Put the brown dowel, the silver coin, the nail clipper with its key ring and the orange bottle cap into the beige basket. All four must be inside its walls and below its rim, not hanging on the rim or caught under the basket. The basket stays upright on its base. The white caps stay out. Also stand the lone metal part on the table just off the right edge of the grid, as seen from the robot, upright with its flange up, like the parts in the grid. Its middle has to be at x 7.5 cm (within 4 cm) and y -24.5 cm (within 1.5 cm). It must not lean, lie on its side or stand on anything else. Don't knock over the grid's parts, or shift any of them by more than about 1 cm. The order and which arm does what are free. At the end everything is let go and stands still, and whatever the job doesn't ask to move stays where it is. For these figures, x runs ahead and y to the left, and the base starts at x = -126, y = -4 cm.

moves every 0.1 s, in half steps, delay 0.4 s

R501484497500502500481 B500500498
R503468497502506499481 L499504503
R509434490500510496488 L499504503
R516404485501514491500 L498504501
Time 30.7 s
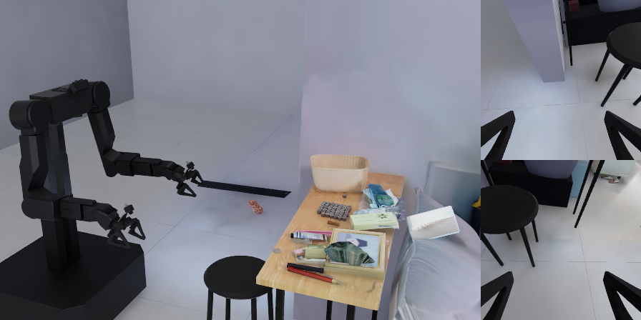C520 R404740676576552461463486408095e294720714 L455740800582551475464514408099e348720851

R521374483502518488500 L498504501
R522360480502520488500 L498504501
R524346480501520487500
R522346478501522487500
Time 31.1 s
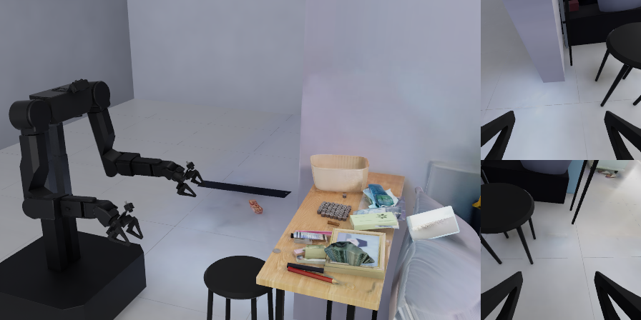C520 R404732674573554457457486411079e297719714 L455740800582551475464514408099e348720851

R520348479501522487500
R520352481504522488500
R519352477502522488500
R520352479502522488500
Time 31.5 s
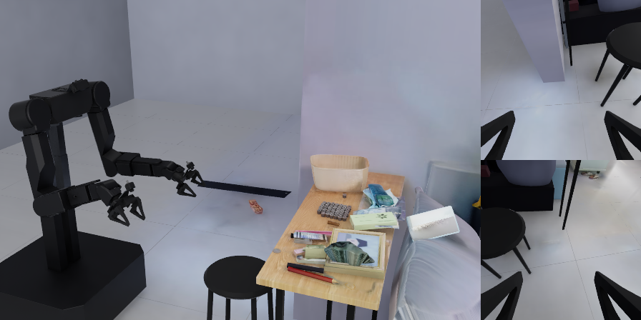C520 R408707669567552447444489418079e309717713 L455740800582551475464514408099e348720851

R516358481502520488500
R519364484504518488500
R516386485503518492500e591440500
R516406487504514494500e584444510
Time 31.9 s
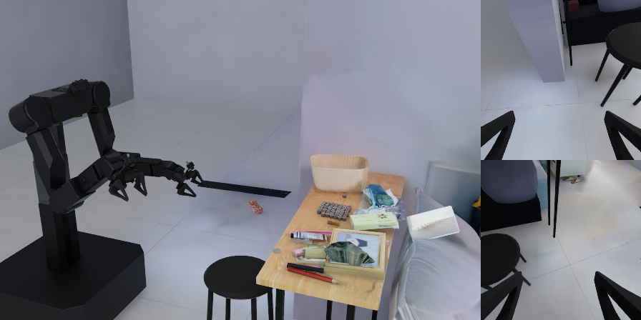C520 R411680664559551437430492429079e328710709 L455740800582551475464514408099e348720851

R515442494507508497500
R510460492506508498500
R504484494504506499500
R504498500e512496514
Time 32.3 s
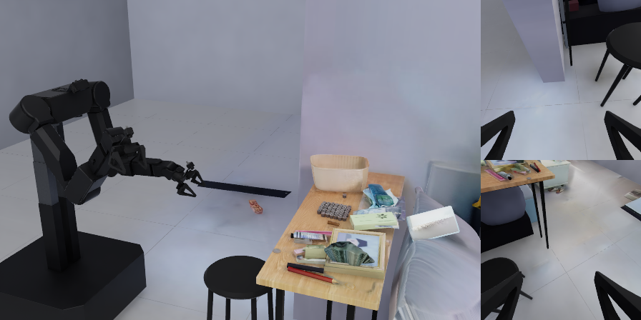C520 R413655660554548430422497438079e344699706 L455740800582551475464514408099e348720851

R503508503e507502517
R503506503
R503504501
R502504499
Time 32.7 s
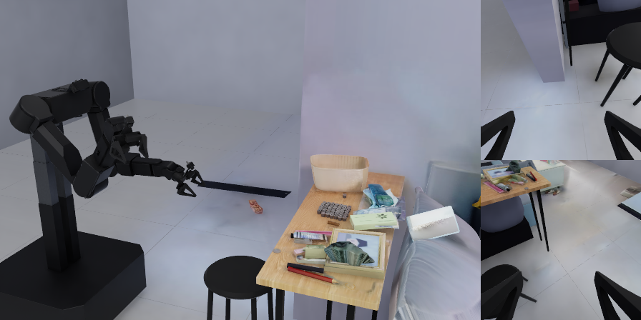C520 R414650659551548429419499441079e350694706 L455740800582551475464514408099e348720851

hold
hold
hold
hold
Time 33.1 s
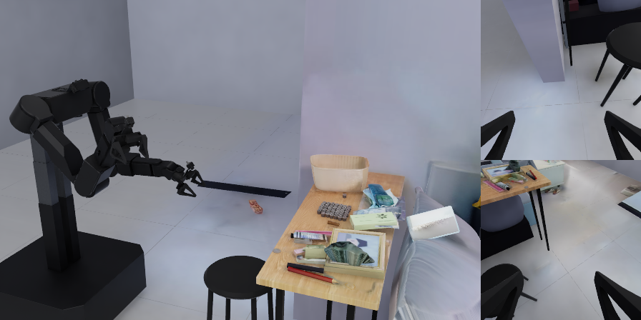C520 R414650659551549429419499441079e351694708 L455740800582551475464514408099e348720851

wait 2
B505498504
B509496509
B514494513
B518492514
B519492516
B520491516
B519491516
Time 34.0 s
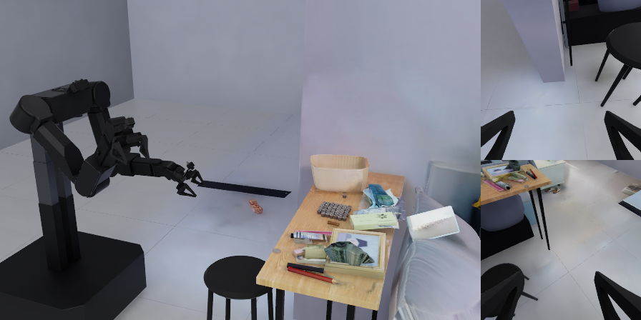C520 R416650659552549430420500440079e353694708 L455740801583551476464514408099e349720851

B519491516
B519491516
B519491515
B520492516
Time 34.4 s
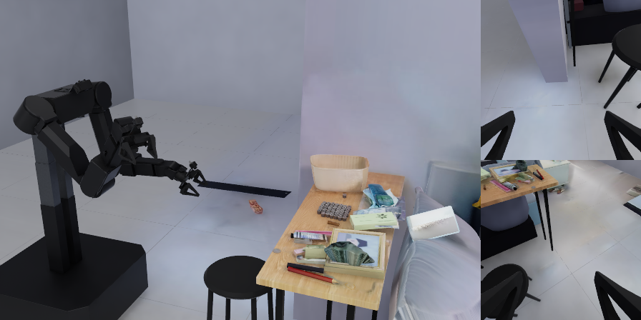C520 R423650660554549432422500438079e359694707 L459740803583551478467514407099e350720850

B520492515
B520492516
B520491516
B519491516
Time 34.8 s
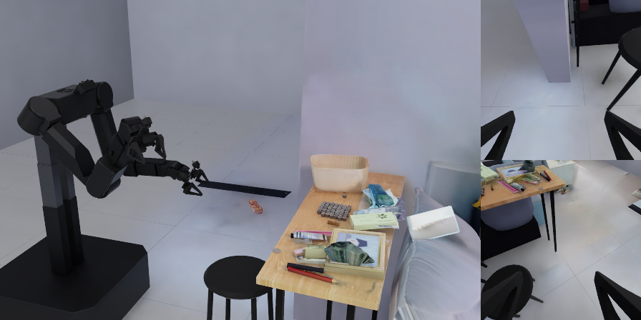C520 R432650661556549433424500435079e366694705 L462740805584551481470514405099e352720848

B519491516
B519491516
B519491516
B519491515
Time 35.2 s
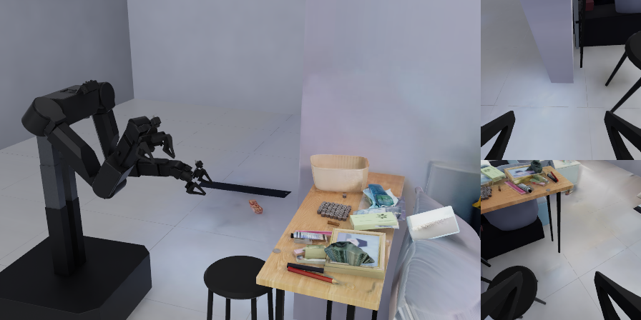C520 R439650662558549435425500433079e371694704 L465740806584551483473514405099e354720847

B519491515
B519491515
B519491516
B519491516
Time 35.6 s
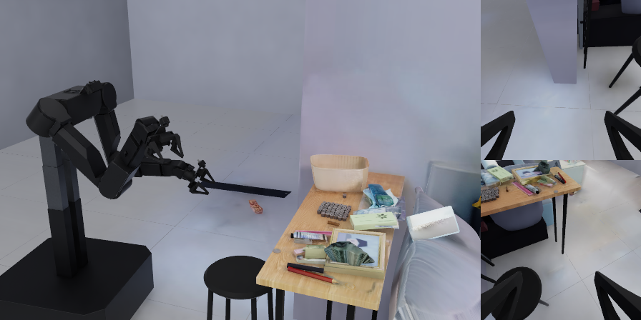C520 R446650663560549437428500431079e377694704 L468740809585551486476514404099e356720845

B519491516
B520491516
B520491516
B520491516
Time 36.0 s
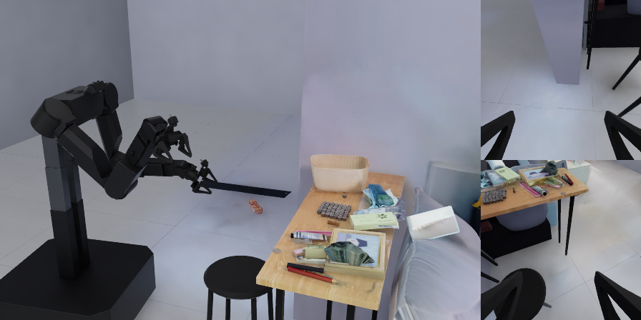C520 R454650665562549439430500429079e384694703 L472740811585551489479514403099e358720844

B519491515
B519491515
B519492515
B519492516
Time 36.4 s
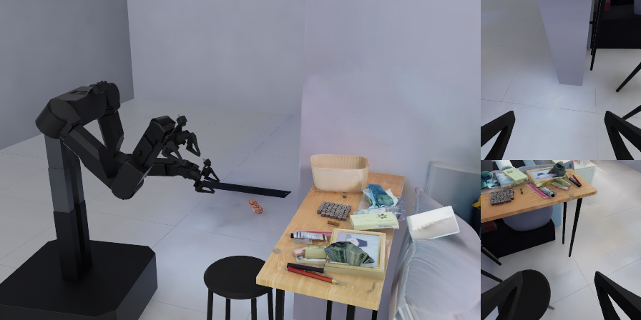C520 R462650667564549441432500426079e391694702 L475740813586551492482514403099e360720842

B519491516
B519491516
B519491516
B519491516
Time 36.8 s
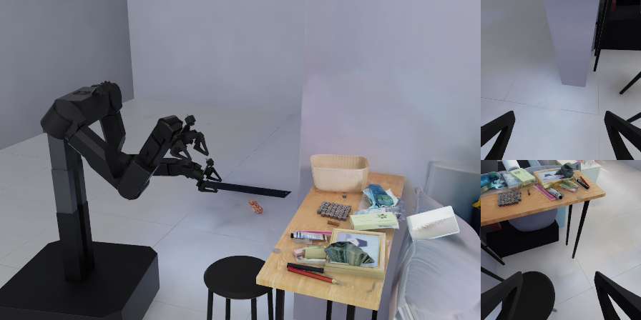C520 R468650668566549442434500425079e396694702 L477740815586551494485514402099e362720841

B519491516
B519491516
B519491515
B519491515
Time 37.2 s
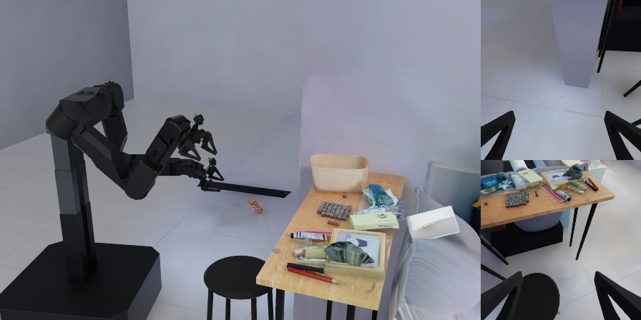C520 R476650671567549445437500423079e403694702 L480740818586551496488514402099e364720840

B519491515
B519491515
B519491516
B519491516
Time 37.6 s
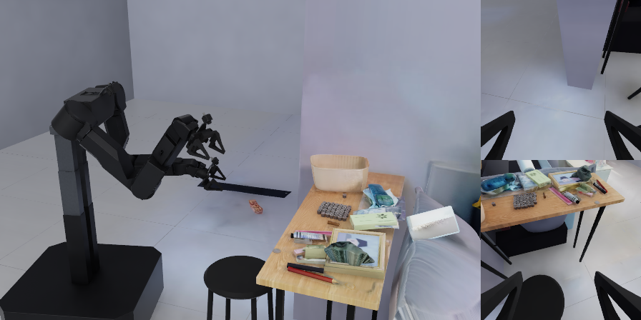C520 R483650673569549447439500421079e409694703 L483740820586551499491514401099e366720839

B519491516
B519491516
B519491516
B519491516
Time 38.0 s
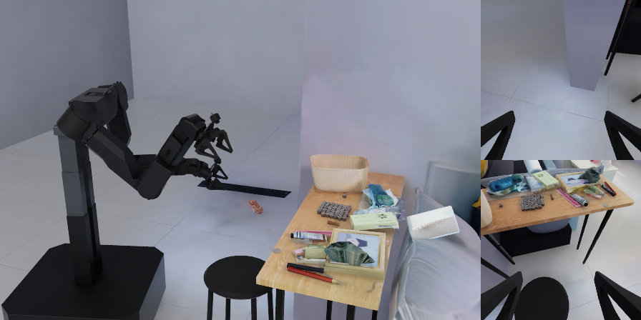C520 R490650676571549449441500419079e415694703 L485740823586551502494514401099e368720838

B519491516
B519491516
B519491515
B519491515
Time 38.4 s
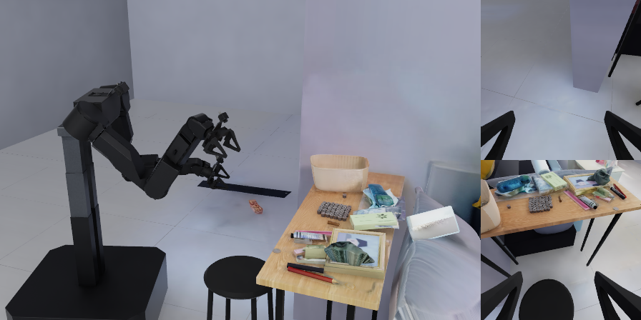C520 R497650679572549451444500417079e422694704 L488740825586551504497514401099e370720838

B519491515
B519491515
B519491516
B519491516
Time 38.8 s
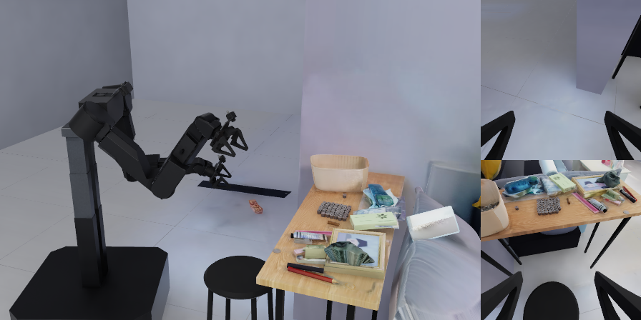C520 R504650682574549453446500416079e428694704 L491740828586551507500514401099e373720837

B519491516
B519491516
B519491515
B519491515
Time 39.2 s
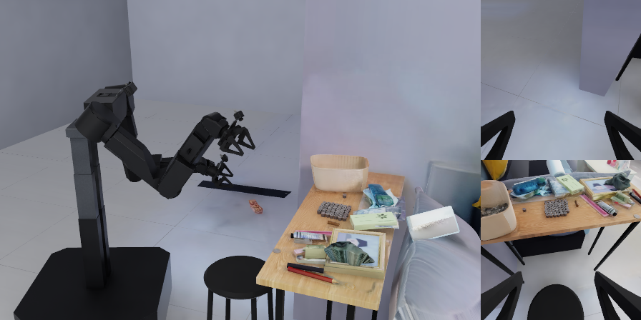C520 R511650685575549455449500414079e434694705 L493740831586551510503514401099e375720836

B519491516
B519491516
B519491516
B519491516
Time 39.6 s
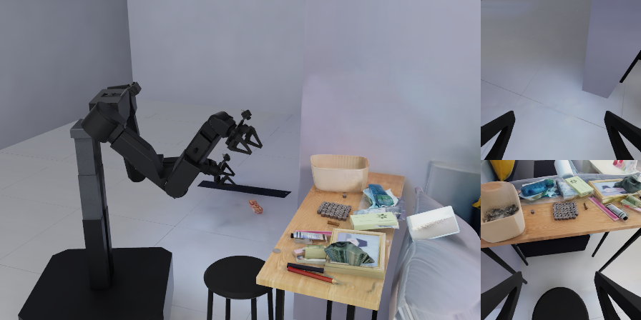C520 R518650689576549458452500412079e440694707 L495740834585551512506514401099e377720835

B519491516
B519491515
B519492515
B520492515
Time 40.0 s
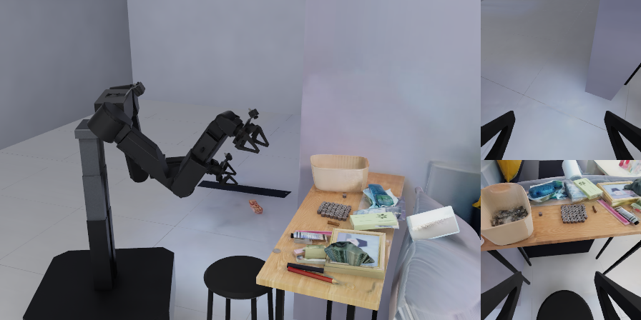C520 R525650693578549460454500411079e447694708 L498740837585551515509514401099e379720834

B520492515
B520492516
B520492516
B519492516
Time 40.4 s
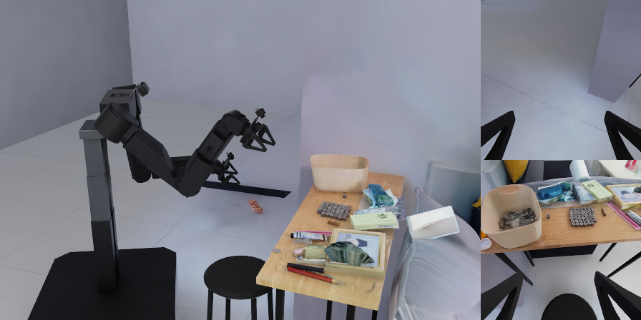C520 R531650696579549462457500410079e453694709 L500740840584551517512514402099e382720834

B519492516
B519492516
B519492516
B520492516
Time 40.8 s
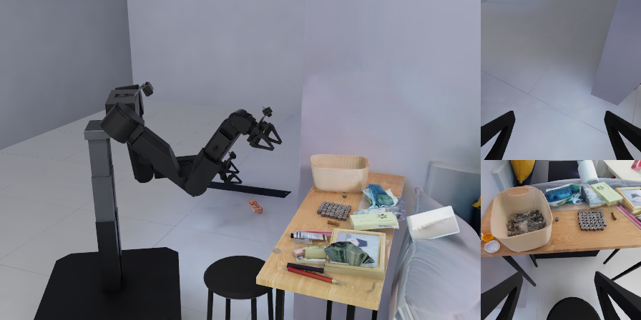C520 R538650700580549465460500408079e459694711 L502740843584551520515514402099e384720833

B520492515
B520492515
B520492515
B520492516
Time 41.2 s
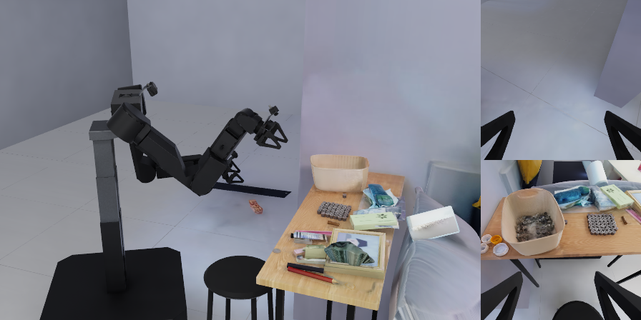C520 R544650705581549467463500407079e465694713 L504740846583551523518514403099e386720833

B519492516
B519492516
B519492516
B519492515
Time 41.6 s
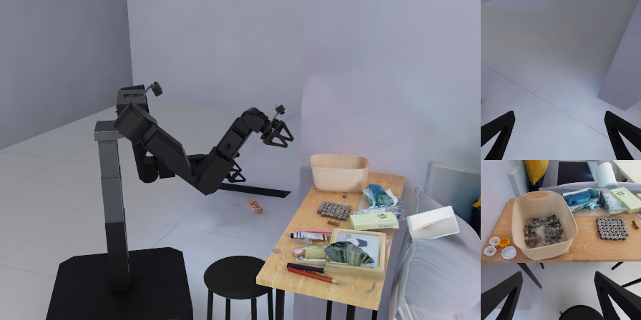C520 R550650709582549470466500406079e471694715 L506740849582551525521514403099e389720833

B520492515
B520492516
B520492516
B520492516
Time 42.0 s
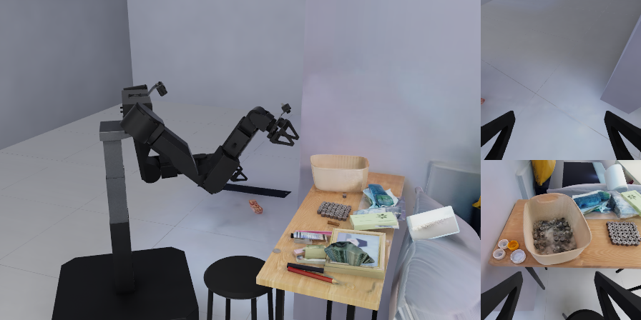C520 R556650714583549472469500405079e477694717 L507740853582551528524514404099e391720832

B520492516
B519492516
B519492515
B519492515
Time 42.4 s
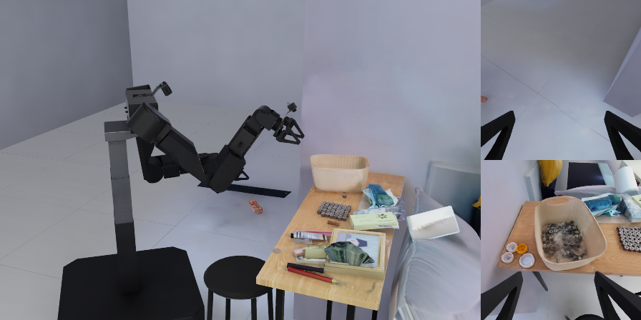C520 R562650719584549475471500404079e483694720 L509740856581551530527514405099e393720832

B519492515
B520492516
B515494511
B511496507
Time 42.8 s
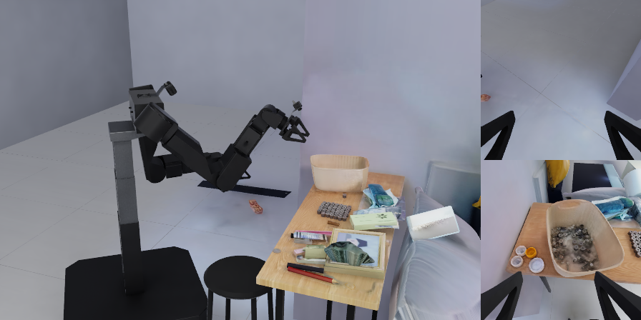C520 R568650724584549478474500403079e488694723 L511740860580551532530514406099e396720832

B506498503
hold
hold
hold
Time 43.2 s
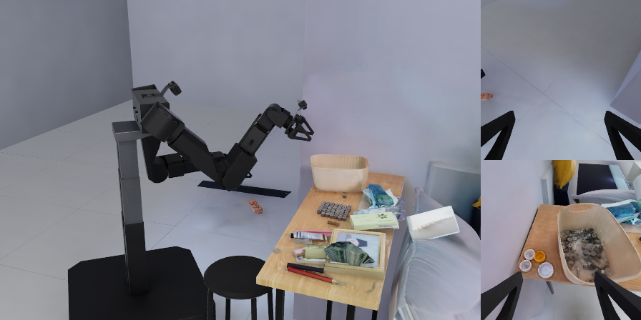C520 R573650729585549480477500403079e493694725 L512740863579551535532514406099e398720832

R508510503498500506460
R515520505498500512460
R529536508499502523460
R537546508497504528473e513478532
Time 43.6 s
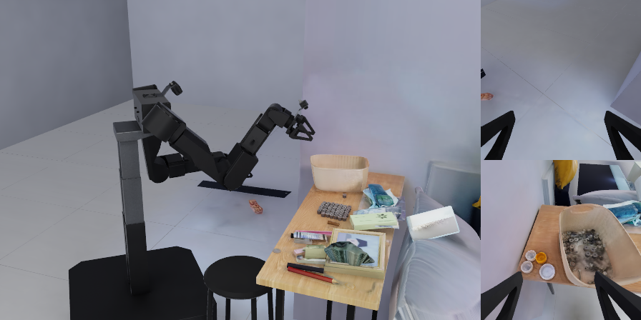C520 R573650729585549480477500403079e494694725 L513740863579551535532514406099e398720832

R549560510497504535489e516472539
R552574522503504541500
R552576520498504544500
R549572519500504542500
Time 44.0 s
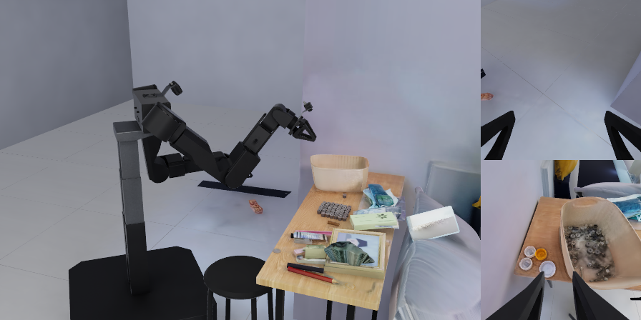C520 R579656729576560477475494403021e496690728 L513740863579551535532514406099e398720832

R542568520501502540500
R536564518500500538500
R533564513499500527500
R533568509500500519500
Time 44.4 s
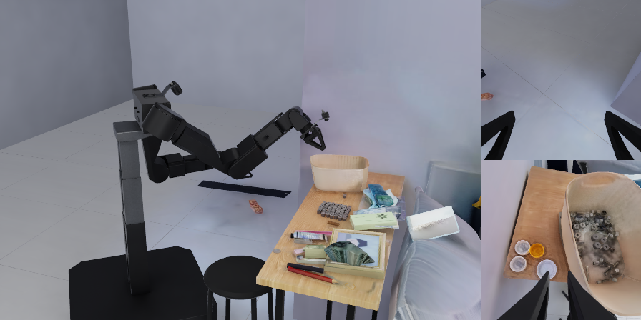C520 R588668731558577473474487405019e501682734 L513740863579551535532514406099e398720832

R523560499499500515500
R516546491498500512500
R509522492e504492501
R504508495e500494506
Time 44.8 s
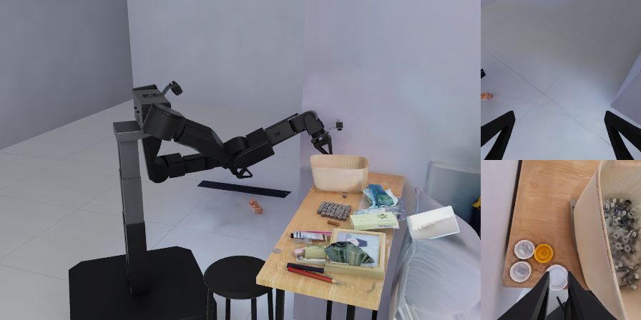C520 R595678735545585473476483405019e505676736 L512740863579551535532514406099e398720832

hold
R500502506
R498502506
R498502506
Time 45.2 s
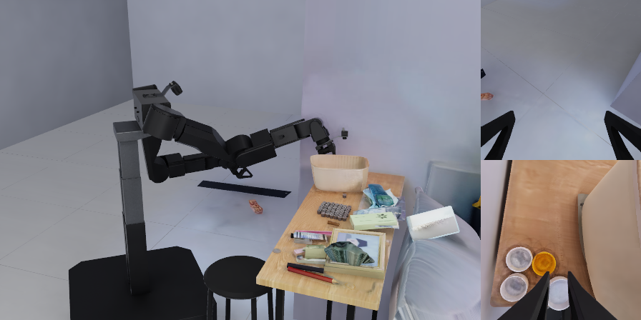C520 R597682732542586472475481405019e506674735 L512740863579551535532514406099e398720832

R498502506
hold
hold
hold
hold
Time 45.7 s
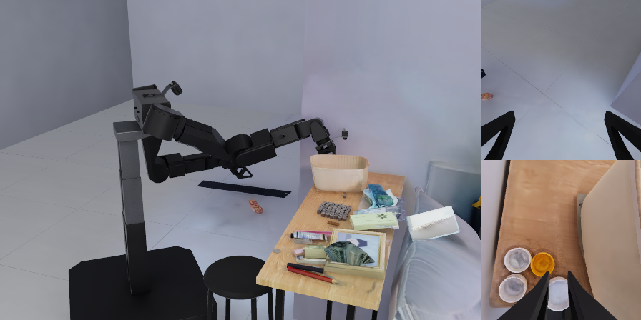C520 R597683733542586473476481405019e506674736 L512740863579551535532514406099e398720832

R507506498
R511516498
R514524496
R513526494
R508520488
R508518488
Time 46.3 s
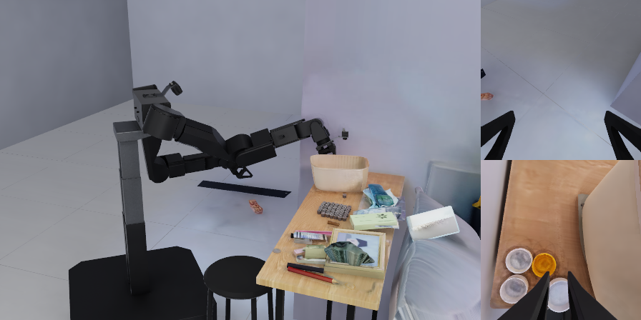C520 R597684734543586472476481405019e506674736 L512740863579551535532514406099e398720832

R510520491503500499500
R505520491
R502520488
R504524487
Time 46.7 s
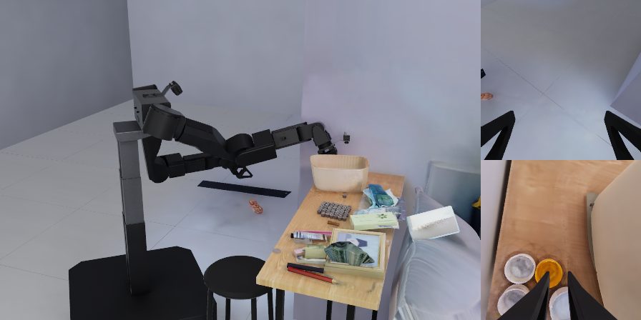C520 R599687734543586472477481405019e506673735 L512740863579551535532514406099e398720832

R502526488
R499524489
R497524491
R497524491
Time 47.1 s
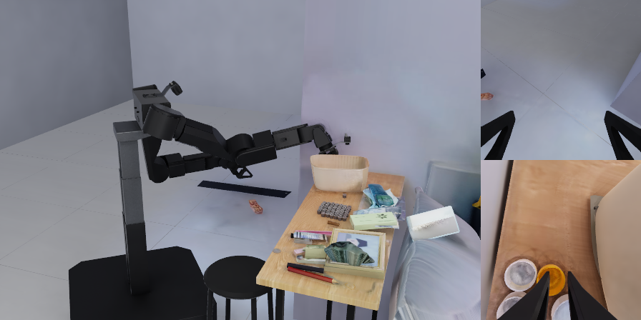C520 R601689734544585473477482404019e506673735 L512740863579551535532514406099e398720832

R497524491501500504486
R494522492501500504486e497504501
R495522490501502504493e497506501
R494522492
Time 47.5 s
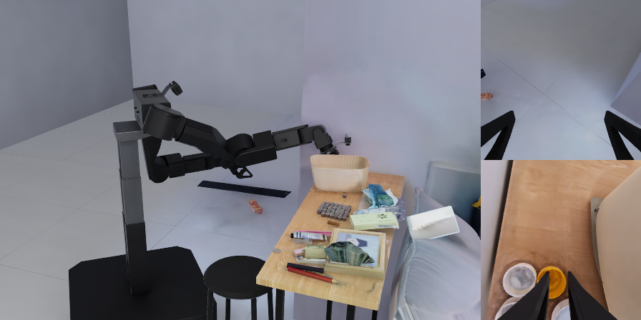C520 R601689734545585473477482404019e506673735 L512740863579551535532514406099e398720832

R494522498
R494522498
R494522500500500506505
R494520500
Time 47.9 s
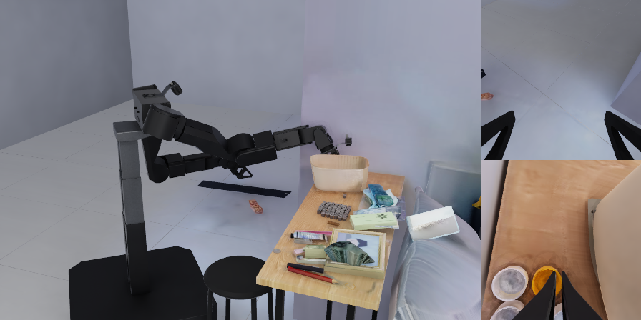C520 R601690732545585473476482405006e506673735 L512740863579551535532514406099e398720832

R494520500
R494518498
R500500500500500500500
hold
hold
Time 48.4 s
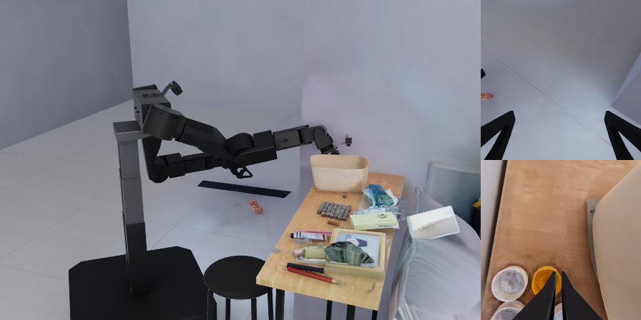C520 R601690732545585473476482405006e506673735 L512740863579551535532514406099e398720832

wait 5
R503486499
R504470499
R507452498
R511438498500498494500
R511412498503496486500
R508396496504496482500
R509372486504496476500
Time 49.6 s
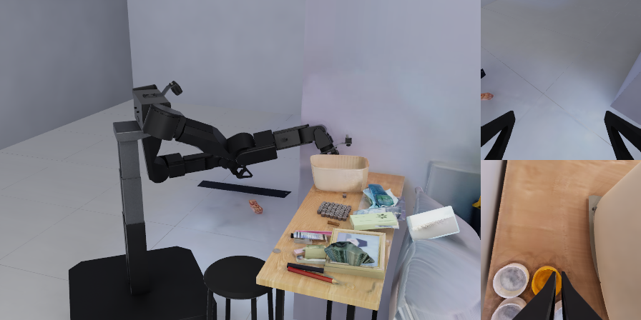C520 R601689733542587473477482404006e507672735 L512740863579551535532514406099e398720832

R510360489507492473500
R517378457513490475500
R521400427515490480500
R525438384517494487500
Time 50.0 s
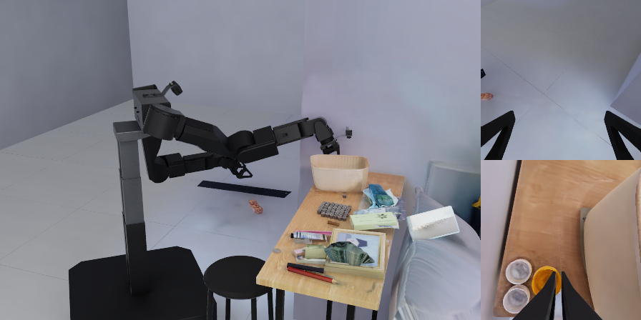C520 R601677733547585477481484403006e508670735 L512740863579551535532514406099e398720832

R530460369519494487500
R529498379517496493500e516486434
R527526397515496499500e513488437
R520564441510496508500
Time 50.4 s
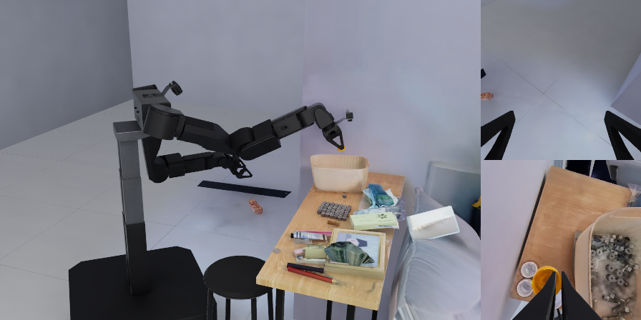C520 R605662726557582492492496400005e511666730 L512740863579551535533514406099e398720832

R516584472504498512500
R510580489502498513500
R506580496502498513500
R503552491499500508500
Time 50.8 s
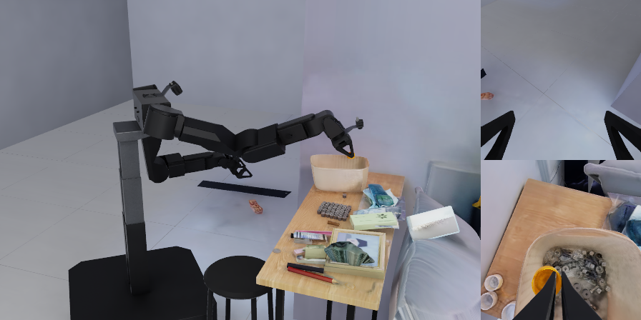C520 R610667706558581502495506400005e513665719 L512740863579551535533514406099e398720832

R503532486
R504510489500500500514
R502500488500502500511
R501494485500502500508
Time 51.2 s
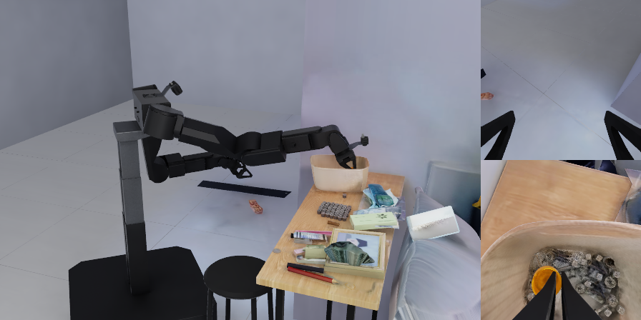C520 R611682706551586504497507400005e513666714 L512740863579551535532514406099e398720832

R502490488
R503490486
R503488486
R501490490
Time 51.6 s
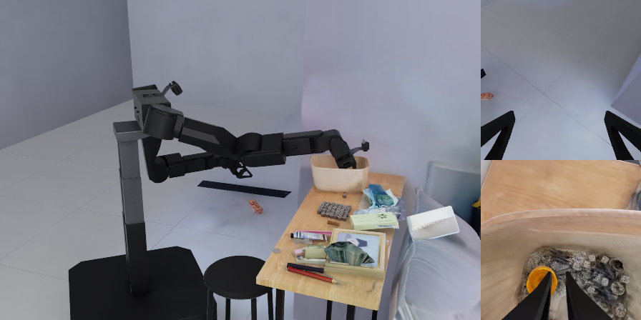C520 R612685706550586504497507400015e513666713 L512740863579551535532514406099e398720832

R502492494
R503494499
R501494498
R501494498
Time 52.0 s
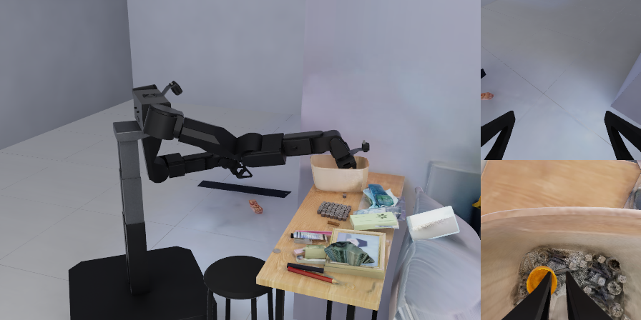C520 R612685705550587504497507400015e513666712 L512740863579551535532514406099e398720832

R501494498
R503496499
R503496499
R500496500
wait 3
R499484502
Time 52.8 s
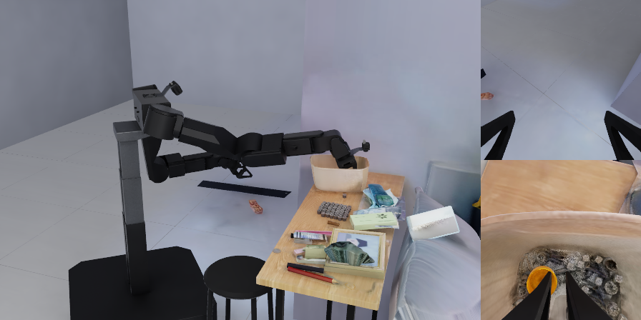C520 R612684704550586504496507400015e513666712 L512740863579551535532514406099e398720832

R497466503
R499430504499502497500
R499404504498504495500
R491392497498502493500
R481394487
R466422450498506495508
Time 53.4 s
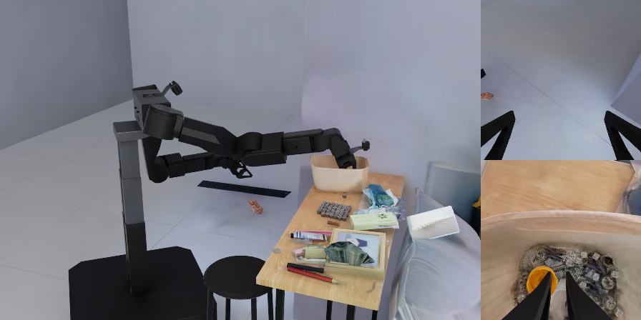C520 R610677703549587503495506400015e514663713 L512740863579551535532514406099e398720832

R453442427498510495508
R442472409498514493505e493518521
R436498390499514496500e495510540
R433514393508514496500
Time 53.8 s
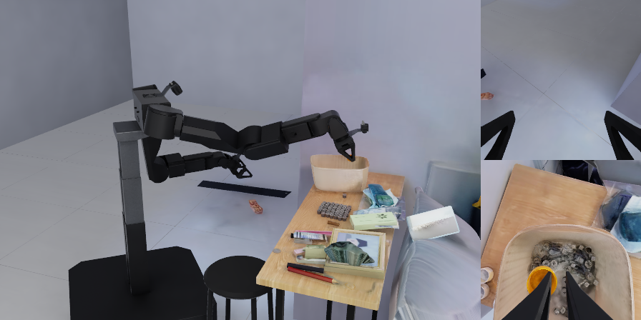C520 R606661701549587502495505400018e515660715 L512740863579551535532514406099e398720832

R439508401506512494500
R444512386500518494500
R445526369498526495500
R449538364495526496500e495516460
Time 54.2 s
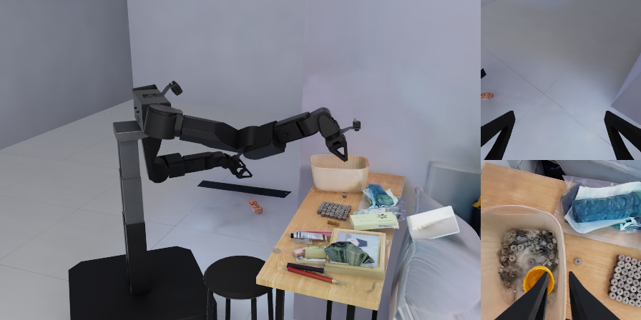C520 R595660681550586497489503401022e514662716 L512740863579551535533514406099e398720832

R454554374494524498500e493516466
R462552388501524496500
R464550382496526499500
R464564388495522502500
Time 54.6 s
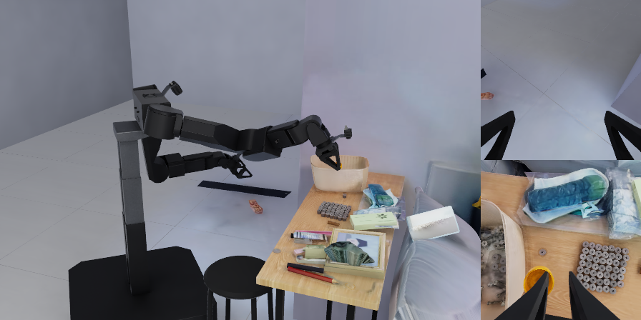C520 R585662659554583487477500403022e514664712 L512740863579551535533514406099e398720832

R471564406497516503500
R486562436499506504500e488514462
R490560450e490510467
R496546473
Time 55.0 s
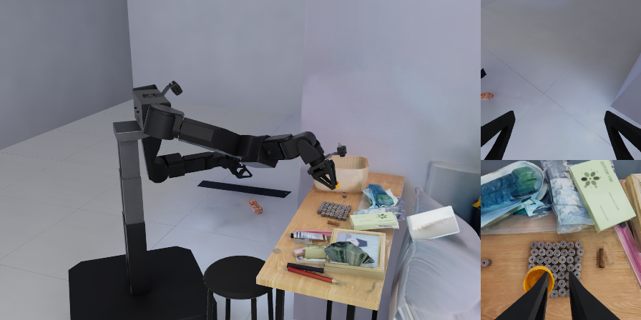C520 R578670636554581476460500408022e512667703 L512740863579551535533514406099e398720832

R496538480
R501528492
R501520498
R501512503
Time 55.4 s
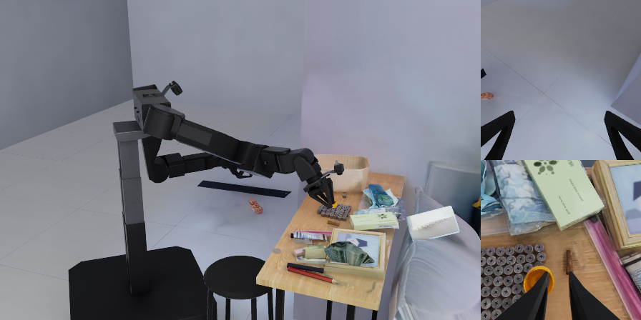C520 R576679624553581473457499410022e509670696 L512740863579551535533514406099e398720832

R499510502
R499510502
R499510502
R501508503
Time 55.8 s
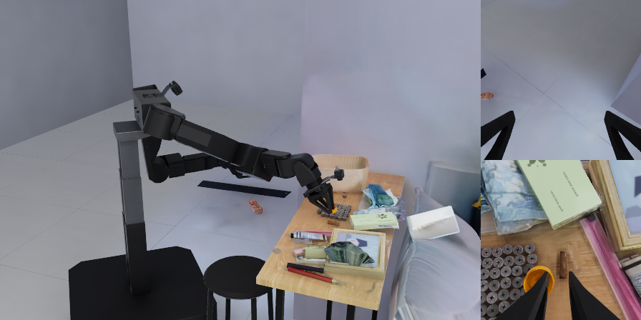C520 R576681623552581474457498410022e509671694 L512740863579551535533514406099e398720832

R502506501
hold
hold
hold
hold
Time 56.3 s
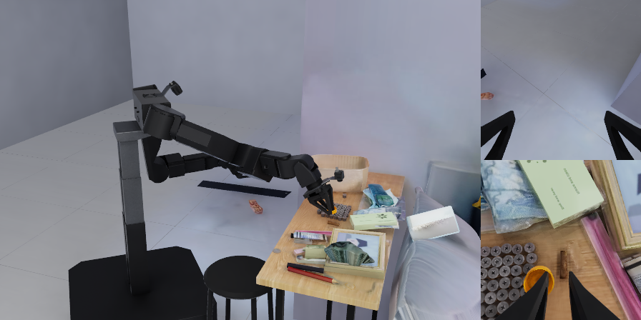C520 R576682624552581474458499409022e508672694 L512740863579551535533514406099e398720832

hold
R504506495503502499500
R507516492
R508522490
R507526492
R506522496
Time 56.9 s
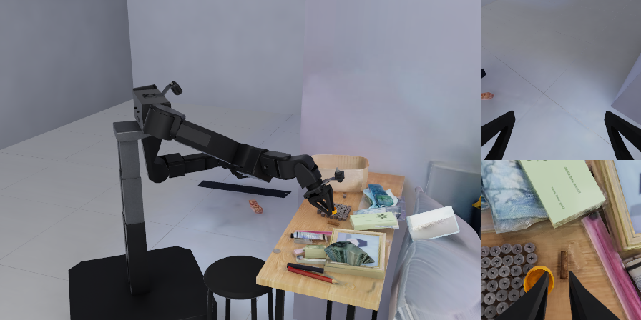C520 R576683623552581474457499410022e508672693 L512740863579551535533514406099e398720832

R503522497500502500500
R503522497
R503522499
R502518501
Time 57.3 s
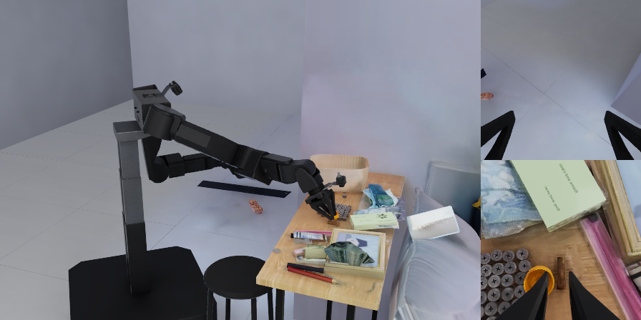C520 R577687621553581475457500410022e507673691 L512740863579551535533514406099e398720832

R501518498
R500520500
R499522502
R498520506
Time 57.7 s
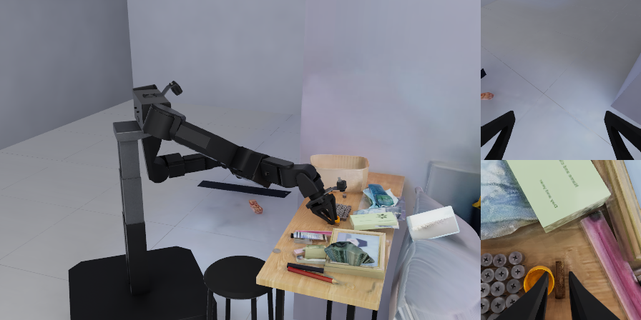C520 R578689620553580474456500410022e506674690 L512740863579551535533514406099e398720832

R496518507502498505500
R496518507502498505485
R496516507502500505485
R496516505501500504491
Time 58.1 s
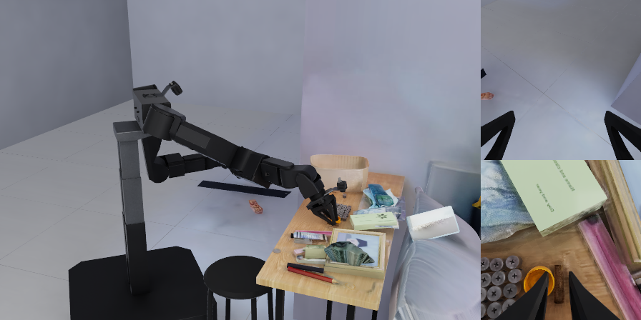C520 R579689619554580473455500411022e506674690 L512740863579551535533514406099e398720832

R498516506501500504492
R498516506501500504493
R497516508501498504493
R497516508
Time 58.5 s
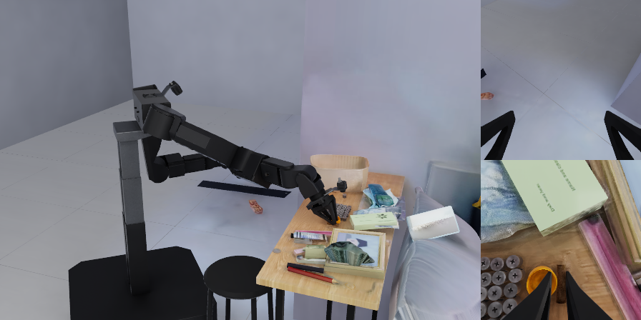C520 R579689619554580474456501410015e506674690 L512740863579551535533514406099e398720832

R498516506
R496514505
R496514505
R500500500500500500490
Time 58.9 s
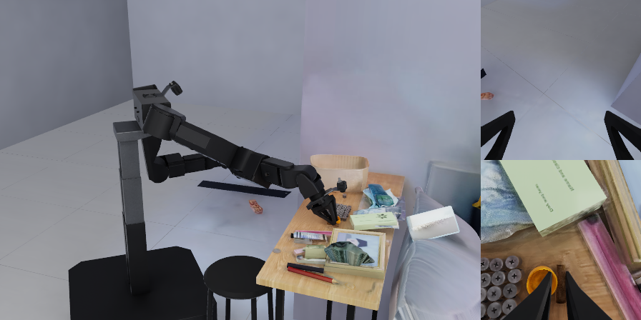C520 R579689619554580473455501411015e506674690 L512740863579551535533514406099e398720832

hold
hold
R501502503
hold
hold
R501502504
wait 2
R500482500500500500505
R502462501
R506432506497498501500
R513408513
R517404537492494499500
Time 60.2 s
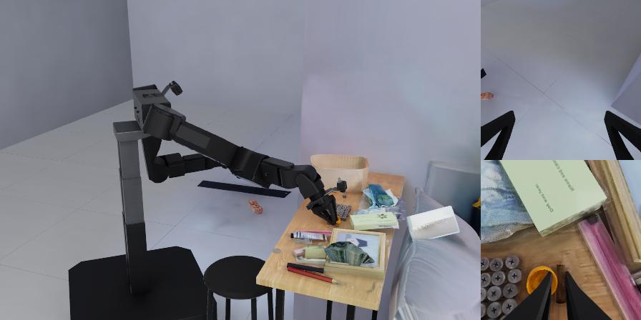C520 R578689620554580474455501410014e507673690 L512740863579551535533514406099e398720832

R513418560488492504500
R520430598486488510500
R525424614484486509500
R525416618483484507500
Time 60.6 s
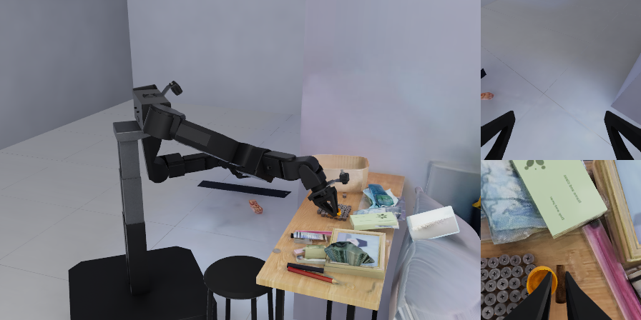C520 R579679623551582475458499409014e509669693 L512740863579551535533514406099e398720832

R523416618485486508500
R528422617484486509500e519452589
R533424621482482509500e517446588
R546436632490482505500
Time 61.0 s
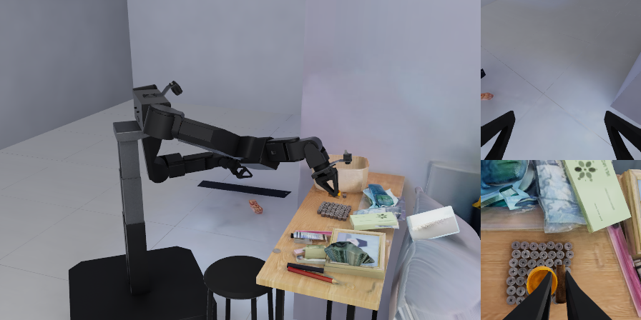C520 R583669646544586473470485406014e513664707 L512740863579551535532514406099e398720832

R549452629489486507500
R560478624489486509500
R568488622489484507500e504458544
R567516609491484508500e502468530
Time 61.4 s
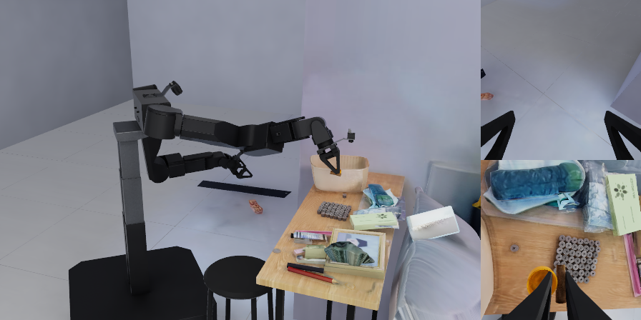C520 R588659666540586469479475405014e515658720 L512740863579551535532514406099e398720832

R563538606498484506500
R545572566496488507500
R528594535496492505500
R513594504496498505500
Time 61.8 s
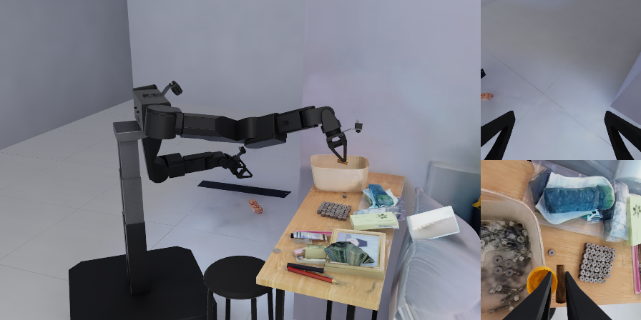C520 R600660689537586465487468406014e515655727 L512740863579551535532514406099e398720832

R506578489
R508544490
R506526494
R504508495501498498517
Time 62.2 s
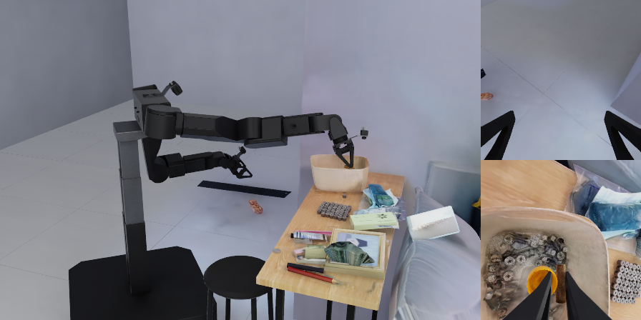C520 R606676697536587465493466406014e515656727 L512740863579551535532514406099e398720832

R501502496500498500517
R501494492501502498513
R503490491
R503490492
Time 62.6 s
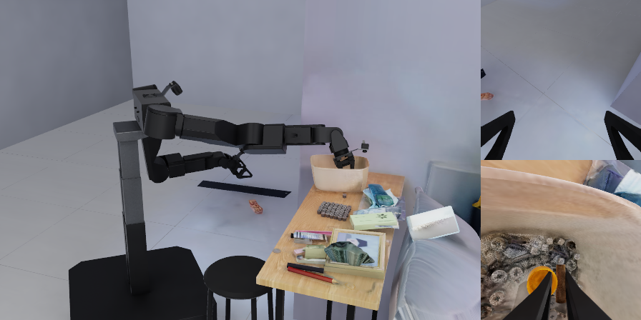C520 R607684696535587465494465407018e514660725 L512740863579551535532514406099e398720832

R503490492
R502490494
R501490496
R501492496
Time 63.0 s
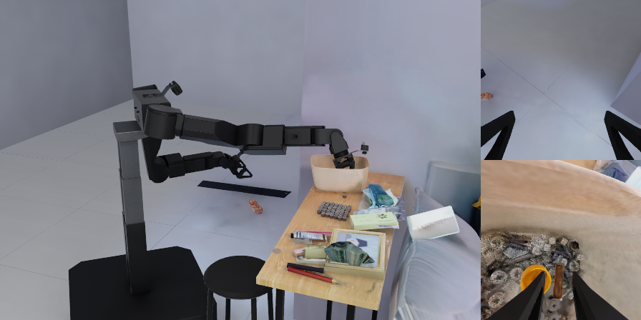C520 R606684696535587465494465407030e514660724 L512740863579551535532514406099e398720832

R501496498
R501496498
R501496498
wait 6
R500500500
R500504500
R500510500
R499516502
R497520501
R499520502
R497524503
R495526503
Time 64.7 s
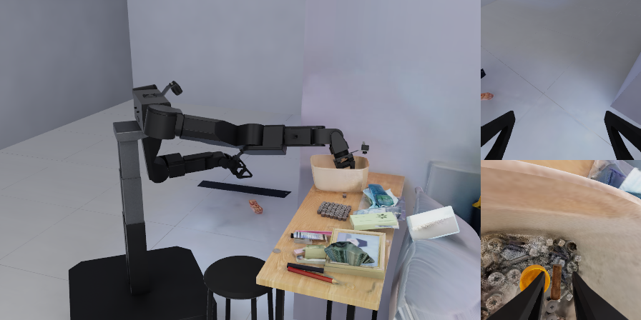C520 R607684695536587465493466406030e514660724 L512740863579551535532514406099e398720832

R496530507499498504516
R496532507499498504516
R494532506500498506510
R495526509
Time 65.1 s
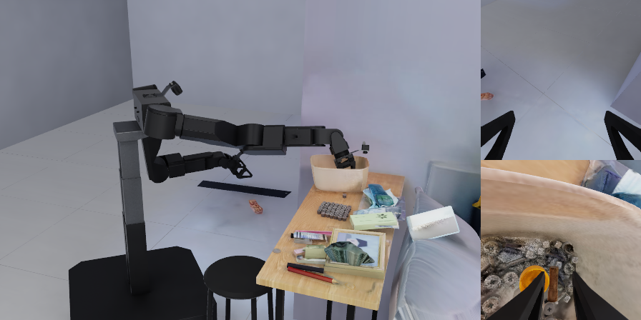C520 R607684694537586465492466406030e514661724 L512740863579551535532514406099e398720832

R495524509
R495524509
R495524509
R495524509
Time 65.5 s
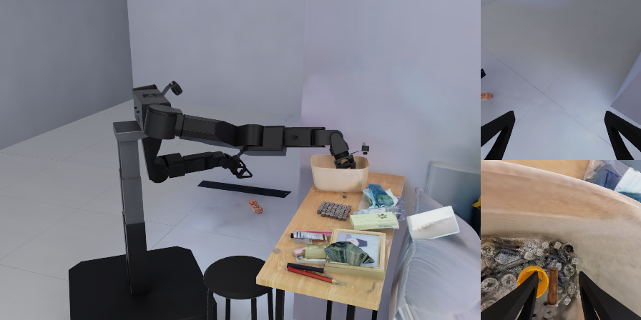C520 R607685694537586465491465407044e514661724 L512740863579551535532514406099e398720832

R495524509
R495524509
R500500500500500500500
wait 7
R495486503
R492468504
R490452505
R490440509
R497450509
R503462503500502494500
R503478499
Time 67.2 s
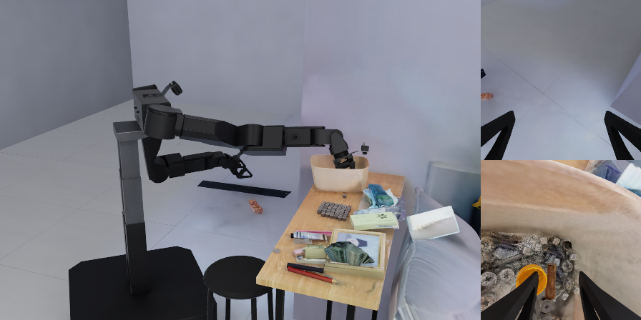C520 R605683694534587465493465406044e514661725 L512740863579551535532514406099e398720832

R503482499
R503482499
R502484501
R503484499
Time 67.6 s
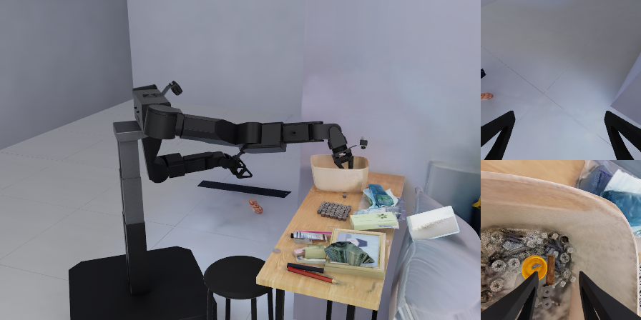C520 R605679695535587465492466406044e514659727 L512740863579551535532514406099e398720832

R502490501
R501494503
hold
hold
hold
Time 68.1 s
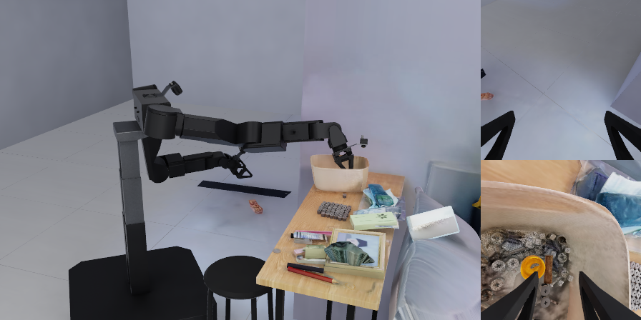C520 R605677695536587465491466406044e514659727 L512740863579551535532514406099e398720832

hold
hold
R497482501
R497464503501498498500
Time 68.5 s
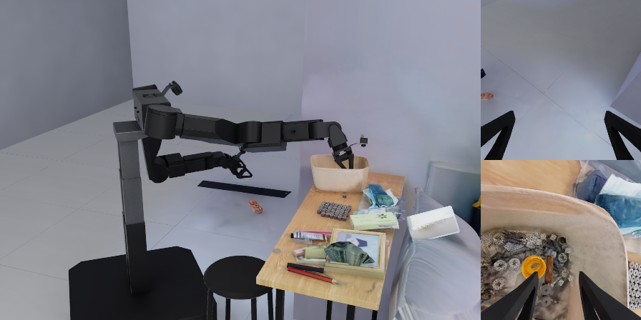C520 R605677695536586465491466406044e514658728 L512740863579551535532514406099e398720832

R496434501502496494500
R491416497504496495500
R486428478507494492481
R482446464510488489481
R481478462513486486488
R483494463518484485500e499498504
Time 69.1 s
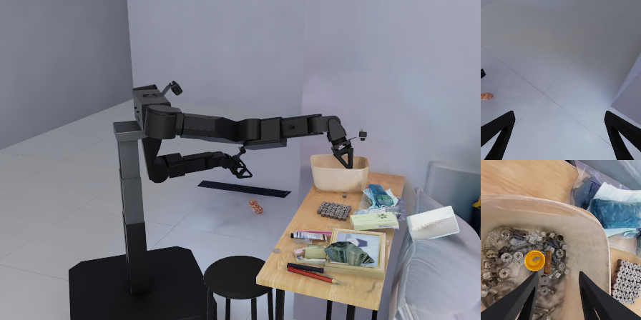C520 R603667696537587467495466406044e515656729 L512740863579551535532514406099e398720832

R482506460517482487500e501498496
R480508459519484487500
R484496454518484483500
R481500445518484485500
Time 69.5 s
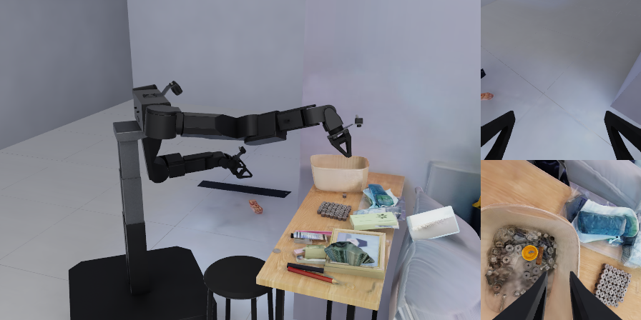C520 R602659692549584479506473404024e515653730 L512740863579551535532514406099e398720832

R479504442517484487500
R481508445520482486500
R483508450520480486500
R483510452518482485500
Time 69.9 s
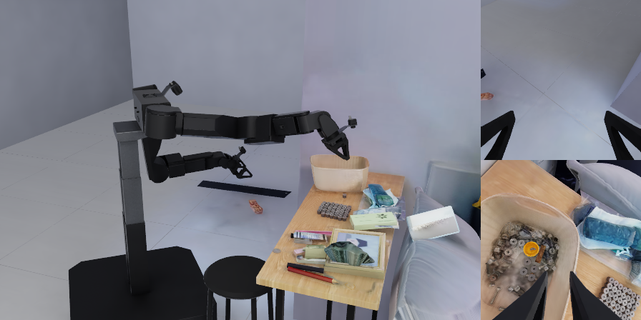C520 R598660688559581498521482404024e516653727 L512740863579551535532514406099e398720832

R488512460518480485500
R490516467519478487500
R491524470519476487500
R493528472520476486500
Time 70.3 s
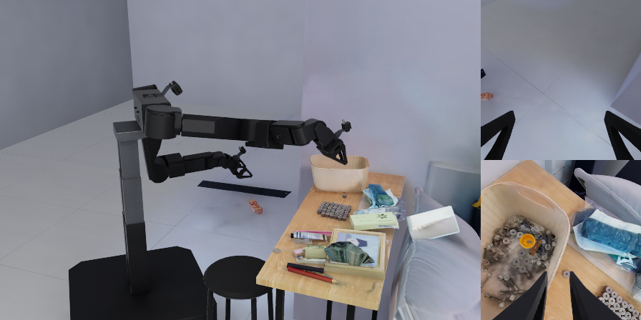C520 R595661680565574517535490407024e517653718 L512740863579551535532514406099e398720832

R498560480517478489500
R503596486513480494500
R503618499505482504500
R506594508504486501500
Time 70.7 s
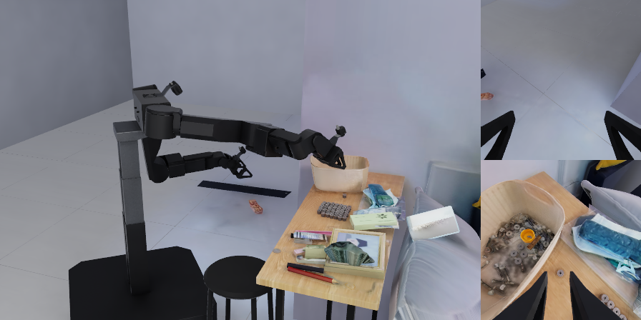C520 R593662674569563535549495413024e516656707 L512740863579551535532514406099e398720832

R507556511503488499500
R501546504501490503500
R497530497
R496518494e487514481
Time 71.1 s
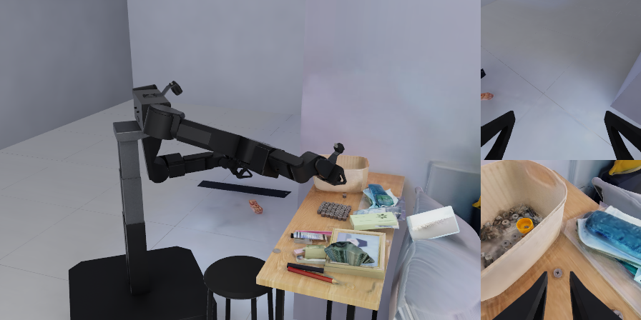C520 R595677673569555547557498418024e511667694 L512740863579551535532514406099e398720832

R497508497
R495516496
R496514494
R496514494
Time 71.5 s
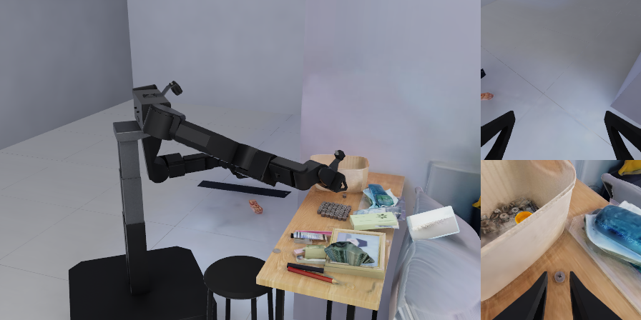C520 R596681675568554550560498420024e508671689 L512740863579551535532514406099e398720832

R496510494
R497504497
hold
hold
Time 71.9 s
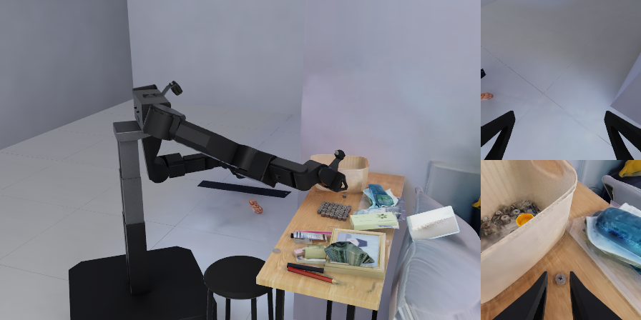C520 R595682674567555550561499420024e507671688 L512740863579551535532514406099e398720832

hold
R504506501
R507516504
R506526506
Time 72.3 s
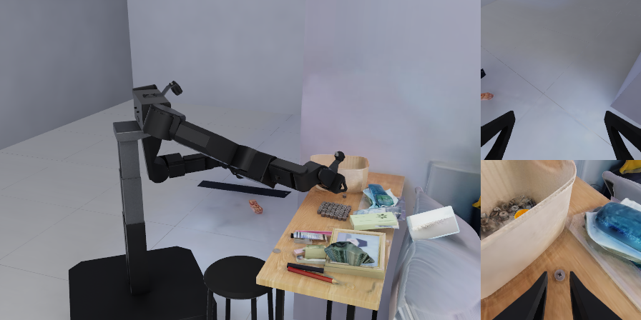C520 R595683674566556550560499420024e506672688 L512740863579551535532514406099e398720832

R504526506
R503520503
R503516503
R503520503500500500500e485516482
R501520503e483518482
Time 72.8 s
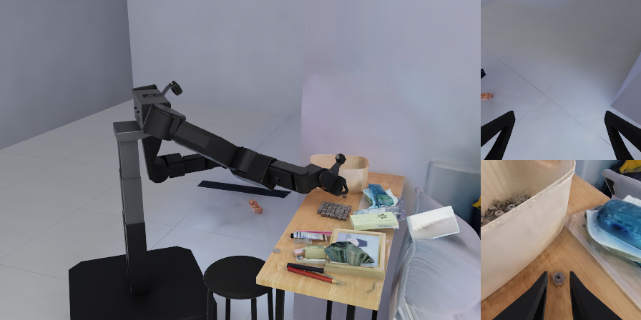C520 R597686675567555550560499420024e505673686 L512740863579551535532514406099e398720832

R496530501
R499518502
R501512504
R499518504
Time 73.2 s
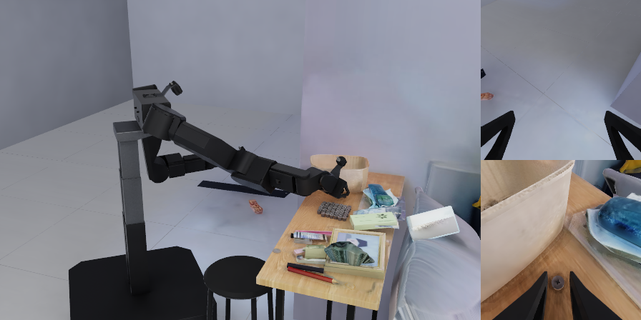C520 R597689675567554550560500420024e503675683 L512740863579551535532514406099e398720832

R498516506
R496516505
R498516506499500504483
R498516506499500504483
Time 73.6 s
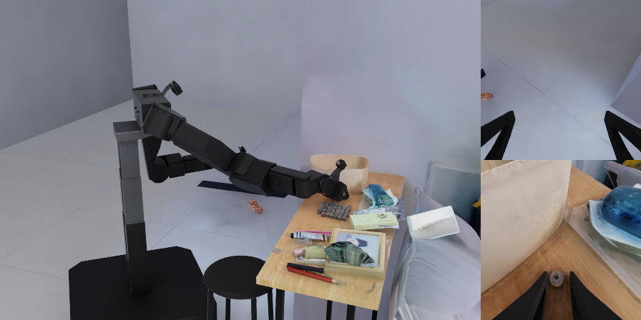C520 R598690675568553550560499420024e502676681 L512740863579551535532514406099e398720832

R496516505499500504490
R496516507
R497514503
R496514505
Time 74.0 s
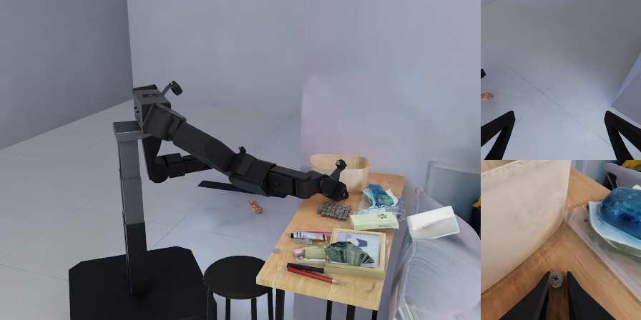C520 R598690674568553550559499420011e502676681 L512740863579551535532514406099e398720832

R494514504
R494514504e493508496
R496514505e493508496
R495516503
R500500500500500500500
hold
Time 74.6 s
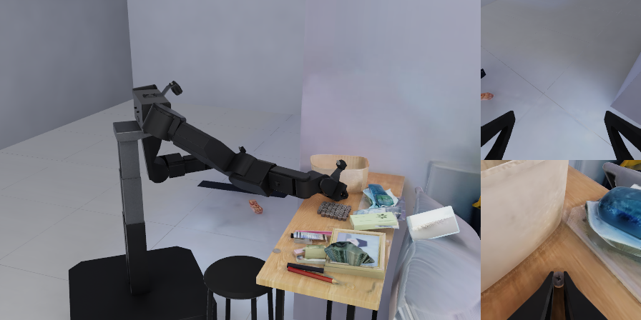C520 R598690675568553550559500420011e502676680 L512740863579551535532514406099e398720832

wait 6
R497484497
R494466492
R492438480501504498500
R494414475504506493500
R494410456506512487500e514480509
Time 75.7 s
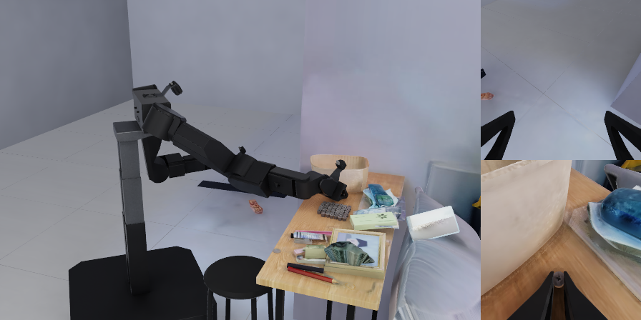C520 R597690675568554550560499420011e502676681 L512740863579551535532514406099e398720832

R487424432504518489500e503488492
R469466405497522497500
R463476386502524494500
R457478373502526494500
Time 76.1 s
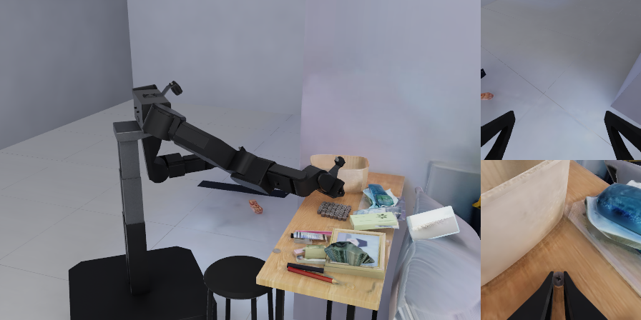C520 R594681671567554550559501419011e503675682 L512740863579551535532514406099e398720832

R455478373499526496500
R457478384500526494500e463510441
R461484392499524496500e457512439
R461512409493516502500
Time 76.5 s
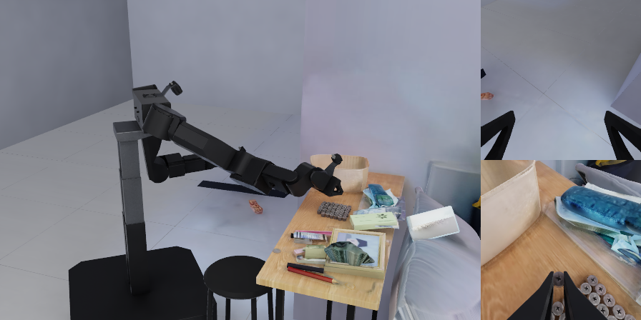C520 R587680653572557540548501412011e501675678 L512740863579551535532514406099e398720832

R473504430499508497500
R483512456
R491514471500502500500e467500459
R498506489e478502478
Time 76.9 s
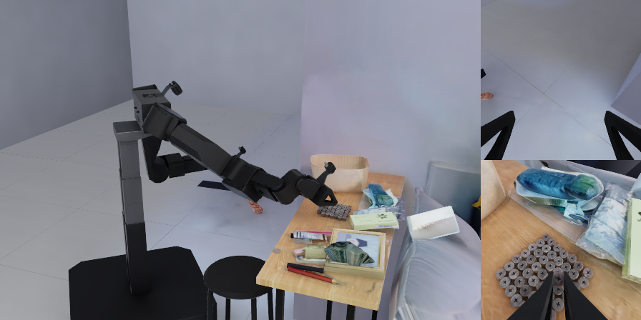C520 R580679633578556528535499406011e494676667 L512740863579551535532514406099e398720832

R497502497
R504488499
R504484499
R504484499
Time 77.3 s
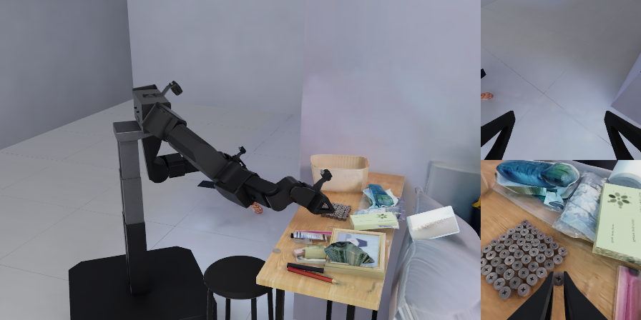C520 R577683626578557527533499406011e489676660 L512740863579551535532514406099e398720832

R504484499
R503486499
R503488499
R503488497
R501492498
R499494497
R501496498
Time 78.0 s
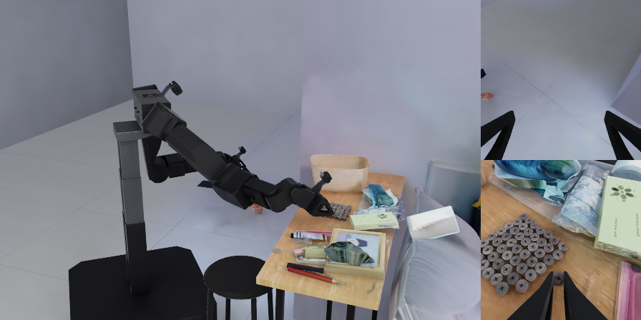C520 R577684627578557527533499406011e488677660 L512740863579551535532514406099e398720832

hold
hold
hold
hold
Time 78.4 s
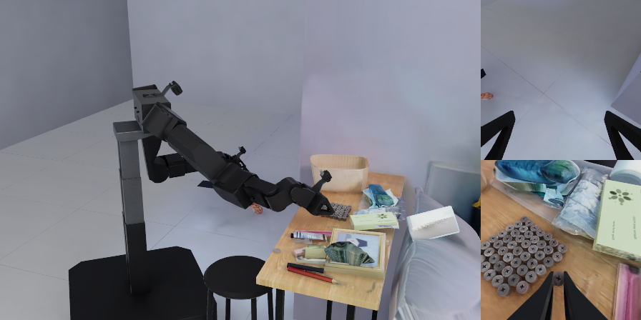C520 R577683626578556527533499406011e488677659 L512740863579551535532514406099e398720832

hold
R500506500
R497516501
R495530502
R495540502
R494540504
R496536505e477512486
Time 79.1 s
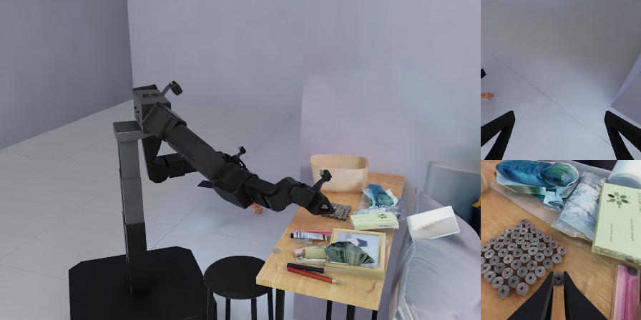C520 R577682626580554527533499405011e487677659 L512740863579551535532514406099e398720832

R498538506e476510483
R492544504497496508500
R493534502500498506500
R495530502
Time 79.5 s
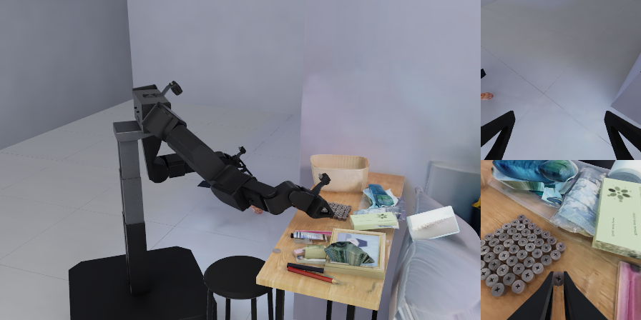C520 R578685626581553526532499405011e485678658 L512740863579551535532514406099e398720832

R495534502
R495536502498500506500
R495532502498500506500
R494528504498498506500
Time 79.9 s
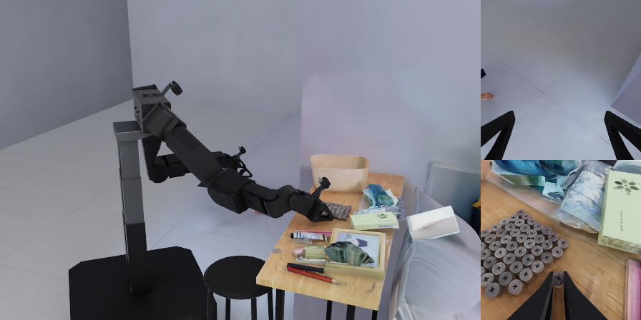C520 R577689626580553527533499405011e483679656 L512740863579551535532514406099e398720832

R492528504497498508514
R492528504499498508514
R492526504499498508511
R495528509500498506500
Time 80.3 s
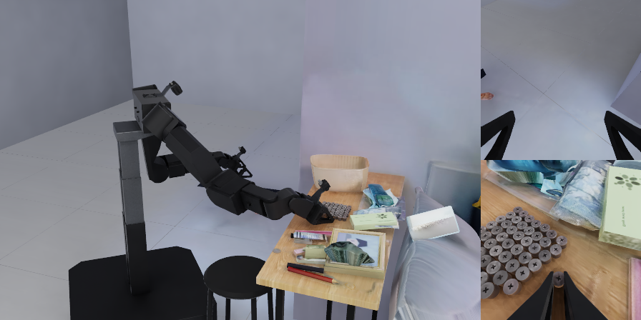C520 R578690626581552527532499405012e482680656 L512740863579551535532514406099e398720832

R495528509500498506500
R494526506500498506500
R494524506500498506500
R494524506500498506500
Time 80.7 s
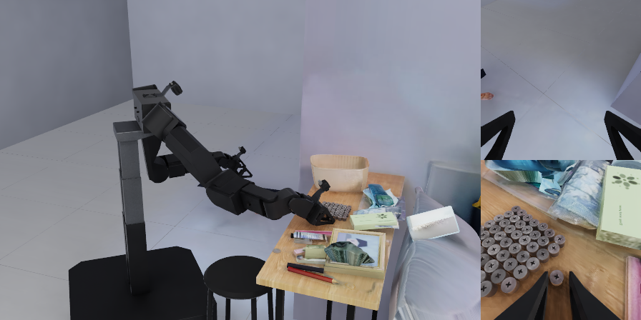C520 R577690626581553526532499405023e482680656 L512740863579551535532514406099e398720832

R494522506500498506500
R494522506500498506500
R494520506500498506500
R500500500500500500500
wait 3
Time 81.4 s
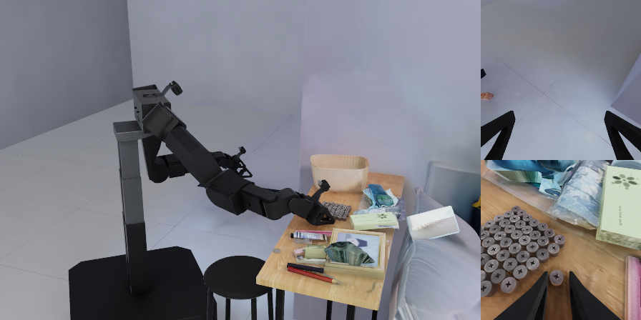C520 R577690626581553526532499405023e482680656 L512740863579551535533514406099e398720832

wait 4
R496484499
R494468500
R493440496
R494418494503502492500
R488412479502508494507
R480430466503512499507e508486496
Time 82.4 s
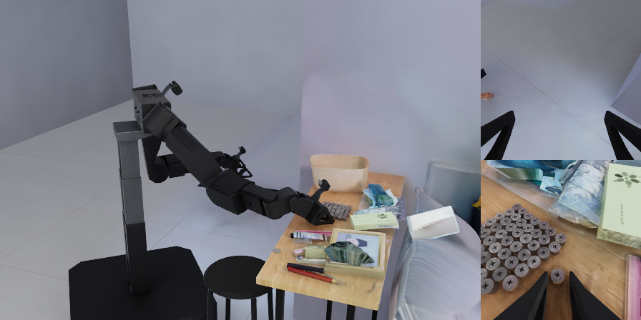C520 R576690626578556527533499406023e483679656 L512740863579551535533514406099e398720832

R468456457502514505505e491492484
R454486444495516520500
R441484425497522520500
R437476417500524519500
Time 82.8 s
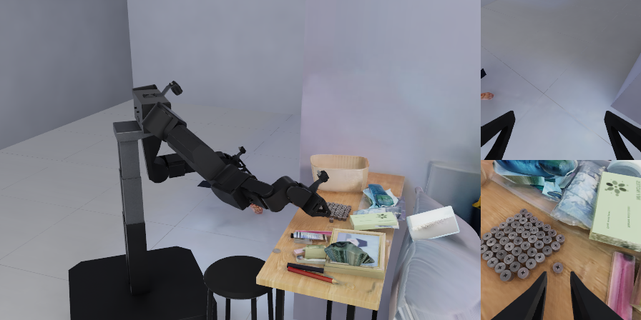C520 R573679624578557527530503405028e486677658 L512740863579551535533514406099e398720832

R434478416502524520500
R435482419501524522500e398470402
R429508423488518536500
R448496442492512525500
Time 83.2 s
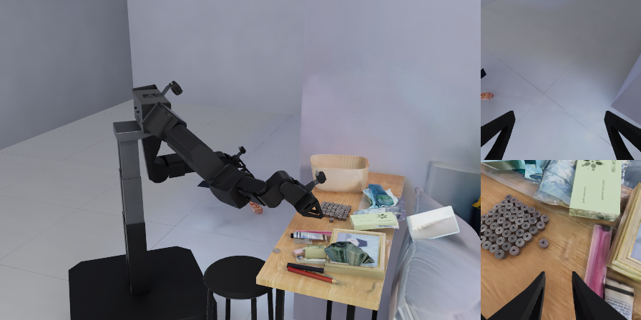C520 R563680613568572517519506402029e481675653 L512740863579551535533514406099e398720832

R466490457497512516500
R467498461499512516500
R475506468501510515500e469460468
R475512466499508515500
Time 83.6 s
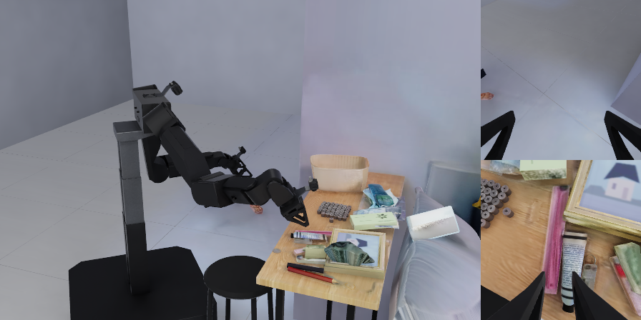C520 R551679599558581509503509400029e468670640 L512740863579551535532514406099e398720832

R491516478499506508500
R505520491
R504514499e492484491
Re492484491
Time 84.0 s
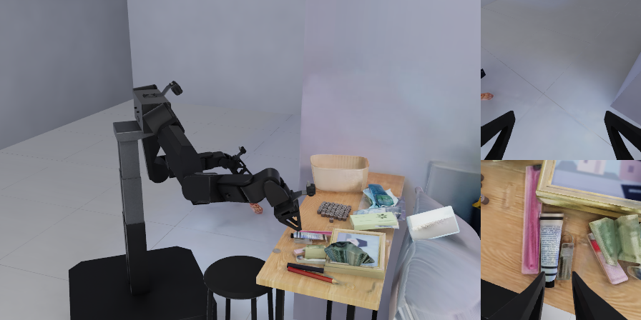C520 R545681592549587505494508401029e463664634 L513740863579551535532514406099e398720832

R496496494
R502484494
R501484496
R504486499
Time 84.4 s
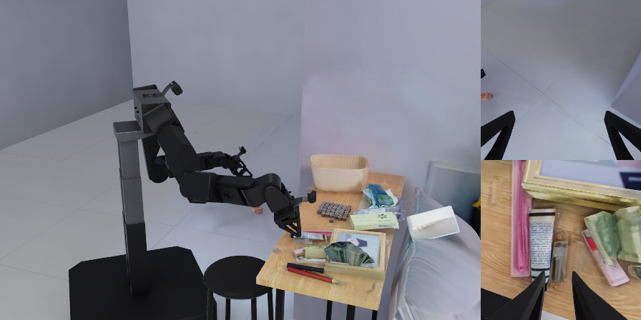C520 R546685592548588505493509401029e461662632 L512740863579551535532514406099e398720832

R504490499
R503492499
R502496501
hold
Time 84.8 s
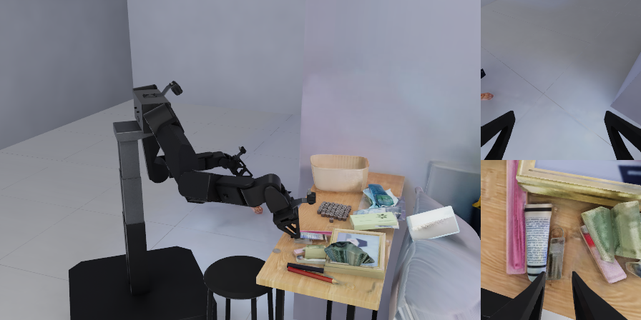C520 R545685591547588504493508401029e461661632 L512740863579551535532514406099e398720832

hold
hold
R508506501499506502490
R515516499497510503490
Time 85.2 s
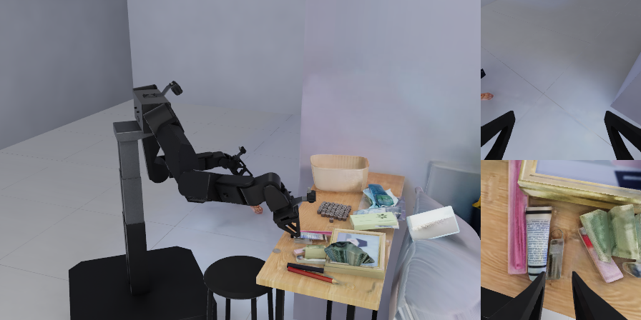C520 R545683591548588504493508401029e461660632 L512740863579551535532514406099e398720832

R517524499495510503494
R515530505497508503500
R512526508497504503500e498498499
R511520506e495492496
R499522497494500506500
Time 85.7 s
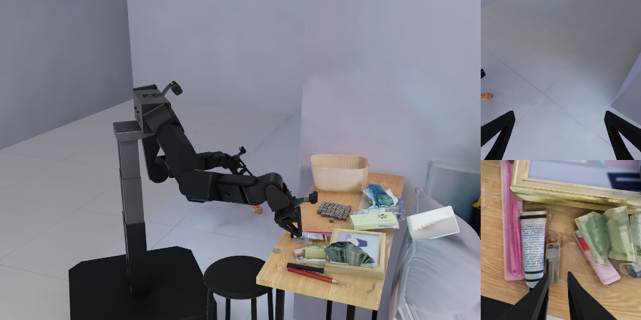C520 R547684589548588499486507401019e462660632 L512740863579551535532514406099e398720832

R494516492
R494514494
R495514496
R492518493
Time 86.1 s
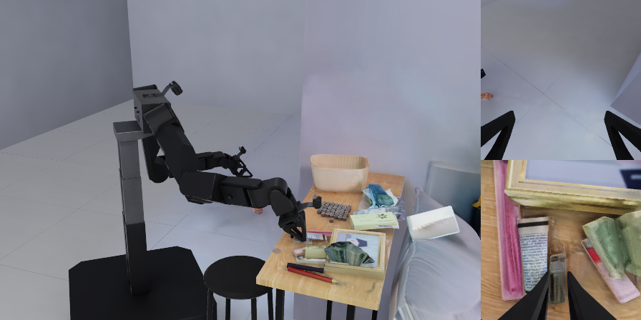C520 R551689591548587498484507401019e462661632 L512740863579551535532514406099e398720832

R491518489
R488518485
R489520484500502506500
R490520486e496480492
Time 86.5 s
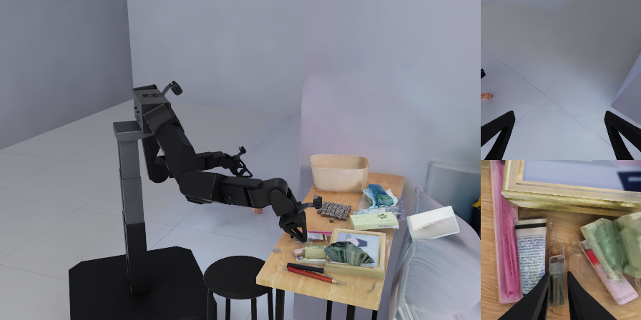C520 R551689591549587497484506401019e462660632 L512740863579551535532514406099e398720832

R489518488e496480492
R486520491499500508500
R487520494500502506500
R491518497
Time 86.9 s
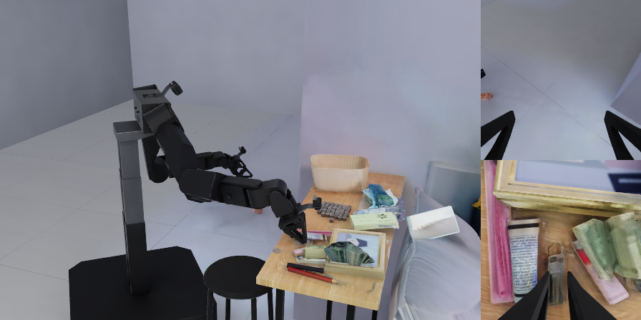C520 R551689589550587497484506401019e462658631 L512740863579551535532514406099e398720832

R492518497
R500500500500500500500
R500500500
hold
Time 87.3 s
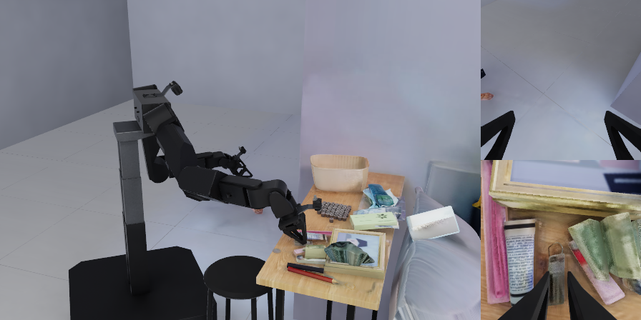C520 R550689588549587496484505401019e462656631 L512740863579551535532514406099e398720832

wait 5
R500494500
R500486500
R499484504497500503511
R500486506493500502511
R504492508494498500508
R506500508
R507504504
R505506504e495492496
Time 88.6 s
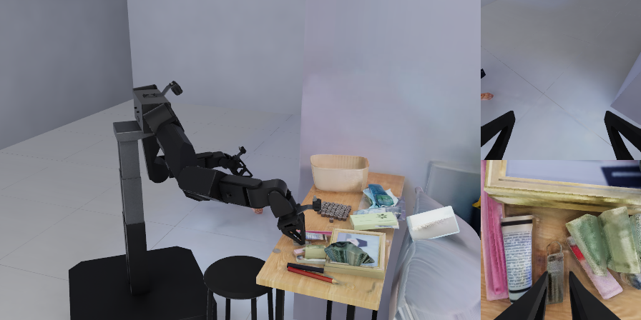C520 R549688587546588495482504402028e462656631 L512740863579551535532514406099e398720832

R503510503e493492496
R498514499
R499508497
R499508497
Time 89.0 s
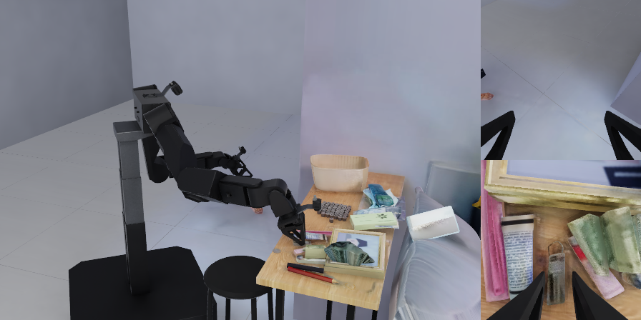C520 R550689588548588495483504402029e461657631 L512740863579551535532514406099e398720832

R497508497499500502483
R497508497499502502483
R498506499499500502488
R499506502499500502494
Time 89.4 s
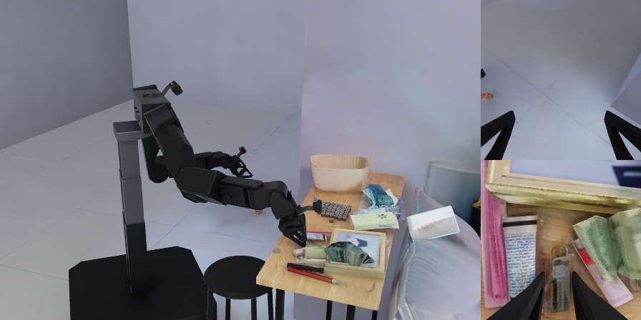C520 R550691589548588495484503401029e461656630 L512740863579551535532514406099e398720832

R499506502499500502494
R499508502499498502494
R499506504499498502504
R497506501
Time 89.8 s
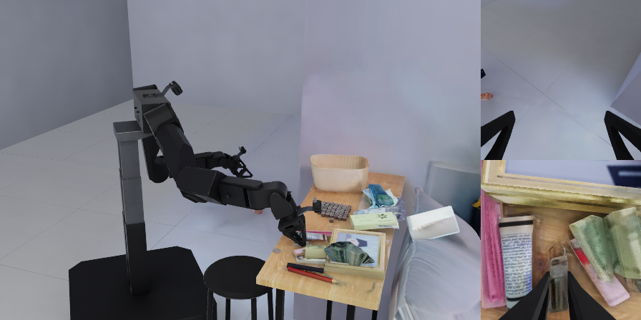C520 R550691588548587494483502401018e460656630 L513740863579551535532514406099e398720832

R497506501
R499506502
R500500500
hold
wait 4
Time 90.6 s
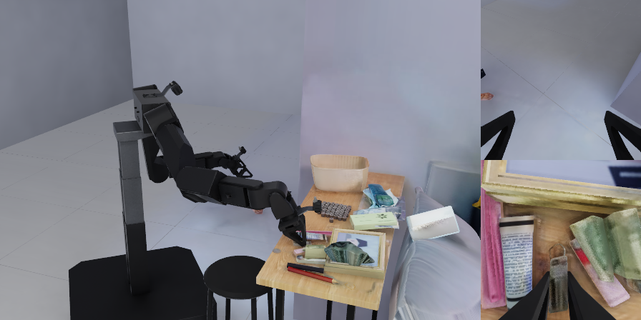C520 R550691588547588494484502401018e461656630 L513740863579551535532514406099e398720832

hold
hold
R501482498
R503464499
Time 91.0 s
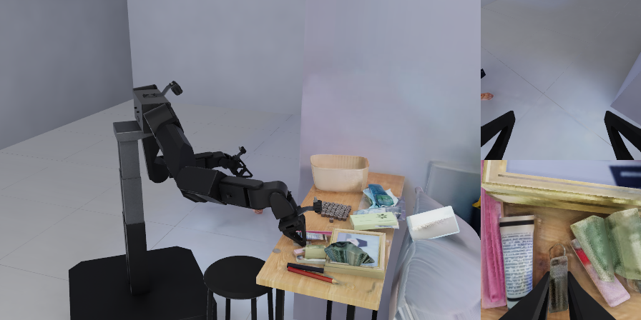C520 R550691588547588494484502401018e461656630 L513740863579551535532514406099e398720832

R509438505
R516412510500500494500
R531406534499496489500
R540412556499494489500e505484497
R550434589499490491500e509496503
R550446601495488496500
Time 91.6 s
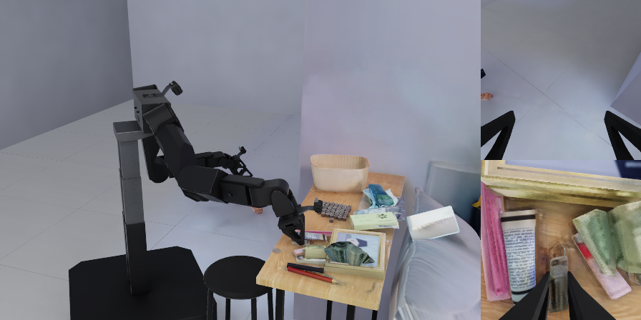C520 R549688590542591496483503402018e462655630 L513740863579551535532514406099e398720832

R561442620500488494500
R566446634505488491500
R565444632503486491500e539488517
R559444625500488494500e535464510
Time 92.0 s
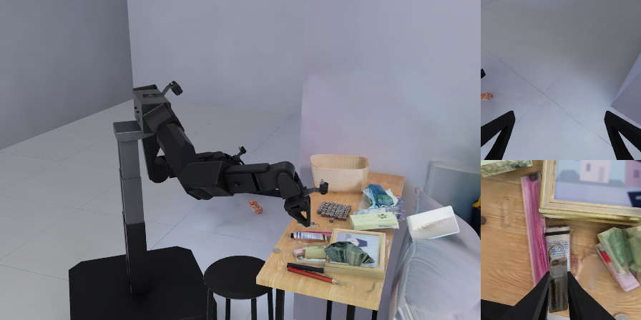C520 R557677605542591498484505401018e466654632 L513740863579551535532514406099e398720832

R553442617497490497500
R553436619500488494500
R555440624503488492500
R554454632503488497500
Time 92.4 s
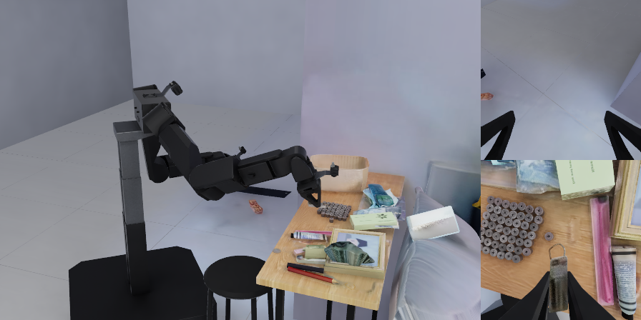C520 R567674627541591504488510401018e473655636 L513740863579551535532514406099e398720832

R554454634505486497500e559458539
R551452629504488495500
R548458626504490495500
R545468629505490497500
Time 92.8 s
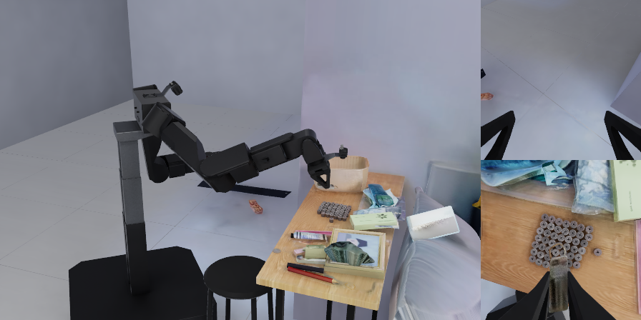C520 R578665652540591508493512401018e485647642 L513740863579551535532514406099e398720832

R542472630505490497500
R540474625507492498500
R536482618506494500500e547472560
R532488612506494500500e541468558
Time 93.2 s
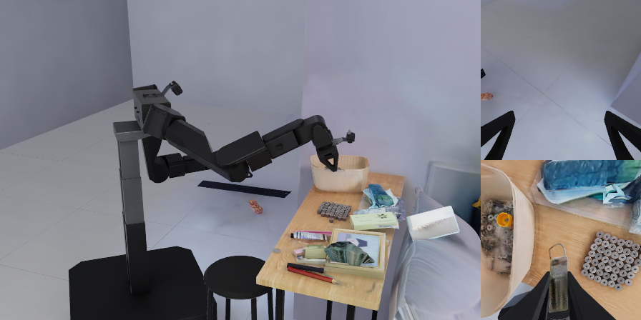C520 R587661674540591512499514401018e495643651 L513740863579551535532514406099e398720832

R529512588504494499500
R528538579507494498500
R522570548
R512594521e504526514
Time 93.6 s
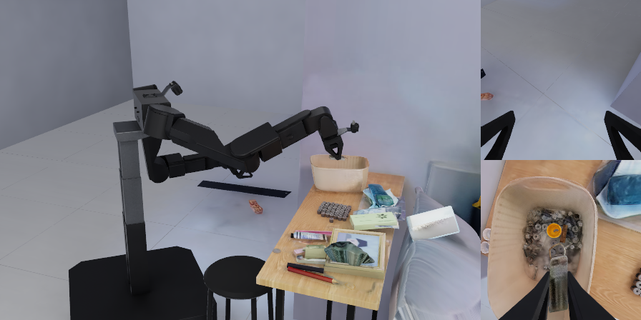C520 R594660698538591517503517402018e505641664 L513740863579551535532514406099e398720832

R508590496e497520501
R505570485
R505542487
R503530492
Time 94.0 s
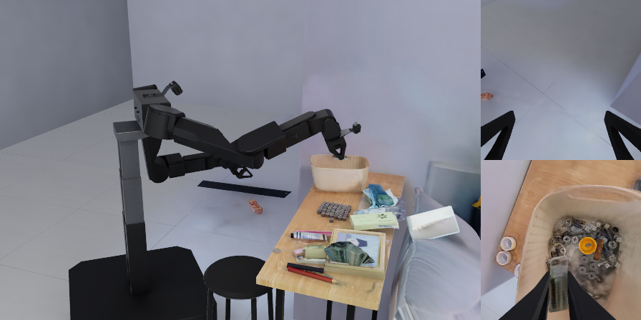C520 R599674711539590521507520402018e509642672 L512740863579551535532514406099e398720832

R502510494504500501514
R503498499504500499511
R503490503503500497508
R502488507
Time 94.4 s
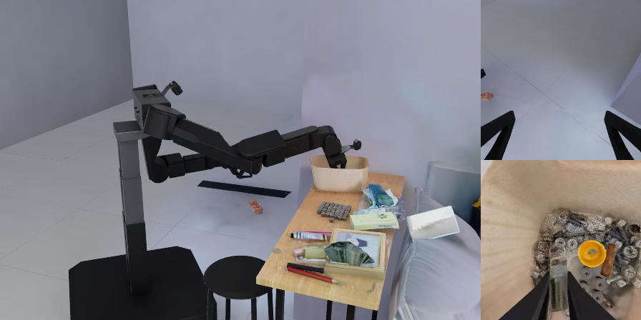C520 R600683709538590519506519402018e509645672 L512740863579551535532514406099e398720832

R500488506
R502488507
R501490504
R501490504
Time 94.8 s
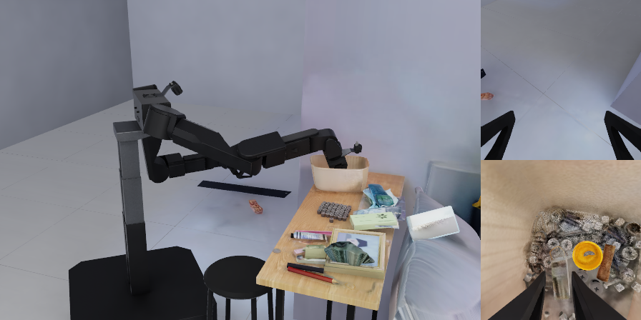C520 R600684708538591519505519402028e509646672 L512740863579551535532514406099e398720832

R501492504
R500496500
hold
hold
hold
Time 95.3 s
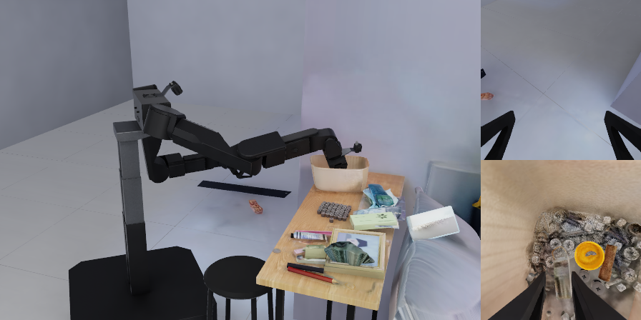C520 R600684709538590520506520402028e509646672 L512740863579551535532514406099e398720832

hold
R500480500
R497462501499502502500
R497428501
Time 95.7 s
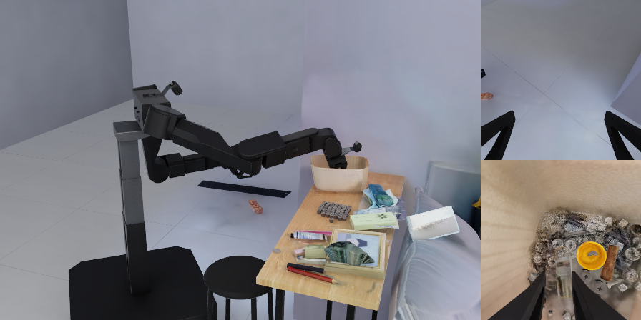C520 R600683709538590521506520402028e509645672 L512740863579551535532514406099e398720832

R497402501
R492394480497502497513
R487400458496506501513e490434473
R481430420495510503509e477442454
R475454394492512504500
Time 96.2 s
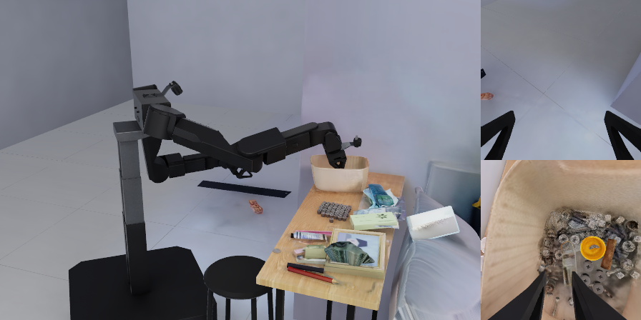C520 R599673711536591522505522403028e509641671 L512740863579551535532514406099e398720832

R467488375494514506500
R466504372493514508500
R457510373493512508500
R450518373493512508500e440480429
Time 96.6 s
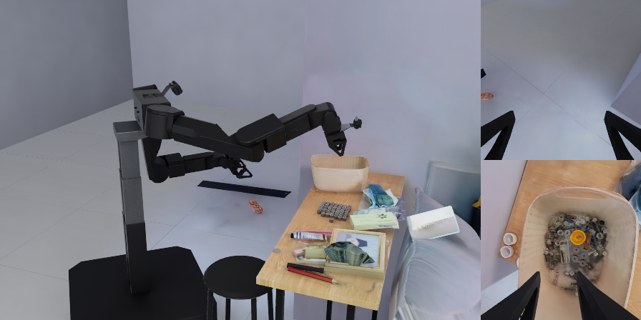C520 R595657699536591519500520402040e506632665 L512740863579551535533514406099e398720832

R440524374495512509500e434478427
R436520366489514509500
R431512379494514506500
R429524387493512508500
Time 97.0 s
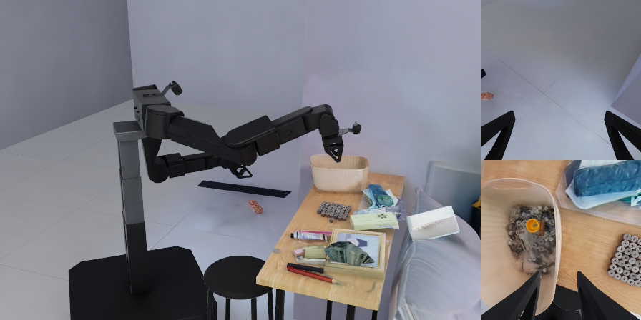C520 R587658676532593515492519402040e497630652 L512740863579551535533514406099e398720832

R422534389494512511500
R420532386494512511500
R421530384492512510500
R423530385492514510500
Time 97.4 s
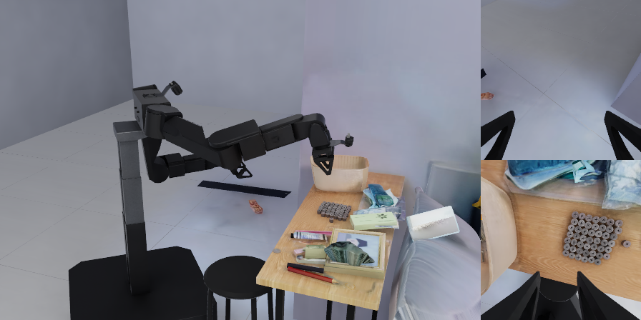C520 R574661652530595508482514403040e483627640 L512740863579551535533514406099e398720832

R420534386494514511500
R419532384494514511500
R417532377494516513500
R416532374494518513500
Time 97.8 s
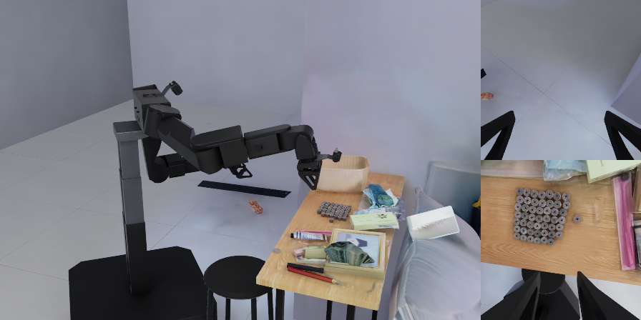C520 R560665631525597503474510404040e470626631 L512740863579551535533514406099e398720832

R417534372494520513500
R415532372494520513500
R423534379494520511500
R427536386495518509500
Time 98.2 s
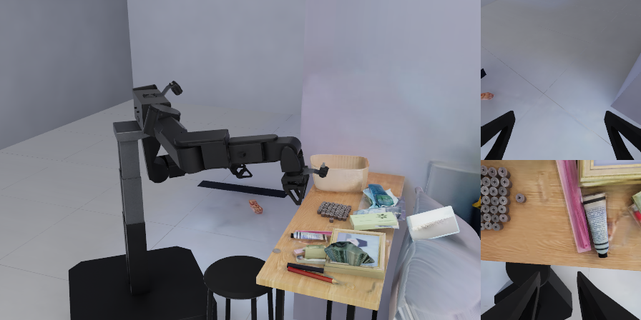C520 R546670611520598499468506406040e459623627 L512740863579551535533514406099e398720832

R443542407497514508500
R458544420498510506500
R471538442498508506500
R482536460498508506500
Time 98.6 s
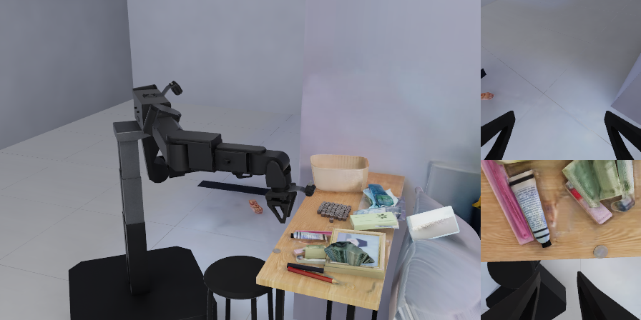C520 R533676591515599495460502408040e455621626 L512740863579551535533514406099e398720832

R494524481
R492514487
R492506491
R492506491
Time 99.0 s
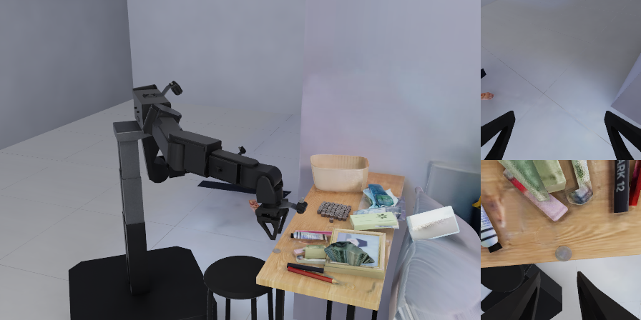C520 R528682580514599494457501410040e457621626 L512740863579551535533514406099e398720832

R492506493
R492506493
R495504496
R497502497
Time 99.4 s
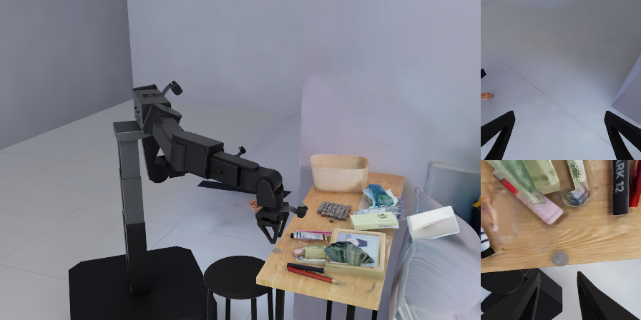C520 R528683580513599494456501410040e458622627 L512740863579551535533514406099e398720832

hold
hold
hold
hold
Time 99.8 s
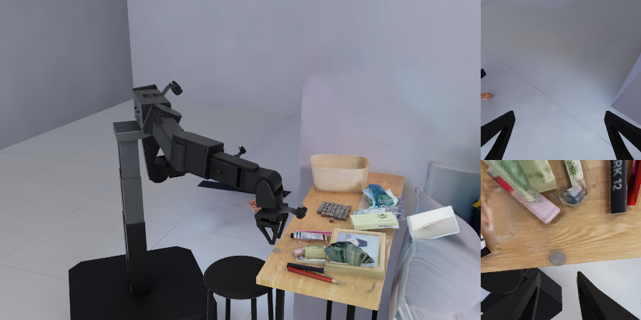C520 R527683579513599494456500410040e459622627 L512740863579551535533514406099e398720832

R503506499
R507516498
R507524498499498502500
R508526501
R503518499
R501516498
R501518498
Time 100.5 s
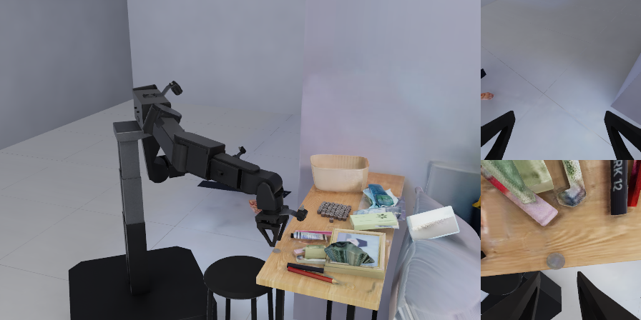C520 R528686579512599493456499410040e460622627 L512740863579551535533514406099e398720832

R502518501
R502516501
R502516501
R500518500
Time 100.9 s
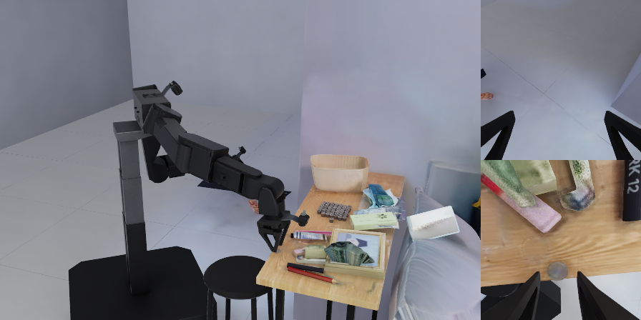C520 R529690578512599493456499410040e463624628 L512740863579551535533514406099e398720832

R502516501
R500510500
R501504503
R503498503497498503476
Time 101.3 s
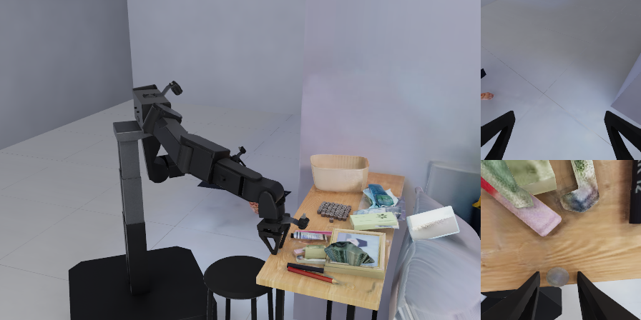C520 R529691579513599495456501410040e464624629 L512740863579551535533514406099e398720832

R503494503499498502476
R503496503500498500485
R501496498500500500494
R501496498498500499494
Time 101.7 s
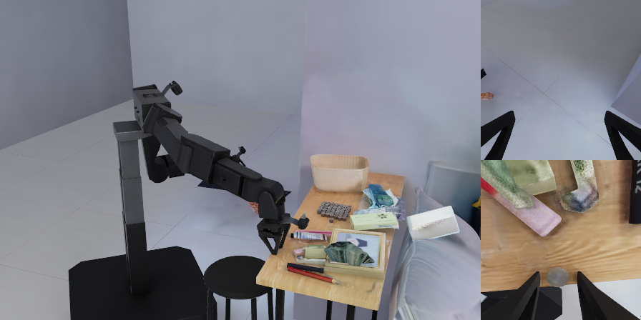C520 R529691579512599494457500410032e464624629 L512740863579551535533514406099e398720832

R501496498498502499494
R500496500500500500504
hold
hold
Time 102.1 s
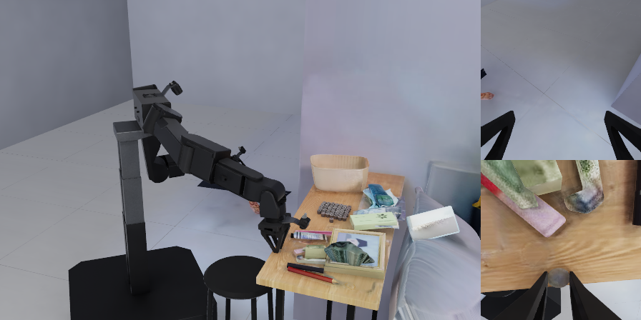C520 R529691579511599494457499410023e464624629 L512740863579551535533514406099e398720832

R502500501
R500500500
hold
hold
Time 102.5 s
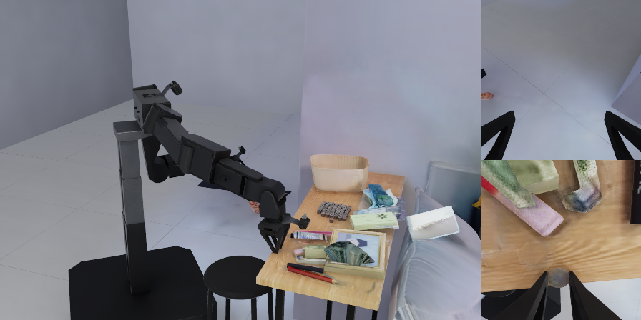C520 R529691579511599494457499410023e464624629 L512740863579551535533514406099e398720832

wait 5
R508484503
R513466506
R530448512499498496500
R536440519
R548446540504494495500
R558456558504492495500
R567468582501490496500
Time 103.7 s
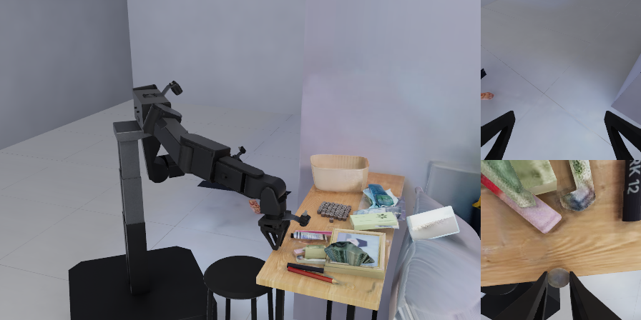C520 R529686578509599492456497410023e464624629 L512740863579551535533514406099e398720832

R573474601501486496500
R578476618499482497500
R584474626499484496500
R584474630501484496500
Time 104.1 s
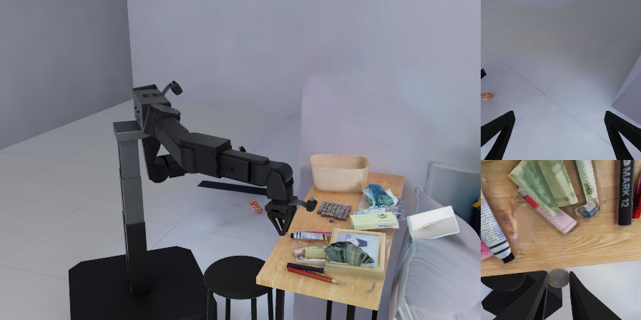C520 R536677586510599494456499410023e464624629 L512740863579551535533514406099e398720832

R583472628501484496500
R580472625501484496500
R575474621499486497500
R573476620498486499500
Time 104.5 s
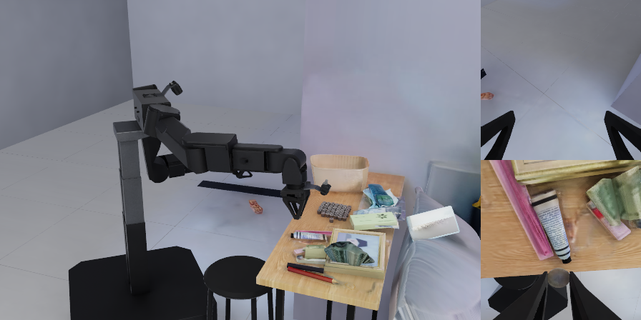C520 R549674606510599494462498408023e469624631 L512740863579551535533514406099e398720832

R572476622500486500500
R572474622501488498500
R570476617499490497500
R564478617498490499500
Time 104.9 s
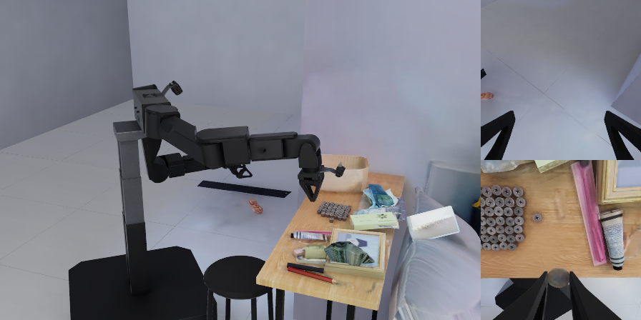C520 R564669628512599495468499405023e480622638 L512740863579551535533514406099e398720832

R560476616500490500500
R551474617501492498500
R544476619501494498500
R532480623500490500500
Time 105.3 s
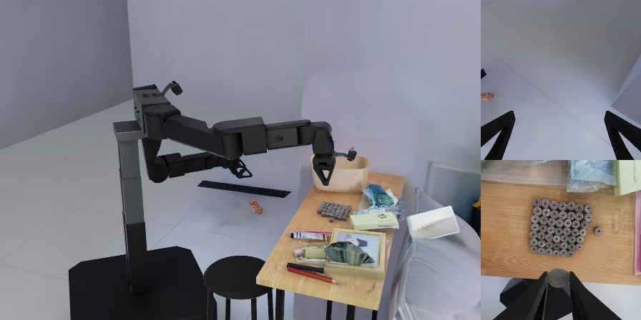C520 R577665652513599496476499403023e492618649 L512740863579551535533514406099e398720832

R526480629500490500500
R518486620499492497500
R512490614499490497500
R509520603500488500500e525488555
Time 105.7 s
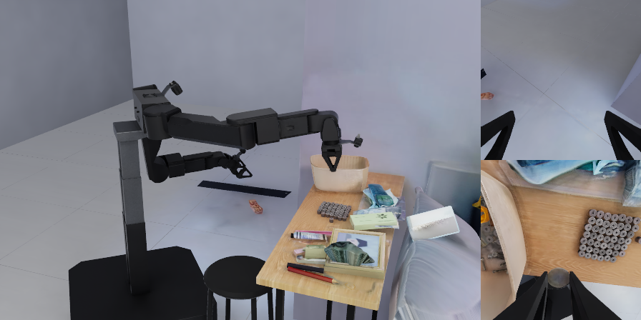C520 R585662675514599497481500402023e502615662 L512740863579551535533514406099e398720832

R513548593500490500500e527498558
R511574548494494500500
R509588522
R503596503
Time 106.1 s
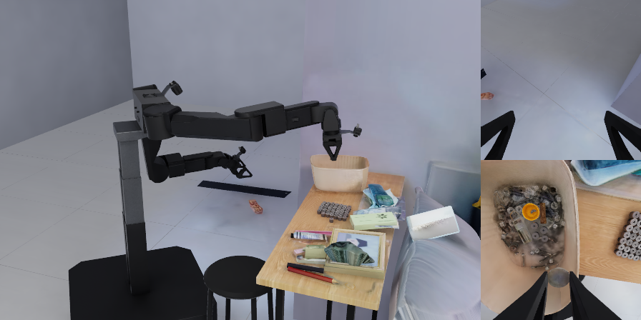C520 R589662697515599500486502401023e508614672 L512740863579551535533514406099e398720832

R505580498
R507546498
R507530504
R504516508502500501514e504500512
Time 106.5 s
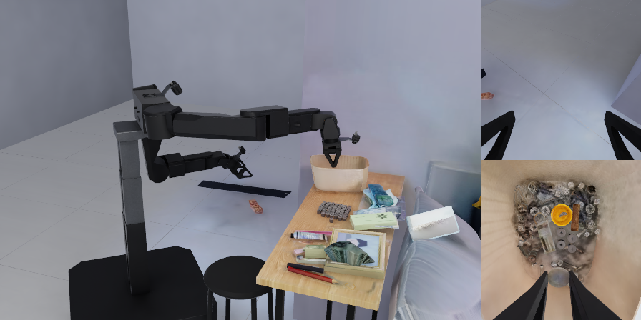C520 R590677703515599497489498401023e512617678 L512740863579551535533514406099e398720832

R502510507502500501511e502496511
R502500501496500499508
R505490504
R504492506
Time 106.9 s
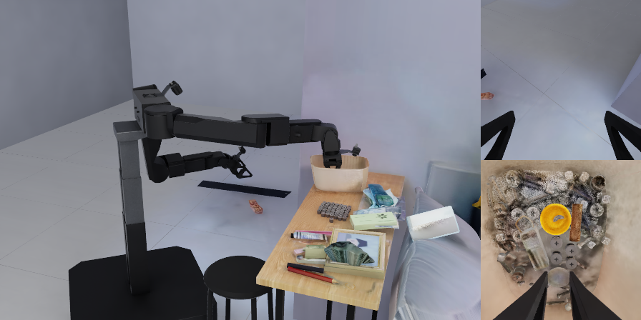C520 R591684703515599499489501401026e512621679 L512740863579551535533514406099e398720832

R502494505
R502496507
R502496505
hold
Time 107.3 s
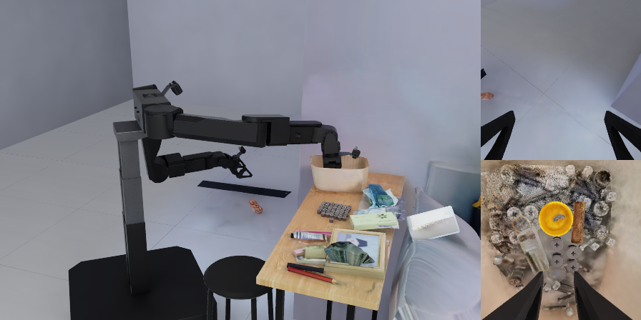C520 R591685702515599497488499401033e513621680 L512740863579551535533514406099e398720832

hold
hold
hold
R501482498
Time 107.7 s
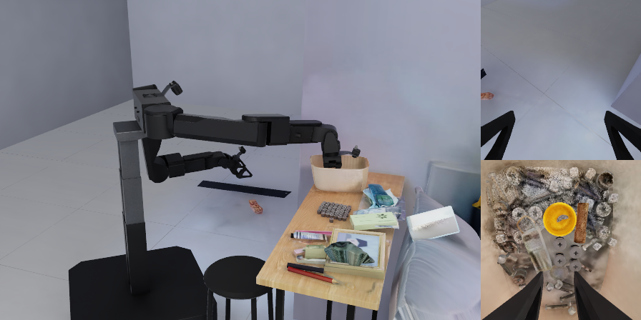C520 R591685703515599498489499401033e513620680 L512740863579551535533514406099e398720832

R500466500
R500436500500500494500
R500422500500498494500
R489406502499496491536
R482400496498500487536
R469416498498498476524
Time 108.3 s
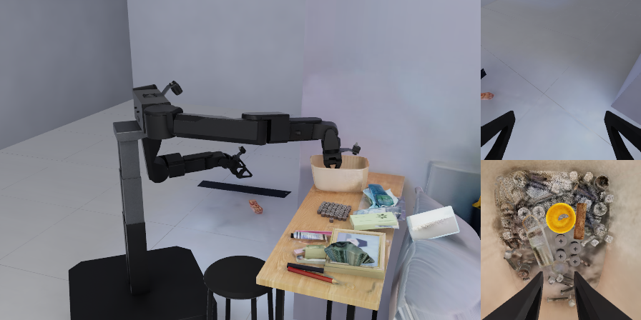C520 R591676704516599498488500401033e511616679 L512740863579551535533514406099e398720832

R461436502495496466506e455464434
R452460509495492471500e458476437
R451468515495492477500
R461478514498494482500
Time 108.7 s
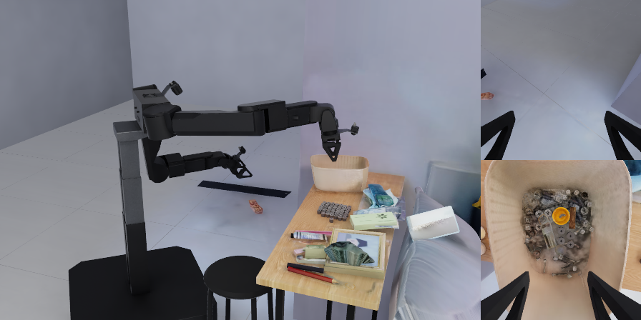C520 R590659703527596496486500401068e508609674 L512740863579551535533514406099e398720832

R469484511498494487500
R484488503501496492500
R492492504
R498496499
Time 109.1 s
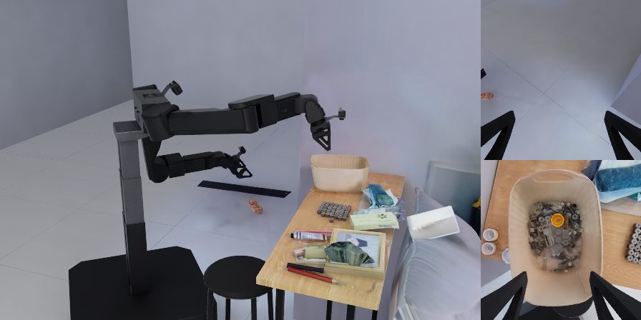C520 R582652704545589493487499401068e501605665 L512740863579551535533514406099e398720832

hold
hold
hold
hold
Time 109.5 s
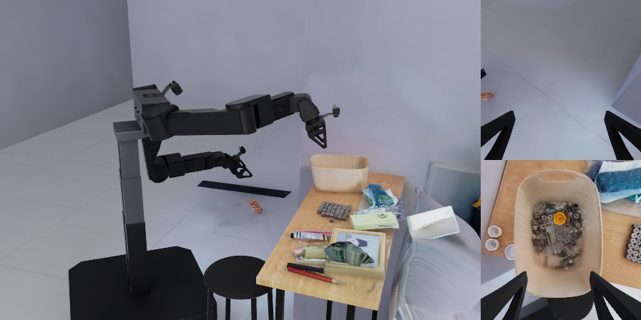C520 R581651704547588494488500401068e500605663 L512740863579551535533514406099e398720832

hold
hold
hold
hold
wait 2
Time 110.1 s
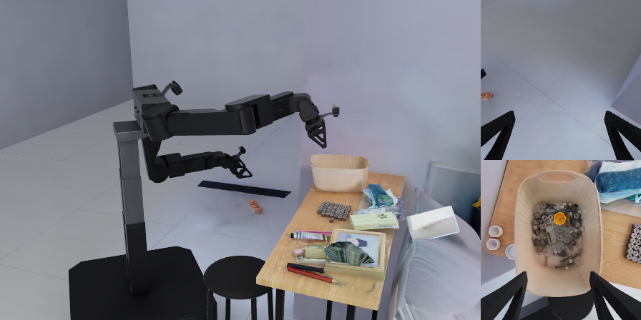C520 R581650704547588494489500401068e500605662 L512740863579551535533514406099e398720832

hold
hold
hold
hold
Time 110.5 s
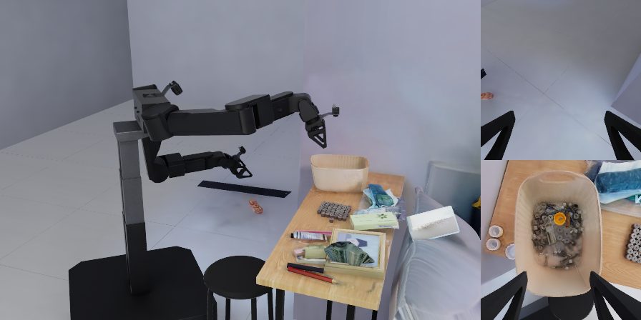C520 R581650704547588494488500401068e500605662 L512740863579551535533514406099e398720832

hold
hold
hold
hold
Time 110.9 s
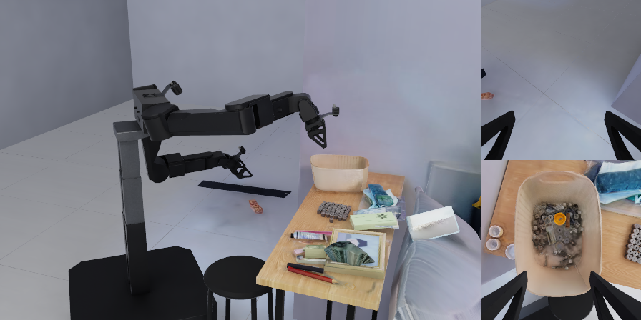C520 R581650704547588494488500401068e500605662 L512740863579551535533514406099e398720832

done
